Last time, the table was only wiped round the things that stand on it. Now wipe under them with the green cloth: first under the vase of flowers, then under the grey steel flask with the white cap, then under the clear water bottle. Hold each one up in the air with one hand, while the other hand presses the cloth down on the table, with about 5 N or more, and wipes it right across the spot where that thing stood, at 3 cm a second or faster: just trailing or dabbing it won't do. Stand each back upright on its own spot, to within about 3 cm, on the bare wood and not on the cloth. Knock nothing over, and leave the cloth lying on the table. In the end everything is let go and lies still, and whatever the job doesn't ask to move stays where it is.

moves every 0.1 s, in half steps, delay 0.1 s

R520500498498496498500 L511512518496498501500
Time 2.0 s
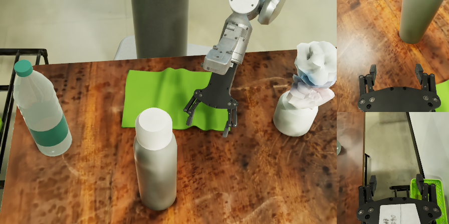C555 R382686405500559419400500500071e412674527 L515686370470559425408502538070e571675487

R540498495495492497500 L525522536492494501500
R556500494495490495500 L536536552494494501500
R558500494495488495500 L537538556494494501500
R560500493495488493500 L537538558494492501500
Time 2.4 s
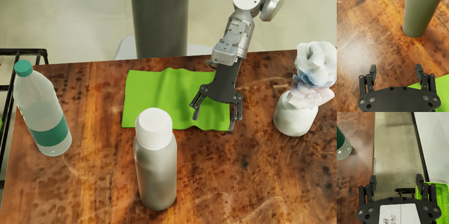C555 R391686404506556418400502494071e413675528 L521691378472554420406502534070e575671498

R558500494495488493500 L537538558494492501500
R560500493495488495500 L539540558494492501500e531450580
R560500493495488495500 L537540558494494501500e526446575
R560500493495488493500 L537540558494494501500
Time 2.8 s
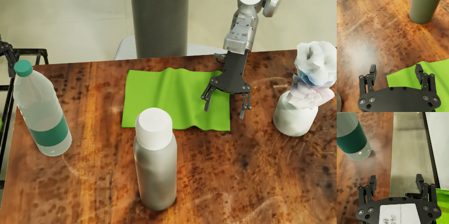C555 R402686402515553416401506486071e416676529 L528697388476547415404503529070e579663515

R560500493495488493500 L537542558494492503500
R560500493495488495500 L539542560494492503500
R560498495495488495500 L539540560494494501500
R560498495495488495500 L543534559496492501500
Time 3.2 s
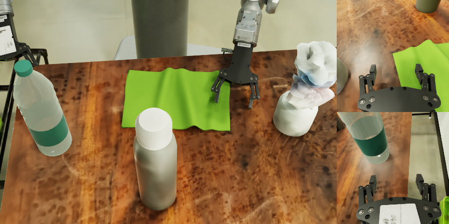C555 R414685401524549416403509477071e419676529 L535703399479541411403503524070e581653527

R560498493495488493500 L547528559496492501500
R560500493495488493500 L551514556494492501500
R560500493495488495500 L554504553492492501500
R560502495495488495500 L555484545492492501500
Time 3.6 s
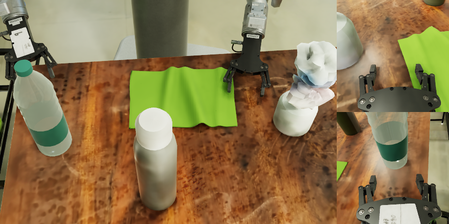C555 R426685400533544416406511469071e421677529 L544704410483534407402502518070e581643535

R558500494495488493500 L555472537492492501500
R536502498497494496500 L534476520496494501500
R536500496497494496500 L524476512496496501500
R550498495495490495500 L528462507492494501500
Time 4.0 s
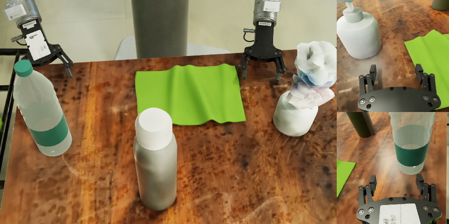C555 R434685399539541417408513463071e423677529 L552699414487530405401501514070e581635540

R554498494495488495500 L538452505492492501500
R548498493495490495500 L543444500491492504500
R538498495495492497500 L536450500490494502500
R536500496497492496500 L533460490492494499500
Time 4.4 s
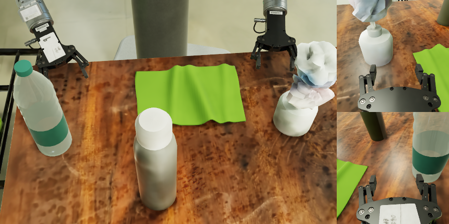C555 R444685398546536419411514456071e425678528 L560689415492523403400500509070e580630543

R534500496497494496500 L529466481494494501500
R530498497497494496500 L527470479494496501500e487508504
R524498498 L521474482494498501500e483512505
R514498498 L514484489
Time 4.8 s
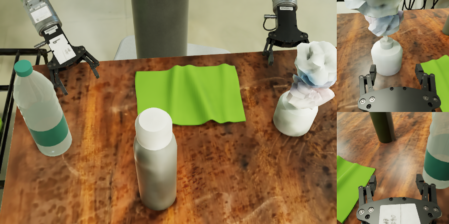C555 R449685397550534420413515453071e426678527 L565683411495519402400499505070e579630543

R514498498498498498500 L508490486
R516498497498496498500 L507492484498498500500
R516500497 L507490482e489520498
R514498498498498498500 L507494484496498501500e487520498
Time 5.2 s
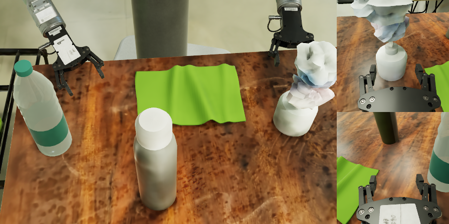C555 R452685397551533421414515451071e426679527 L567682409495519402400499505070e578632543

R514498498 L510494486
R512502498500498498500 L508496488
R512502498500496498500 L508496488498498500500
R510498498 L506496491
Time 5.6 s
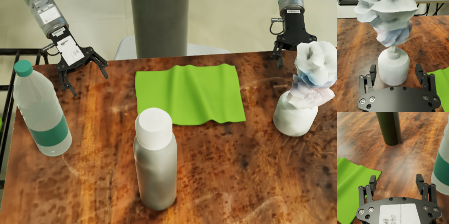C555 R454685397553532421415516449071e427679526 L568681406497516401400499503070e578634542

R506498499 L503498495
hold
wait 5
L500506476
L498512454
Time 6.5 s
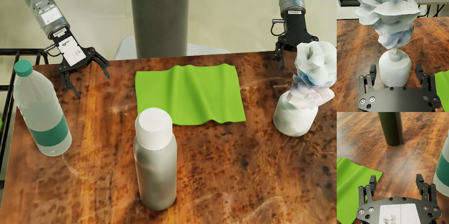C555 R455684396553532422415516449071e427679526 L569681404497517401400499502070e578638540

L496510442498500502500
L495510438
L494508442
L495506448
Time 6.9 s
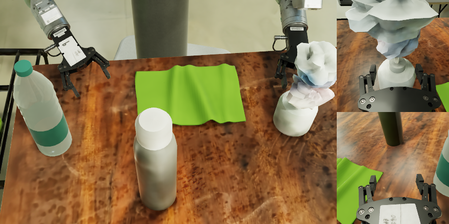C555 R455684396553532422415516449071e427679526 L568684392497516401400498502070e581647532

L496506454
L496506456
L495504474498500502460
L497502492498500502460
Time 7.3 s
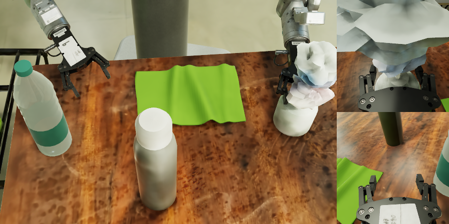C555 R455684396553532422415516449071e427679526 L568684384497515401400498502057e582653526

L498504500500500500469
L498504500502500500487
L498506502502500500493
L498506502502500500493
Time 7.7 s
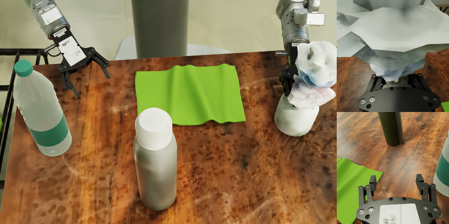C555 R455684396553532422415516449071e427679526 L568684384498515401400498502033e582654525

L498504502502502500493
L500504502
L500504502
L500504502
L500504502
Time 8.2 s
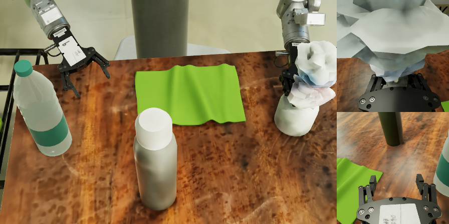C555 R455684396553532422415516449071e427679526 L568684384497515401400498503032e583653525

L500504502500500500504
L500504502
L500504500502500502490
L500504500
R525500491498494498500 L500482500500500500504
R550498483495490495500 L498460500
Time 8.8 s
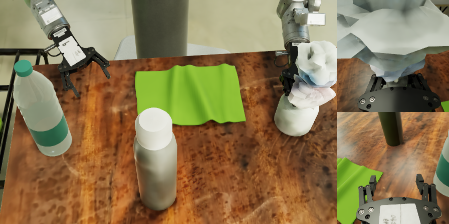C555 R456684396555531422416516448071e427679525 L568684384497516401400497503032e583653525

R563498478493486493500 L495448497
R567500476493484493500 L490440490
R569500475493486495500 L469452475496508499500
R569498475493486495500e495502460 L451464462494516499500
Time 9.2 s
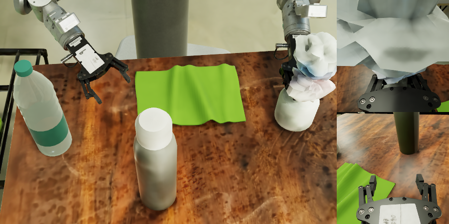C555 R470684391564524427423516439071e428680518 L565678383495519402400498504030e584653524

R569498475493484493500e492500457 L439470456494518501500
R564502474493484495500 L439480456496518501500
R567502476495486495500 L437480456494520501500
R569498475493486495500 L437482456494520501500
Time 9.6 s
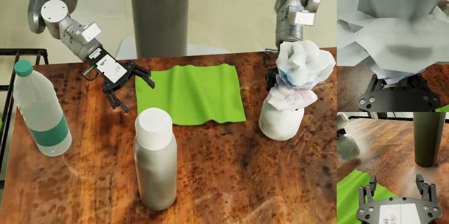C555 R484684386572517433431517430071e429680509 L553677375482518403402497518030e588657515

R569498475493486495500e497496448 L439482456494520501500
R567500476495486495500e492492446 L442482458494518501500
R538504485496490499500 L464482472494510501500
R532502488496492499500 L467482475494510501500
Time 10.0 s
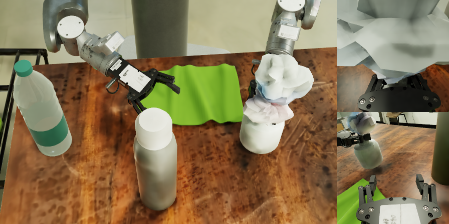C555 R496683382578512439438516423071e430679500 L542676369471518406404497529030e590660505

R538500487497492496500 L465486474496512501500
R540498487497492496500e494492465 L467484473496510501500
R526498489498494498500e483492471 L476484480494506501500
R517506493498494500500 L481488485494504501500
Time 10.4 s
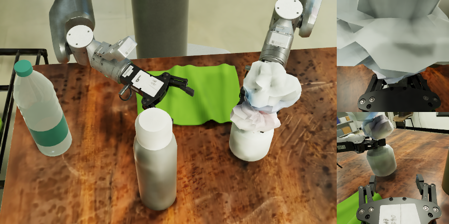C555 R504683380582508443443516420071e430678495 L536677365465518408406497535030e590662499

R515504493 L485492486
R517502493498496500500 L486490488
R515500493e484492480 L488490488
R511500494498498498500e480492481 L490490490
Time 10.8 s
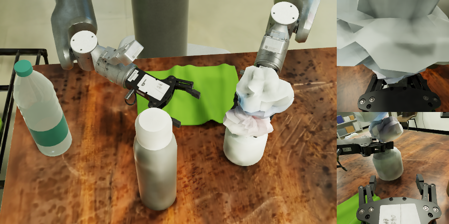C555 R507682378583506445445515418071e429677491 L533679363464518408407498536030e589664497

R509506496 L492490489
R509506496500496500500 L490490490
R509502496 L492488489
R506500497 L497484492
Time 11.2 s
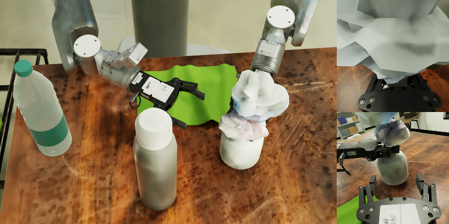C555 R509683377585505447447515417071e428676488 L532680362464518408407498536030e588664496

Re487496494 L499482494
Re487496496 L501484494
R496504501 L499484496
R496504501 L499484496
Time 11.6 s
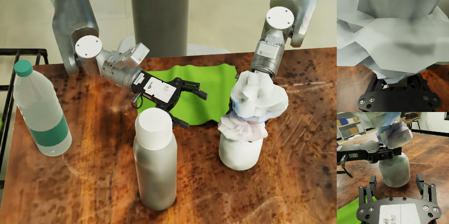C555 R510683377585505447447515417071e427676487 L532680362464517408407498536030e588665495

R496504499 L499486496
R496502499 L500490498
L502494498
hold
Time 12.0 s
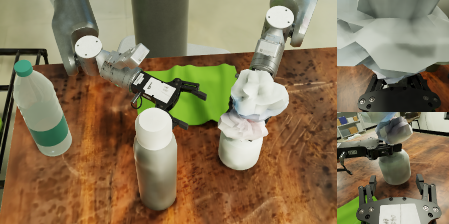C555 R509683377585506447447515417071e427676487 L531678362464516408407498536030e588665495

hold
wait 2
L500512500
L500524500
L496530503
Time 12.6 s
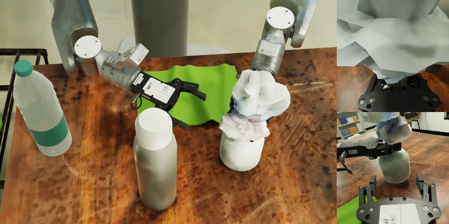C555 R509683377585505447447515417071e427676487 L532680361464515408407498536030e587665495

L496524503
L496514503
L498512500
L498514500
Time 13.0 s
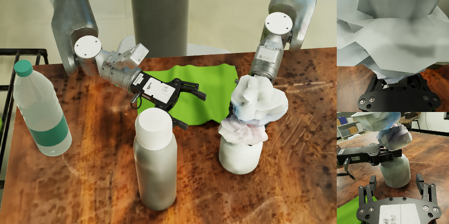C555 R509683377585505447447515417071e427676487 L532683361464515408407498536030e587666495

L496516503
L496516503
L496516503504502499514
L496516503504502499510
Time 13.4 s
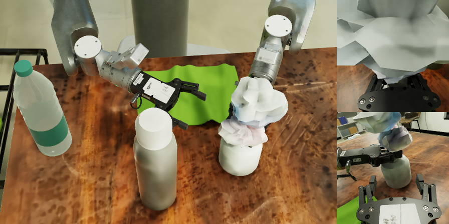C555 R509683377585505447447515417071e427676487 L532683361464514408407498536033e586666495

L497516505504502499520
L497510505502502500514
L496506503502502500525
L496508503502500500518
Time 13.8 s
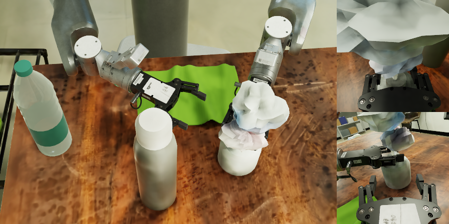C555 R509683377585505447447515417071e427676487 L531685361464515408407498537063e586666495

L496506503500500500511
L498502502
hold
hold
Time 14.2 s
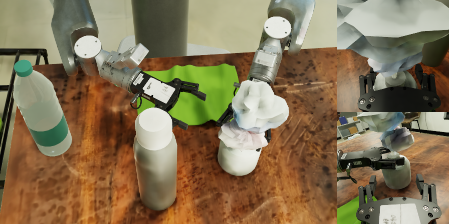C555 R509683377585505447447515417071e427676487 L531686362464515408407498537069e587665497

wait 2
L508496521
L518492542
L524492557
L525490561
R520502486e498490476 L525492562
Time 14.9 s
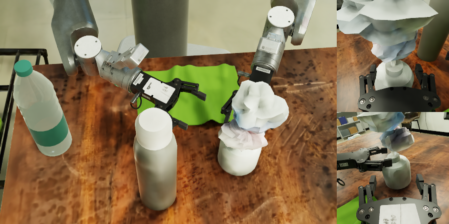C555 R509683377585505447447515417071e427675486 L535684372464515408407497536069e589660505

R540504473e509484458 L527492562
R555506466 L524492557
R562502462498498498500 L522492553
R564502460 L514496530
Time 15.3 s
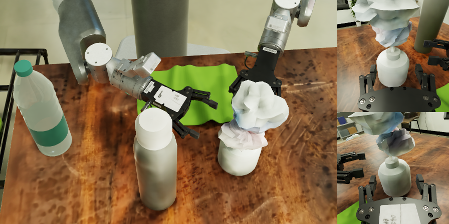C555 R518684370584505447447514417071e431672478 L540681383463515408407498537069e592653514

R562504462 L506502509
R557500467e529466448
R552500472e524466451
R546504475
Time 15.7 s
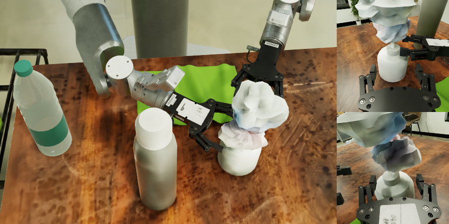C555 R529685363584504447447515417071e438666468 L540682385464516408407498537069e592651517

R545500478
R526502487498500502460
R512508500497498507460
R505504503500498502468
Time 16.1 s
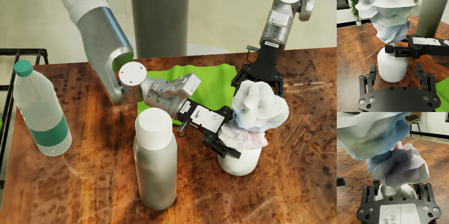C555 R534684360585504447447515417036e439660461 L540682385463515408407498537069e592651517

R502504502500500500487
R502506502500500500495
R502506502
R502506502
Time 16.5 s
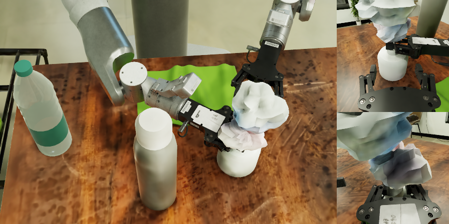C555 R534684360585503447447515417030e439659461 L540682385463515408407498537069e592651517

R500506502
R500488502 L482510513511504494460
R500470502 L462520525520506488460
R500450500 L447520534522508488460
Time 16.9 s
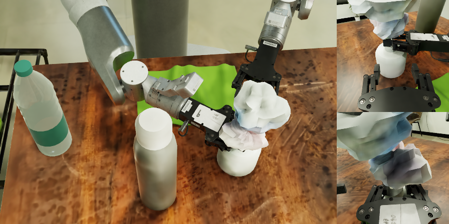C555 R534683360585506447447515417030e438659461 L537684387463524410407499538038e593650517

R500436500 L440524539524510488462
R500422498 L446524536524510488474
R499414496 L450518529520510488491
R499420496e471480483 L461510521515508491500
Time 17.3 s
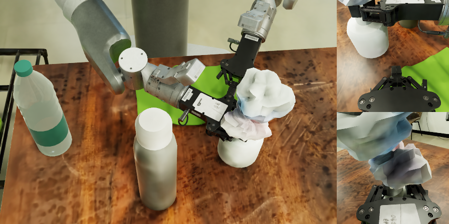C555 R534670360584505447447516417030e432658460 L526691394461544419410500544000e595650514

R500428498e472478483 L454514527513512496500
R500436500 L445522534515516495500
R502454500 L442526537518520499500
R500474498 L442522537517524503500
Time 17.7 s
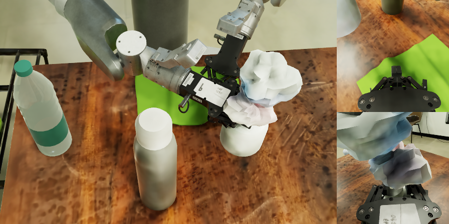C555 R535661360585505447447515417030e429656458 L517695400454553429415497552000e596652509

R498488498 L449528534520520496500
R500488498 L459534530523512490500
R500486500e488486490 L468518516515508493500
R500486500e486484488 L481514506507498493500
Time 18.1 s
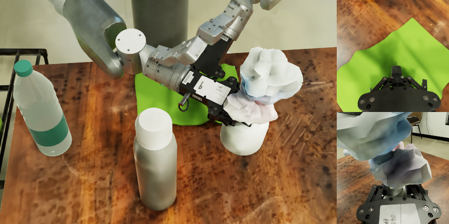C555 R534661360584504447447516417030e429656458 L509701407450565443421491560000e595656504

R500494500 L492520501501490486500
L489522506503490485500
L489520506504490487500
L492510503501494494500
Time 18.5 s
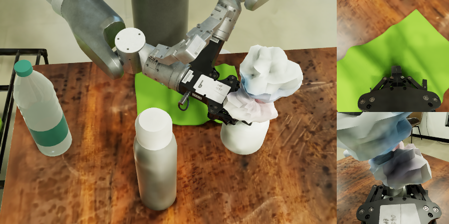C555 R534660360585504447447515417030e428654457 L508705407462571440415500553000e590661503

L494512503
Re490486490 L500514500
Re488484490 L500518502
L501518504
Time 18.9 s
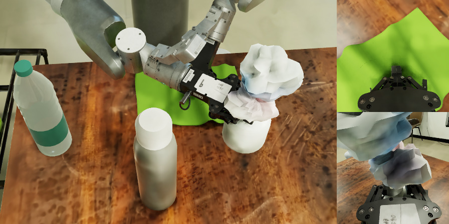C555 R535660360585504447447514416030e427653456 L507707406462570439415500553000e588663502

L501520506e510494490
L503522506e510494490
L503522508
L506522509
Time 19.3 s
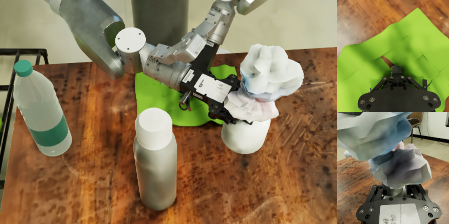C555 R534660360585504447447515416030e426652456 L507708406462569438415500553000e589662502

L506520509503500495500
L506520511505500495500
L506520511505500495500
L506520511506500497500
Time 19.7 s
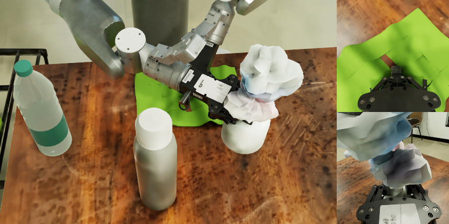C555 R534660360585504447447515416030e426652455 L507708406462569438415500552000e589662502

L506520511506502497500
L506520511506502497500
L506520511505500495500
L506520511505500495500
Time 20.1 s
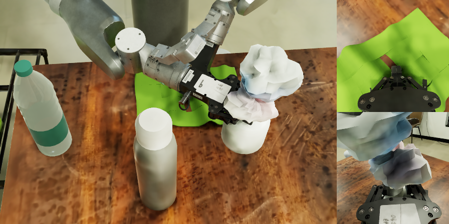C555 R534660360585504447447515417030e426652455 L507708406462569438415500552000e589662501

L506520511506500497500
L506520511506500497500
L506520511506500497500
L506520511506502497500
L531524503506502497500
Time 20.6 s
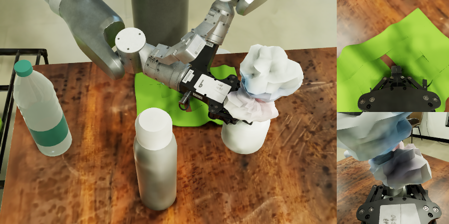C555 R534660360585504447447515417030e426652455 L507708405462569438415500553000e590662501

L554526494505500495500
L579526486504498491500
L587528484505498493500
L590528482504498491500
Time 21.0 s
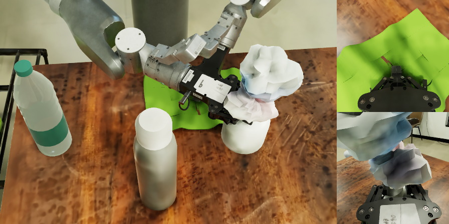C555 R534660360585504447447515417030e426652455 L518707401459568439416498554000e596656501

L591528484504498491500
L591528484504498491500
L591528486506498491500
L591528486507498493500
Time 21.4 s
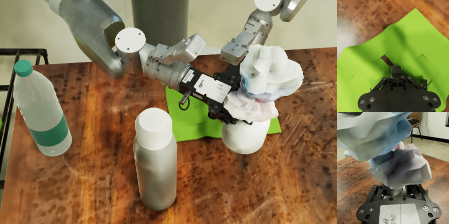C555 R534660360585504447447515417030e426652455 L530707397459568438416499554000e601649501

L591528484507496493500
L591528486506496491500
L591528488507496493500
L591528488507496493500
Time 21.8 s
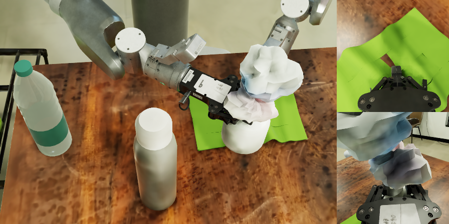C555 R534660360585504447447515417030e426652455 L543707391460568438416499554000e605644500

L591528488507496493500
L591528488507496493500
L592528490507496493500
L592528490507496493500
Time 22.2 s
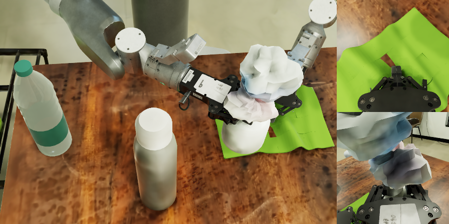C555 R534660360585504447447515417030e426652455 L557707386460567438416500554000e608640499

L592528490507496495500
L590528492509496494500
L590528494509496494500
L581528510507496495500
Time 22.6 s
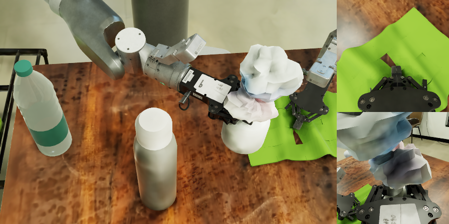C555 R534660360585504447447515417030e426652455 L573707381460568438416500554000e609637498

L569528524507496493500
L534528543507496495500
L506528554508496497500
L467528555510498498500
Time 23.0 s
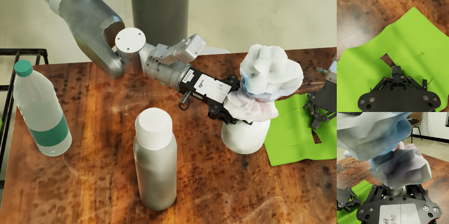C555 R534660360585504447447515417030e426652455 L578707385463568437415502552000e609636501

L442528551510500498500
L426526552510502500500
L422528553510502500500
L424528550508502501500e484520521
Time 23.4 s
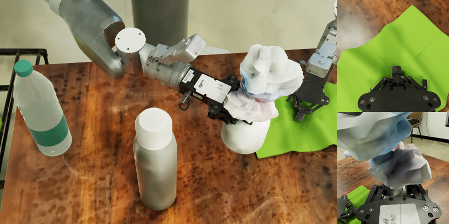C555 R534660360585504447447515417030e426652455 L567707389464568436415504552000e607637505

L422528551511502502500e483522519
L419526549511502502500
L419526549511502502500
L419528547511502502500
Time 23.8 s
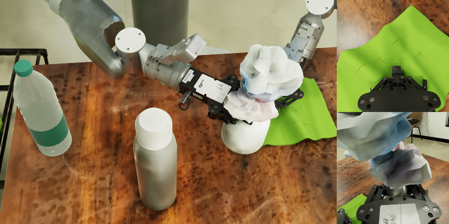C555 R534660360585504447447515417030e426652455 L553707394464568436414504552000e604641507

L421528547511502502500
L419526547511504502500
L419528545513504502500
L419528545513502502500
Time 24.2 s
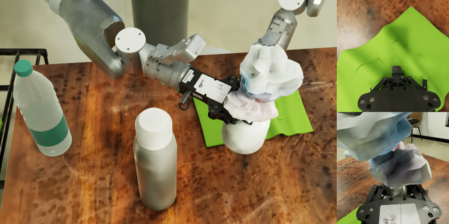C555 R534660360585504447447515417030e426652455 L539707397464568436414503552000e601647507

L419526545510502500500
L419526545510504500500
L421528545513504502500
L448528538513504502500
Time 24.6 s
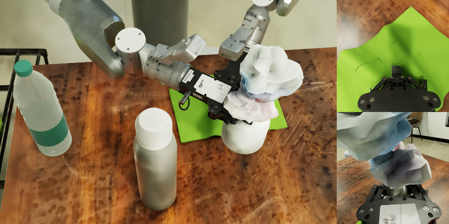C555 R534660360585504447447515417030e426652455 L525707400465568436414504551000e596653506

L454528537511504502500
L456526536510504498500
L452526539512504500500
L466528535510504500500
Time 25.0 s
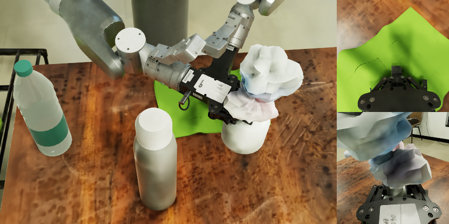C555 R534660360585504447447515417030e426652455 L517707402464568436414502551000e592658505

L471528532510504498500
L475526531510502498500
L475526531510502500500
L477526531510504500500
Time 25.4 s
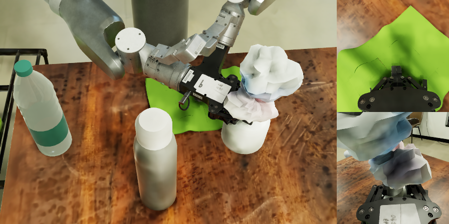C555 R534660360585504447447515417030e426652455 L512707404463567436414502551000e590661504

L481528528510504498500
L483526528509504496500
L483526528510502498500
L485526527510502498500
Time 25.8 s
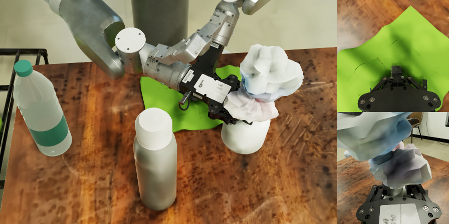C555 R534660360585504447447515417030e426652455 L509707404463568436414502551000e588662504

L490526526510504498500
L494526525510504498500
L496526525510504498500
L496526525510504498500
L496526523510504498500
L496526523510504498500
L498526523510504498500
L498526523509502496500
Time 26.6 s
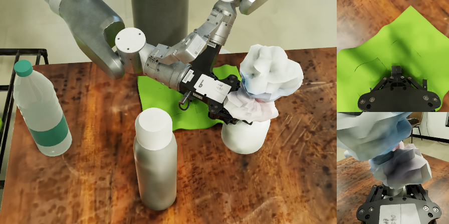C555 R534660360585504447447515417030e426652455 L508708405463568437414501552000e587663504

L500526522508502497500
L500526522508502497500
L500526522510504498500
L500526522510504498500
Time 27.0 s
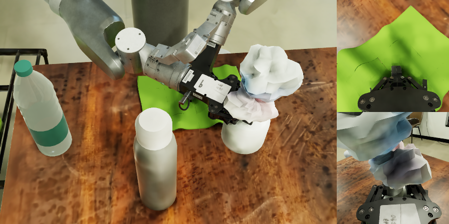C555 R534660360585504447447515417030e426652455 L508707405463568437414501552000e587663504

L500526522508502497500
L502526520508502497500
L502526522509502496500
L502526522509502496500
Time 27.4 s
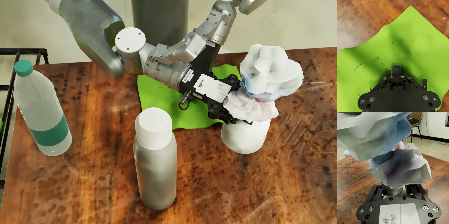C555 R534660360585504447447515417030e426652455 L508708405463568437414501552000e587663504

L502526520509502496500
L502526520509502496500
L502526520508502497500
L502526522508502499500
L502526522508502499500
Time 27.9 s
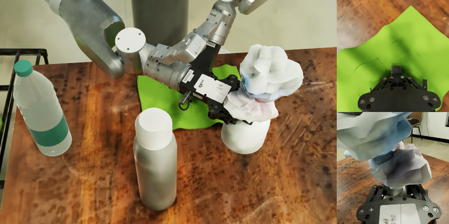C555 R534660360585504447447515417030e426652455 L508707405463568437414501552000e587663504

L502526520509502496500
L502526520509502496500
L502526520508502497500
L502526520508502497500
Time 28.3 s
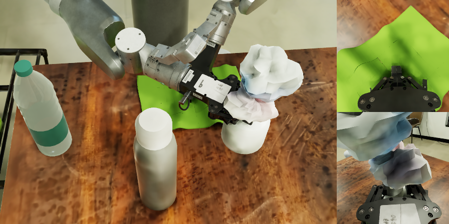C555 R534660360585504447447515417030e426652455 L508708405463568437414501552000e587663504

L502526520508502497500
L502526520508502497500
L502526520508502497500
R500522500 L502496520500500502500
R500544500 L502466520491498508500
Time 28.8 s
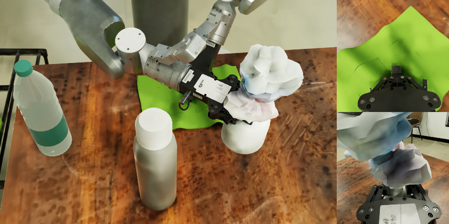C555 R534661360584503447447514417030e427652456 L508707406462567436414500552000e588662505

R503538504 L502470512492498503500
R505540505 L504470501487500506500
R507552503 L504462499478500514500
R505566503 L507462503477502516500
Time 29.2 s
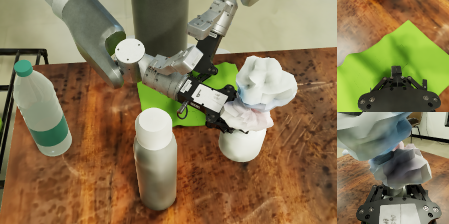C555 R534670360584503447447514417030e429654457 L508699406458556428414500551000e591657510

R505562503 L505464505477502516500
R507554503 L527470491483500509540
R507552505 L545478482491500506540
R505540505 L559478467492496501540
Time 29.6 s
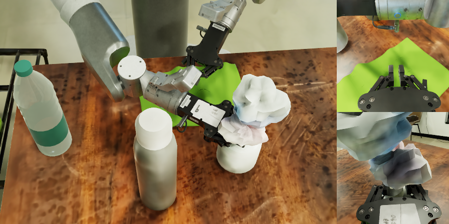C555 R534681360584503447447514417030e434656457 L512691404452541422414498552029e595650514

R505534503 L563484464497492496540
R507518503502500500510 L562484462499488496528
R507514505502500502510 L560480463497486496515
R503512508502498502521 L558478463488488502500
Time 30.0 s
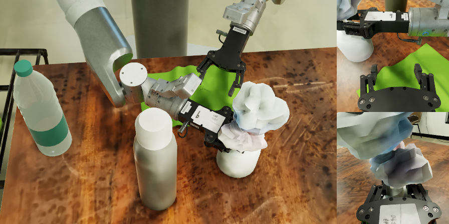C555 R534684360584503446447514417037e437656457 L525688397459540418411500545069e597647515

R503512508502498502516e495496497 L558478463481492507500
R503508506502500502510 L539496481491494504500
R501508504500500502519 L534498484492494503500
R501506504500500500517 L533490480489496506500
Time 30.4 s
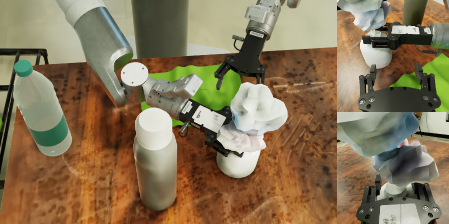C555 R535685360585504447447515417059e436656457 L533684391461529413409500541069e596646516

R503504504500500500511 L537494479489496506500
R503504504 L526496487492496503500
R503504504 L522498488494496503500
R503502504 L518494489494498503500
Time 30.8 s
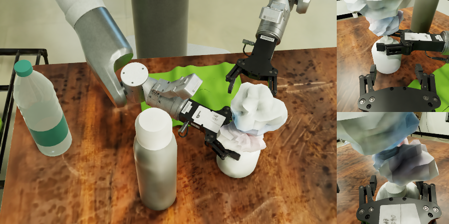C555 R534686361584504447447515417069e436656457 L538682388462522410408499539069e595647517

L517496491494498501500
Re495492493 L513496492494498501500
R500500500e493490493 L513498492
L513496492496498503500
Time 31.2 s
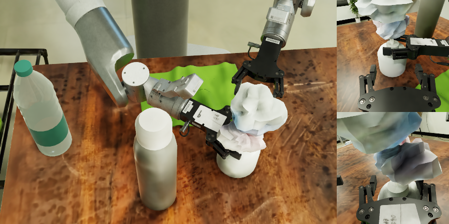C555 R535686361585504447447515417069e436655457 L541682386463519409407499537069e595648517

R498496498 L511496492
L509498494496500503500
L506498497
hold
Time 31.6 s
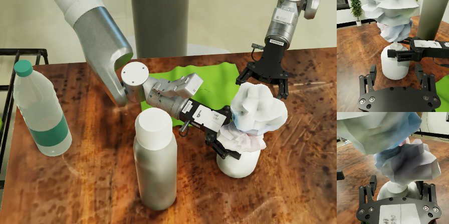C555 R535686361585504447447515417069e436655457 L543681385463516408407499537069e595648517

hold
hold
hold
R480498514
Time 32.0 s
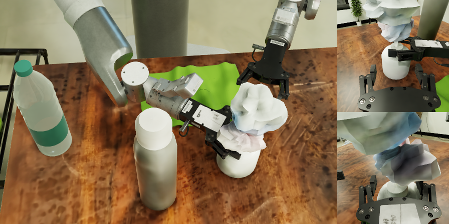C555 R535685361585504447447515417069e433655457 L543681385463516408407499537069e595648517

R458498528
R442504537
R440502541
R440500541 L489502482
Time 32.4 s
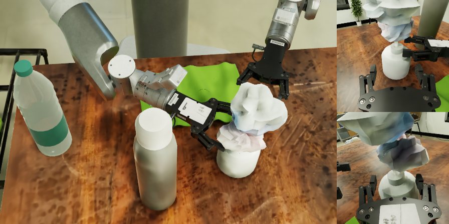C555 R523684368584503446447515417069e419657462 L543681384463516408407498537069e594650515

R440500539 L477506463500500498500
R439488531503502504500 L469506451
R437478522503504506500 L468506445
R443456508501506508500 L473504452
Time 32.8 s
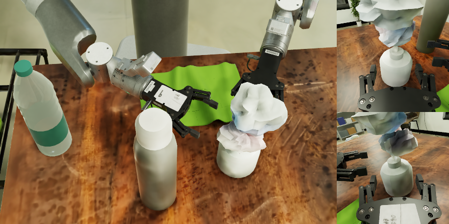C555 R512682374584506445445515418069e407656467 L538683376463516408407499537069e593655509

R447448497502510510500e449484523 L478502459
R452438494500510510500e455484520 L481504463
R469460497501506506500 L488504476
R470460493501506506500 L490504477
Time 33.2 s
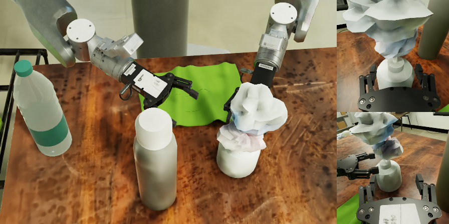C555 R503673373579513440439512422069e397652471 L535683369463515408407499537069e591660501

R461454489502510510500 L488506470
R452438484500510510500 L485506464
R468456492501506506500 L489504475
R471456483501508506500 L491504483
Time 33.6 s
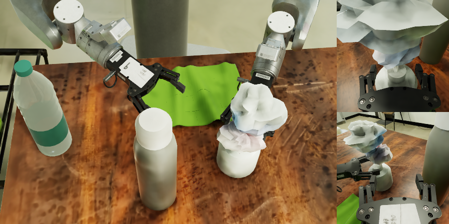C555 R495664371574519436434509426069e392647471 L533684363463515408407499537069e590663495

R467452475502510510500 L491504481
R462436468500510512500 L490506479
R474454480499506508500 L493504485
R477454476499508506500e503492491 L497502494500500498460
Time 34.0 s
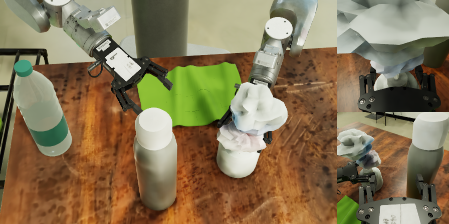C555 R488655365568526431428505431069e390642469 L531685359463515408407500537063e588665492

R474454466504510509500e507488482 L498502500500500498460
R474438460502510510500 L498502500502500498469
R484454470499508506500 L500502500502500500488
R486458470499508506500 L500504502502500500492
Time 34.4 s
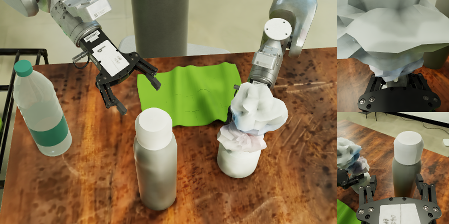C555 R483646359562531427423502436069e390638466 L531684359463515408407500537034e588665492

R485460462504508509500 L500504502500500498492
R491462471501504506500 L500504502500500498493
R500482490 L500504502
L500504502
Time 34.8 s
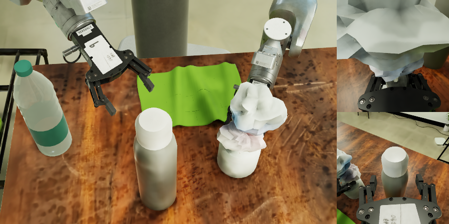C555 R481641354557534426421499439069e392635462 L531684359463515408407500537034e588665492

L500504500
L500504500
L500504500
L500482500
L500460500
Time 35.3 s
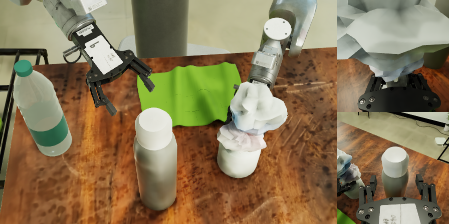C555 R481641354558535426421500438069e392635462 L531684359464517408407500537033e589664492

L507446503
L511438506
L532454519496492503500
L550468532496484503500
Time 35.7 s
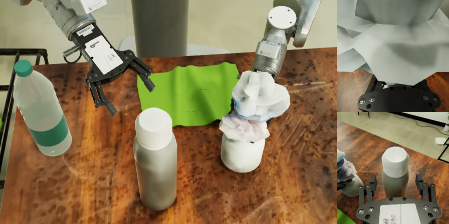C555 R481641354558535426421500438069e392635462 L536677363467518407406500533030e591662497

L558482538496482501506
L558484540496482501500
L558486540496482503500
L558486540496482503500
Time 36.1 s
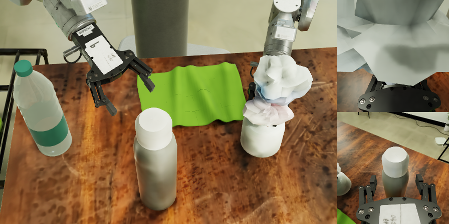C555 R481641354558535426421500438069e392635462 L546676370478517404403500522030e591658507

L558486540498482500500
L558486538496482501500
L534484522496488501500
L529488517498490500500
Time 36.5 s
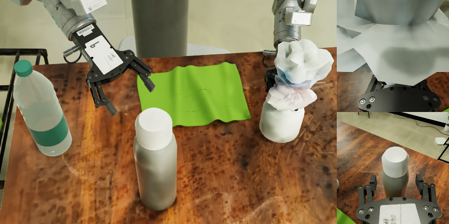C555 R481641354558535426421500438069e392635462 L557677377489518402401500511030e589654517

L532484519494490501500
L534488520496490501500
L523490514496492501500
L518490509496496501500
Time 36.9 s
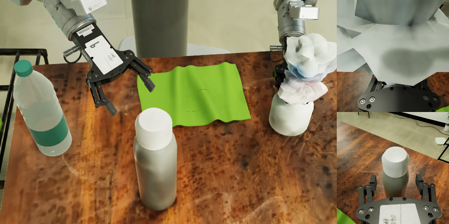C555 R481641354558535426421500438069e392635462 L563677382496518402400501504030e587652522

L514494508
L513494506
L511496504
L511494504
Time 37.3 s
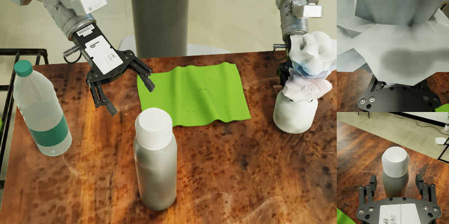C555 R481641354558535426421500438069e392635462 L565678383496518402400501504030e587650524

L511494504496498501500
L511494504
L509492503
L504490499
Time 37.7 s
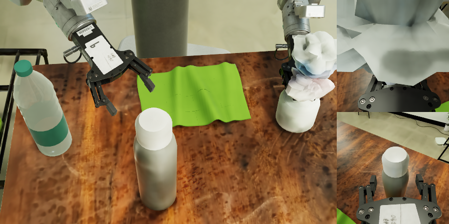C555 R481641354558535426421500438069e392635462 L567680385497518402400501503030e587650525

L502488498
L501486496
L499486496
L499486496
L499486496
L499488496
L500492498
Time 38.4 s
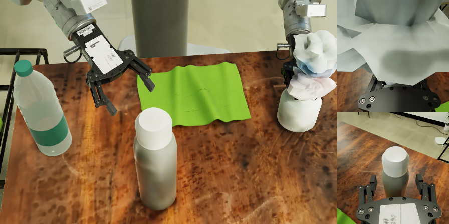C555 R481641354558535426421500438069e392635462 L567678384497517401400501503030e587649525

L500496500
hold
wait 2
R513510481 L500518500
R526518465 L500536500
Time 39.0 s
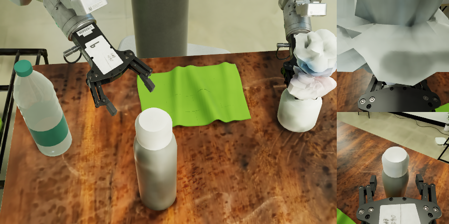C555 R482642353558535426421500438069e393635461 L567678384497515401400501503030e586650525

R522512474 L500534500
R518508476 L498522500
R517510472 L498518500
R520512476 L500520500
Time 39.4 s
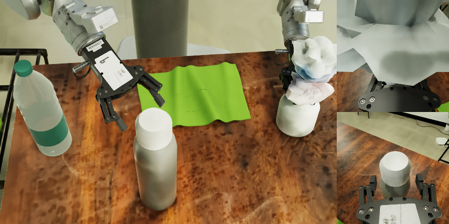C555 R487646347558535426421500438069e399635457 L567683384497515401400500503030e586651524

R513506481 L500520502
R509504484 L501518504504500499514
R510502486 L501518504504500501510
R508504488 L501518504504500501506
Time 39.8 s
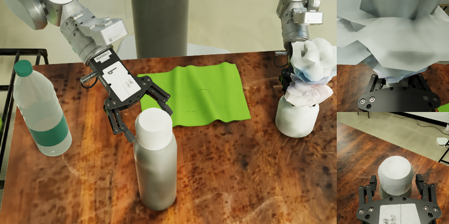C555 R489647344558535426421500438069e402635455 L567684384497515401400500503040e585652524

R505500493 L500512502
R505500493 L498508502502500500514
R506500491 L498508502502500500514
R508502488 L500506502502498500509
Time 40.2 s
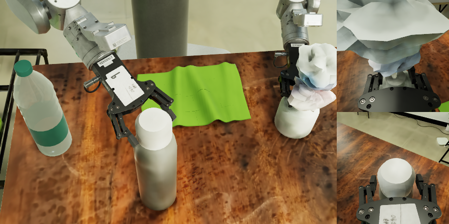C555 R490648342558535426421500438069e403635454 L567686384497516401400500503052e585652524

R504502491
R502500498498500500460e506508501 L500498500498500500517
R500498500498500500460 L500496498498500500516
R502498500500500498460 L500500500500500500510
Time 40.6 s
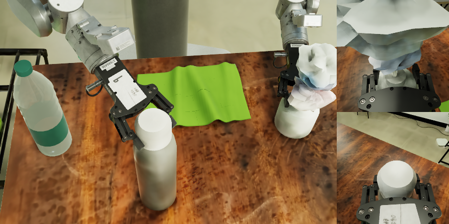C555 R490648342558534426421499438059e405635453 L567686384497516401400500503067e585652524

R502498500500500500460
R502498502500500500460
hold
hold
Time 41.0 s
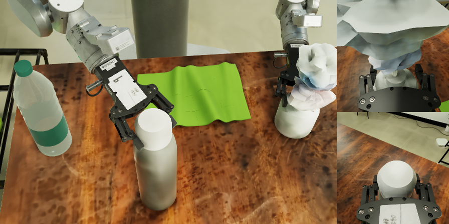C555 R491648342558535426421500438059e405636453 L567686384497516401400500503069e585651525

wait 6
R500482498 L500496524
R500466498 L501492549
R494450499 L503494564
R488444500 L505492570
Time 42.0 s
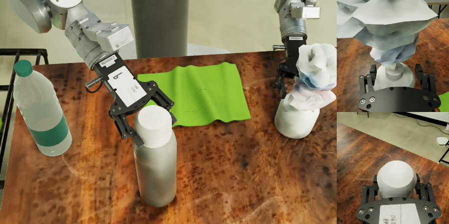C555 R491644342558535427421500438059e404634453 L567684392497515401400500503069e584646531

R464442500 L504494566
R447440501 L502496558
R449448499 L500498545
R451450501 L491502542506504497460
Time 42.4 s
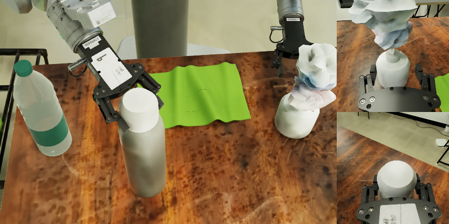C555 R483634343558535426421500438059e400630454 L567682404497515401400500503069e581636539

R448446503 L481506544509510496460
R445444500e478488512 L483506542509510496460
R445444502e480488512 L473508529509510496462e485476519
R446446504 L461512521509512496474e482490515
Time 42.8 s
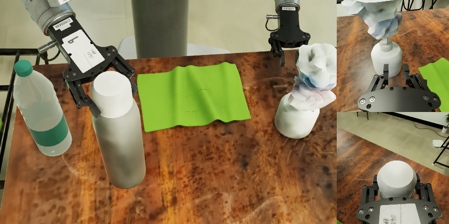C555 R473624344558535427422500438059e394626457 L561684412489523403401503512005e580629543

R447450501 L464510515508508497491
R454452502 L451514509513514496500
R458456502 L438518503517520495500
R471470499 L428516495513526496500e519516482
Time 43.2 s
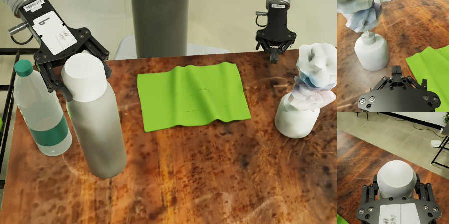C555 R465617345558535426422500438059e391624458 L551688414479533408403505523000e581629542

R485484497 L427516491509528496500e518528478
R496494499 L430514486508528497500
R496494499 L428514486508530499500
R496494499 L428514484510532500500
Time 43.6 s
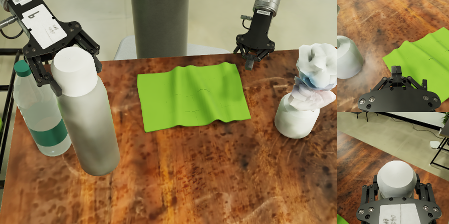C555 R464616345558535426421500438059e390623459 L536691412462540417410504543000e588634535

R496494499 L430516486512532500500
R496496499 L432516484516532497500
R498496498 L432516484521530494500
L447508485517524493500
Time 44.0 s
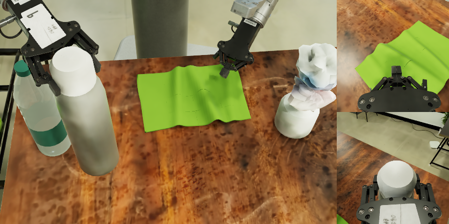C555 R464616345558535426421500438059e390622459 L524696410448551432420499560000e594641524

L457502487511518494500
L464506490513514494500
L464506490513514494500
L461512489512508486500
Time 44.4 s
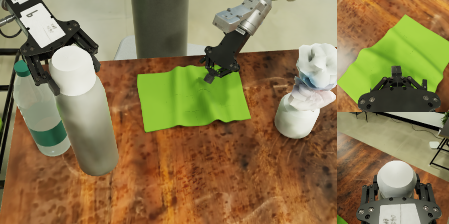C555 R464616345558534426421500438059e390622459 L516698409445563445427496568000e597650509

L464522490511502480500
L462516491507500484500
L472508491504500489500
L482510493
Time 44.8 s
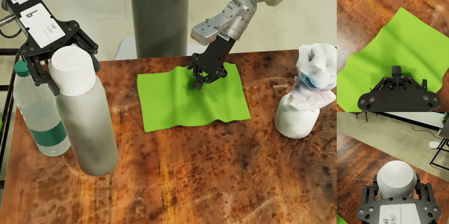C555 R463616345558534426421500438059e390622459 L511702408452571448427500568000e595656501

L493516495
L498520498
L498518498
L498516498
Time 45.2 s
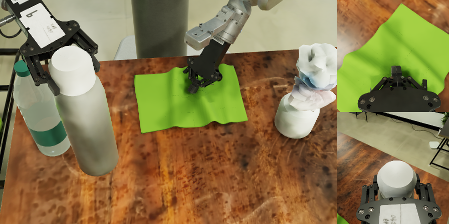C555 R463616345558534426421500438059e390622459 L509705407452571448427500568000e594658499

L498514498
L500516498e507496493
L500514498e507494495
L502510500
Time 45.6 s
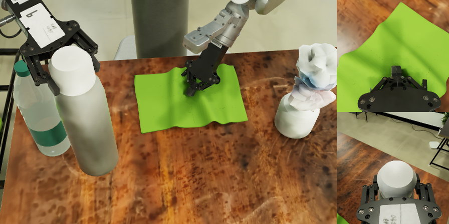C555 R463616345558534426421500438059e390622459 L508707407452571448427500568000e594659499

L504506501
L504504501
L504504501
L504504499
L504504499
L502504500
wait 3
L493512481500498500500
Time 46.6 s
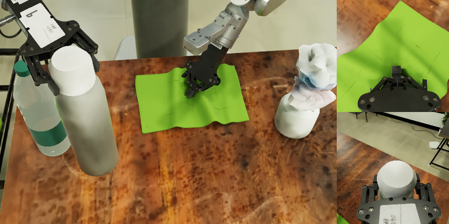C555 R463616345558534426421500438059e390622459 L509707407452571448427501568000e593660497

L485524460500494500500
L482524446500492500500
L482524442504492499500
L483524440506492497500
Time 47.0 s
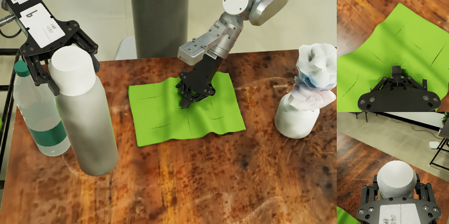C555 R463616345558534426421500438059e390622459 L503707394453568444423500564000e586666490

L483524440505490495500
L483524442505490495500
L482524442506492497500
L482524442506492497500e461516444
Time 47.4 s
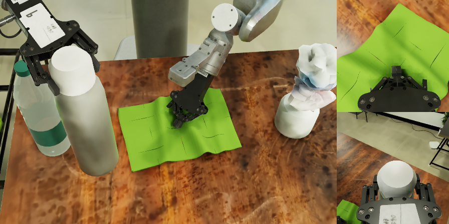C555 R463616345558534426421500438059e390622459 L499707382457568441420500560000e577672480

L482526442506490497500e461512444
L482526444505492495500
L482526444505492495500
L484526444506492497500
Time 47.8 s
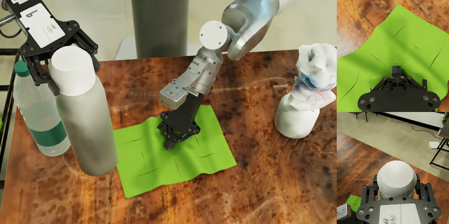C555 R463616345558534426421500438059e390622459 L494707368461568438416501554000e569674469

L488526443508492497500
L494526442508494497500
L498526442505498495500
L502526441505500495500e493478438
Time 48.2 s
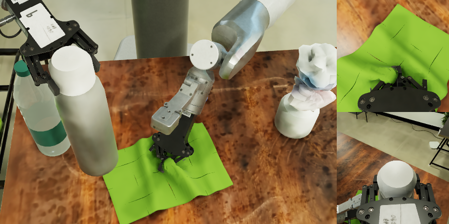C555 R463616345558534426421500438059e390622459 L491707354462568437414500551000e562673458

L505526440505500495500e495474438
L513526437505500495500
L515528438505498495500
L512528441505498493500
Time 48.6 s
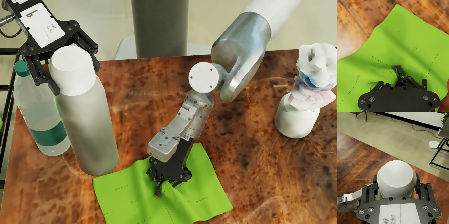C555 R463616345558534426421500438059e390622459 L491707338462568438414500552000e558667445

L503528447505500495500
L488528476505500495500
L476528502505500495500
L473526539506500497500
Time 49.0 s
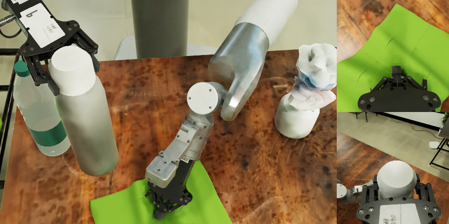C555 R463616345558534426421500438059e390622459 L489708330464569437414501550000e555665441

L474526570506502499500
L477526589508504501500
L488528594508504501500
L492528593508502499500
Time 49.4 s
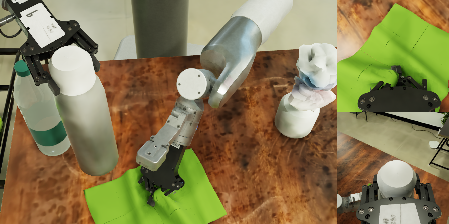C555 R463616345558534426421500438059e390622459 L486707344464568436414502550000e556670449

L496528592508502499500
L492526593508504499500e526520554
L493526595508504499500e526516554
L495526594508504499500
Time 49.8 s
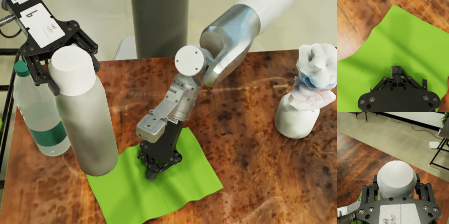C555 R463616345558534426421500438059e390622459 L486707356465568436413502550000e559674458

L492526593508504499500
L492526593508502499500
L492526593508502499500
L490526593508504499500e523504551
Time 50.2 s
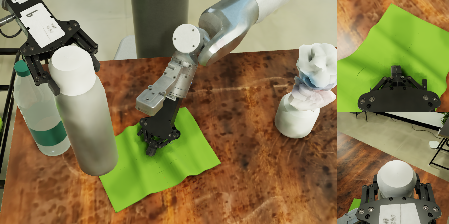C555 R463616345558534426421500438059e390622459 L485707372465568436413502549000e562676469

L491526585508504499500e526500542
L492526568508506499500
L493526560508504499500
L494524556508504499500
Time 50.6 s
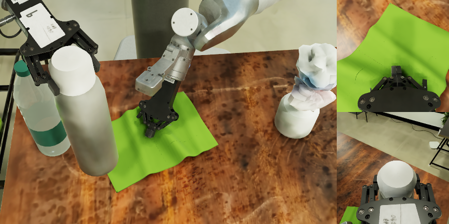C555 R463615345558534426421500438059e390622459 L485707380465568436413502549000e565677475

L493524552508504499500
L492524546508504499500
L493524540508504499500e517496505
L494510532508504499500e514496498
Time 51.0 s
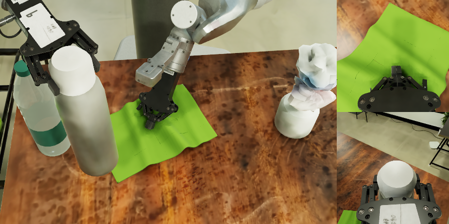C555 R463615345558534426421500438059e390622459 L484708385465568436413501549000e566677478

L494496525508506497500
L495498517504504499500
L494500509
L495500505
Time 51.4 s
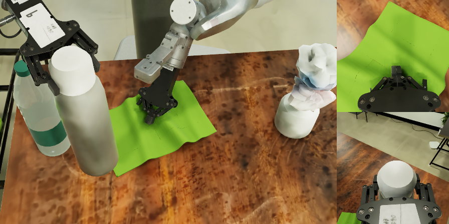C555 R463615345558534426421500438059e390622459 L484707388465570438414501551000e567676478

L495500505
L495500505
L495500505
L495500505
L497500505
hold
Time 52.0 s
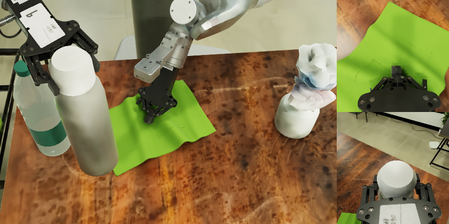C555 R463615345558534426421500438059e390622459 L484707388464570439414501551000e567676478

hold
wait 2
R518514497
R536528496
R552544497
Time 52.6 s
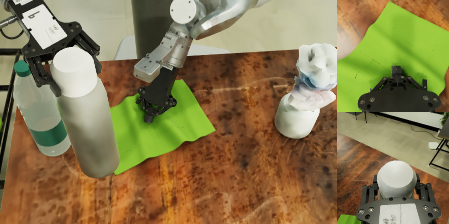C555 R468618344557534425421499439059e393624457 L484707389464570439414500551000e567676478

R555548498
R557546498
R556546496
R556546496
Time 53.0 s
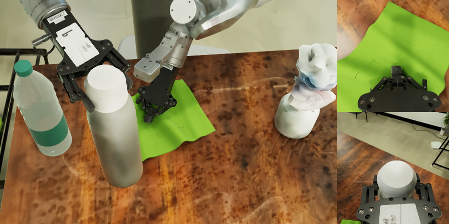C555 R479626343557534425421499439059e398629455 L484707389464570439414500551000e567676478

R554548496
R552550497e537534491
R550552497e537534491
R538554499
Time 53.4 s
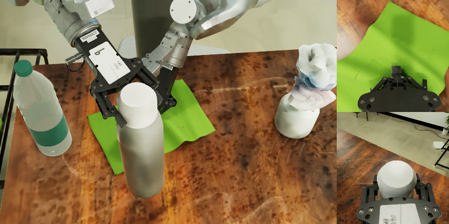C555 R488635342557534426421499439059e403633453 L484707389464570439414500551000e567676478

R524554500
R510556500
R504552501
R502542502
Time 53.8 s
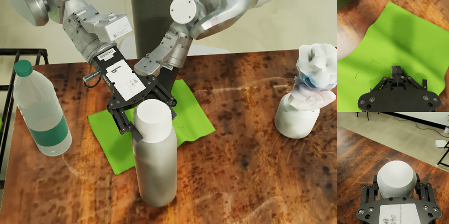C555 R491644341558534426421499439059e406637453 L484707389464570439414500551000e567676478

R501534504
R501518504500500500514
R500510502500500500511
R498504500500500500510
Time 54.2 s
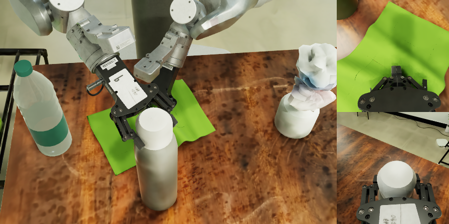C555 R491647341558533425421499439067e407639454 L484707389464570439414500551000e567676478

R498510502
R498510502
R496510503
R498510502
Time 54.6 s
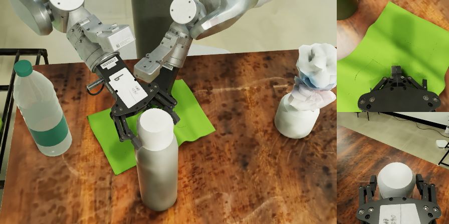C555 R491647342558533426421500439069e406639454 L484707389464570439414500551000e567676478

R498506500
R500504500
R485494517
R472486536
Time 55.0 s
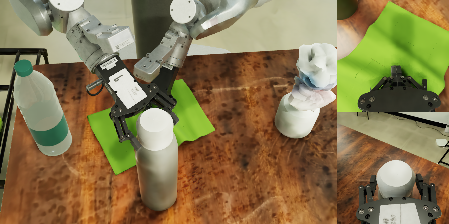C555 R490648343558534426421500438069e404639456 L484707389464570439414500551000e567676478

R461478544
R460476548
R455476545500510500500e470526538
R453478541500522500500e483538540
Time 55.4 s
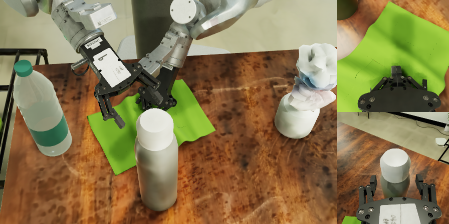C555 R481643352555535424419499441069e398642462 L484707389464570439414500551000e567676478

R457480544500526498500
R453482545500526498500
R453482545500526498500
R453482543500528498500
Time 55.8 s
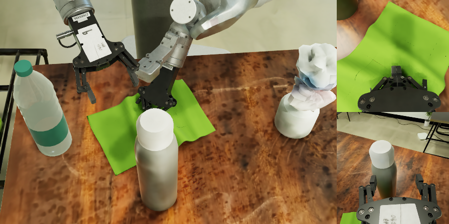C555 R470640360538535414409499459069e396649469 L484707389464570439414500551000e567676478

R455484543500528498500
R455486543500526498500
R457488544500526498500
R455492545500526498500
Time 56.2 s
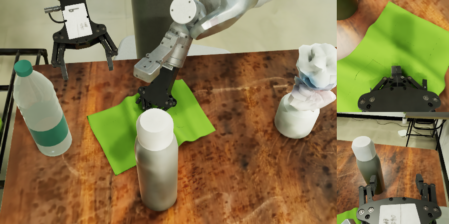C555 R458637370516535408401499483069e398657475 L484707389464570439414500551000e567676478

R457496544500526498500
R455498543500528498500
R457502544500528498500
R457504542500528498500
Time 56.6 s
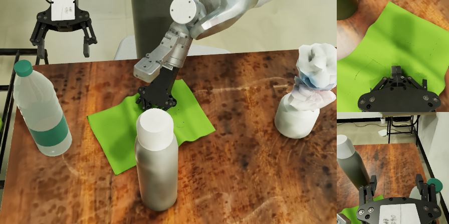C555 R448637378497534406400499502069e401662479 L484707389464570439414500551000e567676478

R478502526500516498500
R484504521500512498500
R474504523500516498500
R476506525502516498500
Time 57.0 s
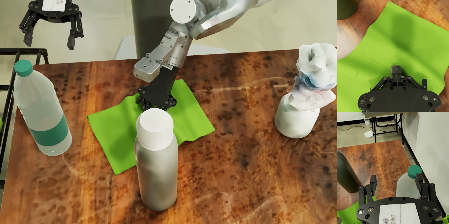C555 R441637383484533407401497516069e407667483 L484707389464570439414500551000e567676478

R487512519503512493500
R490510514501508494500e538520520
R486504513500508498500
R490504512500508498500
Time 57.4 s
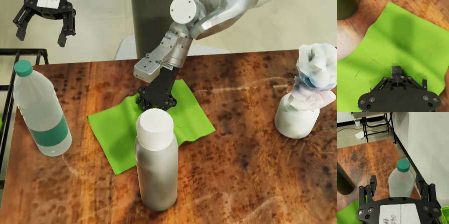C555 R438639387477534409403499524069e420675488 L484707389464570439414500551000e567676478

R492504510500506498500
R491504508500506500500
R489502508500506500500
R494502509500506498500
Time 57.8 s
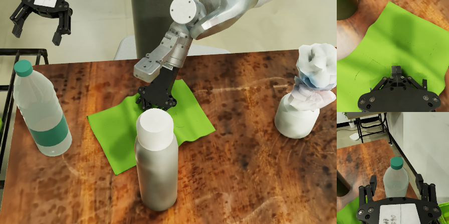C555 R436639388474534410404499527069e423676490 L484707389464570439414500551000e567676478

R493500507
hold
hold
hold
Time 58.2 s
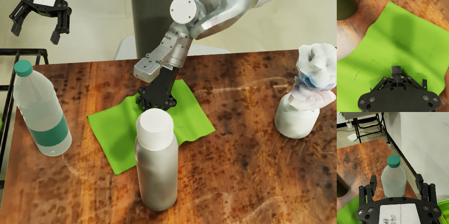C555 R435639389472534410404499529069e425676491 L484707389464570439414500551000e567676478

hold
R494508477500500500485
R487516451500500500485
R479520441500502502490
R479518439e486488476
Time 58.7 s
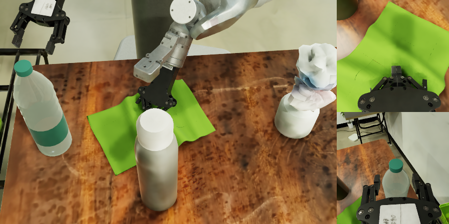C555 R434642381473534410404500529055e422675488 L484707389464570439414500551000e567676478

R481516449e490490479
R484514458
R490506477500500500460
R493502493500500500460
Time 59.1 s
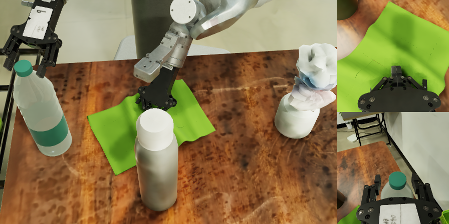C555 R431645373472534410404500529043e420673485 L484707389464570439414500551000e567676478

R498500498500500500460
R498500500500500500471
R498498500500500500471
R498498500500500500471
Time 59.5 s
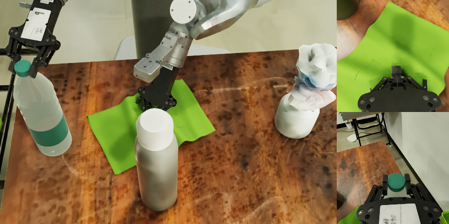C555 R431645373473534410404500529029e420673485 L484707389464570439414500551000e567676478

R500482500
R500466500
R499450492
R497446484
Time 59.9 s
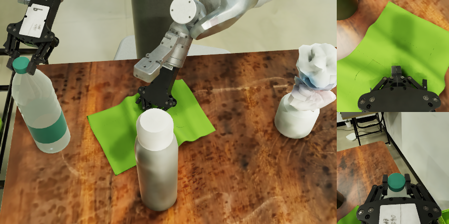C555 R431639372473535410404499529030e422671479 L484707389464570439414500551000e567676478

R489438461
R483430442
R478422433
R479422431e478432423
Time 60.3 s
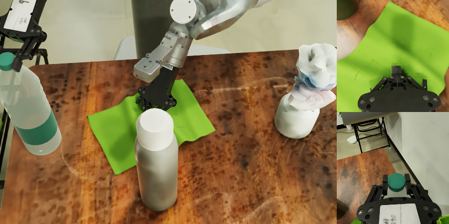C555 R428628361473536410404500529030e423663467 L484707389464570439414500551000e567676478

R479422431e469424428
R472420432
R480434445
R484448458
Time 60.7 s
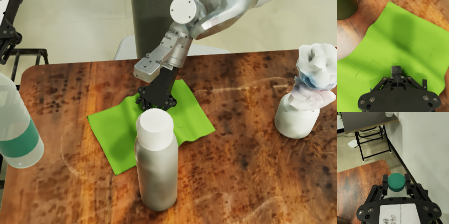C555 R423615348473535410404500529030e419651457 L484707389464570439414500551000e567676478

R494470479e476464482
R499484494e479480494
R496494501
R500494500
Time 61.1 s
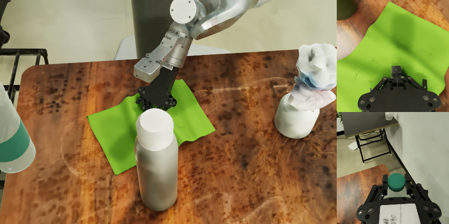C555 R423613346473535410404500529030e417647454 L484707389464570439414500551000e567676478

R500494500
R500494500
hold
hold
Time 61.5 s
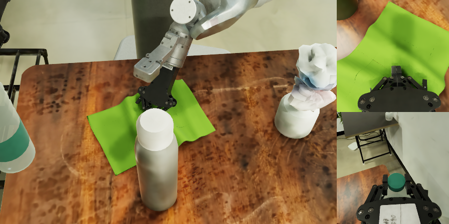C555 R423612346473534410404500529030e416647454 L484707389464570439414500551000e566677478

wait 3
L479512496
L458524493
L438526495
Re474486501 L431526502506502497500
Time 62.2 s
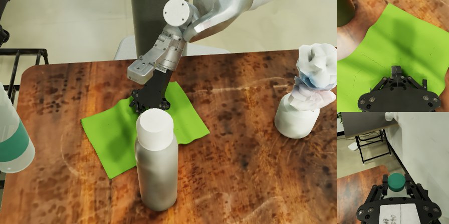C555 R423612346473534410404500529030e416646454 L477707385464568436413501550000e561678475

Re468482502 L426526507508504497500
R492498501 L424526508508504497500e449502466
L424526508508504497500e453498464
R504504499 L424526510506506497500
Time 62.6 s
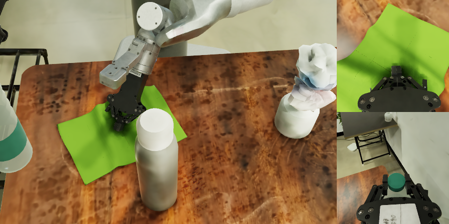C555 R423612346472534410404500529030e412645455 L463707383465568436413501549000e550678470

R504504499e474484503 L426526509506504499500
Re472482501 L428526507508504497500
R492498501 L428526505508504497500e449488463
L427526503506504497500e454482458
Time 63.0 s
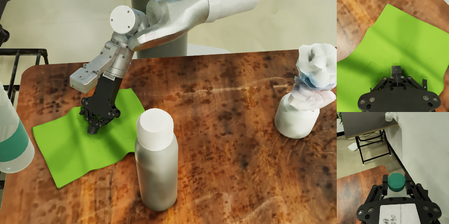C555 R423612346472534410404500529030e410643455 L447707381463568437413500550000e537676463

L431526500505504495500
L431526500507504495500
Re480486502 L433526498508502497500
Re480486502 L434528496506502497500e454468458
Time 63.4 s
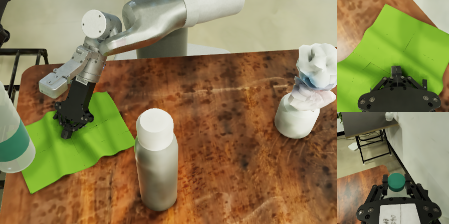C555 R424613346473535410404501529030e409643455 L434707378463569437413500550000e528672456

R496498501 L434528496505504495500e455464453
L440526493503504493500
L455528486505502495500
L477528476503502493500e482446434
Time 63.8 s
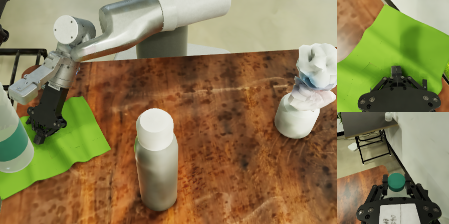C555 R423612346473534410404500529030e408642455 L419708374461569438414497551000e520664445

L515526473503502491500
L546526473500500490500
Re488490500 L575526487501498492500
Re488488500 L590526504503498493500
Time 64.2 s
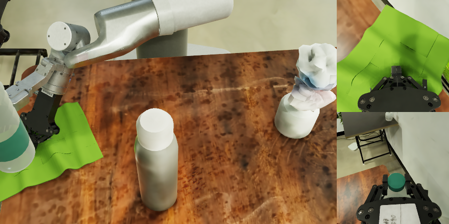C555 R424613346473535410404501529030e407641455 L422707372461568438415499553000e523661440

L594528514505496493500
L589528519503498493500e579518500
R505516517 L585528523503498495500e580514502
R510530535 L585528523503500493500
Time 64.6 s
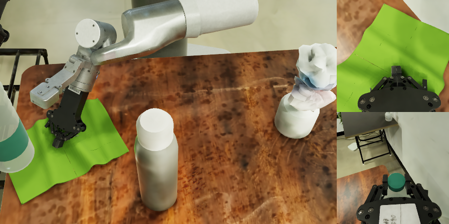C555 R424614349472534410404500529030e406643457 L439707374461568438414499552000e540665440

R514542546 L584528526505500493500
R517544550 L586526525505498493500
R519546549 L586526525503498493500
R519548549 L584526528503500493500
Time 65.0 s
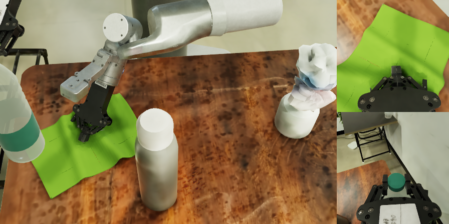C555 R425620358471533410405499530030e408651462 L451707378462568438414499552000e552667442

R523550551e560576542 L584526528505500493500
R523550551 L582526528505498493500
R523552549 L582526528505498493500e568502537
R519552547 L583526530505500495500e568498539
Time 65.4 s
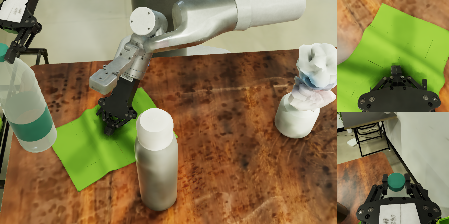C555 R429629368472534410405500530029e415663471 L465707382462569438414499551000e565666447

R516556534 L583526530503500495500
R512556520e500528545 L583526530503500493500
R508554511e505524538 L578526529505500493500
R507554505 L574524527505500493500
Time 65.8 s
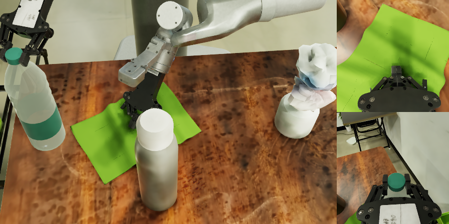C555 R430639372472534410405500530029e414669479 L478707386462568438414499552000e578664452

R506542501 L548502520505500495500
R502534502 L523480514505498495500
R504518501502500502540e516512511 L507452505
R502510502502500502540e524512508 L497426496
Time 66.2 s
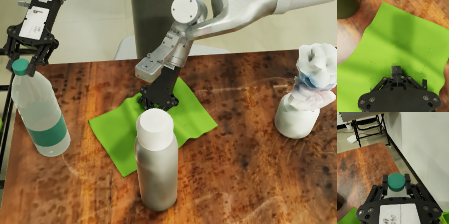C555 R430644373471534410405499530044e414671484 L485703390465572440414501551000e583661454

R508506499501498496535 L494426491
R506508499502498498516 L493436493e487508498
R506508501 L495440495e484512501
R513498518 L495460497
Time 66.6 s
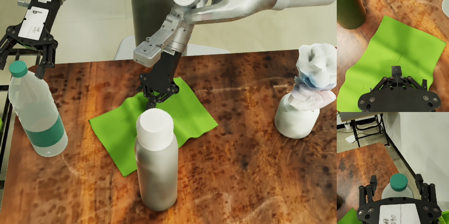C555 R430644373472534410405500530069e418672485 L485693389465572440414501551000e582662453

R515488538e531516515 L495480495
R520482541e540518517 L495492497
R515486536 L497492496
R512488530 L499492496
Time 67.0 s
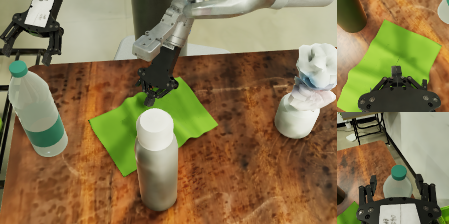C555 R433641381472534410405499530069e422675487 L485691389464571440414500551000e581662453

R510492521 L499492496
R509496517 L498494498
R509496517 L498496498
R509496515
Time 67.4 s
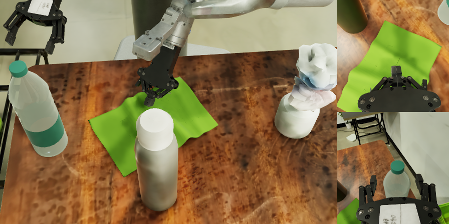C555 R434639385472534410405499530069e425676488 L485691389464571439414500551000e581662453

R508498513
R508498511
R508498513e522506508
R508498511e524506508
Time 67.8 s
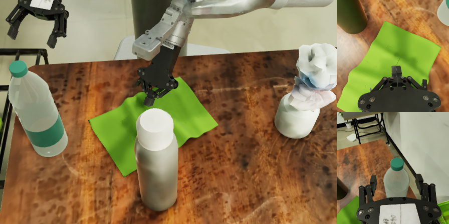C555 R435639387472534410405499530069e427676489 L485691389464571439414500551000e581662453

R507500505
hold
hold
hold
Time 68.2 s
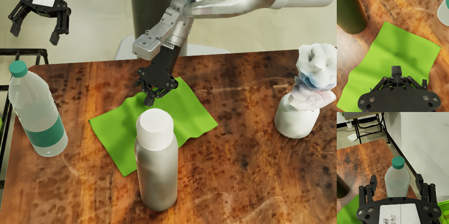C555 R435638387472534410404499529069e429677490 L485691389464571439414500551000e581662453

hold
L503480508500502500540
L508458513500502500540
L512450512500500500540
L510452512500498500540
L505472507498500500528
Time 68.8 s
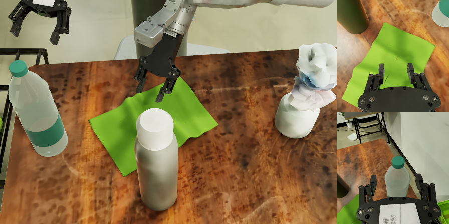C555 R436638387472534410404499529069e429677490 L487682392464571440414500551055e581662452

L498490502498502500514
hold
hold
hold
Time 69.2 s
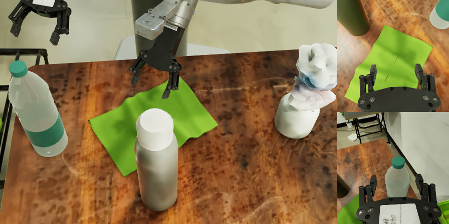C555 R436639387472534410404500529069e429677490 L486680392463571439414500551069e581662452

hold
hold
hold
hold
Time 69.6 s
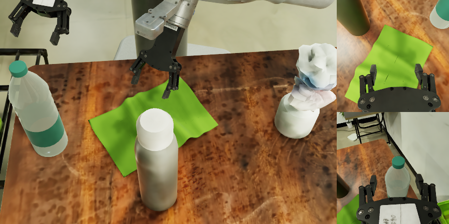C555 R436639387472534410404500529069e429677490 L486680392464571439414500552069e581662452

hold
hold
hold
hold
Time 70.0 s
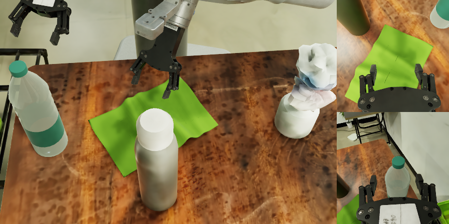C555 R436639387472534410404500529069e429677490 L486681392464571439414500552069e581662452

hold
hold
hold
hold
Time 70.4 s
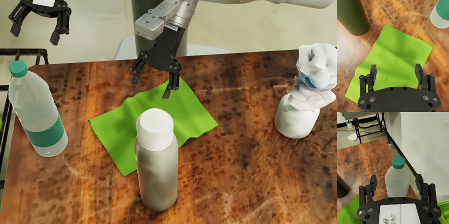C555 R436639387472534410404500529069e429677490 L486681392464571439414500552069e581662452

done
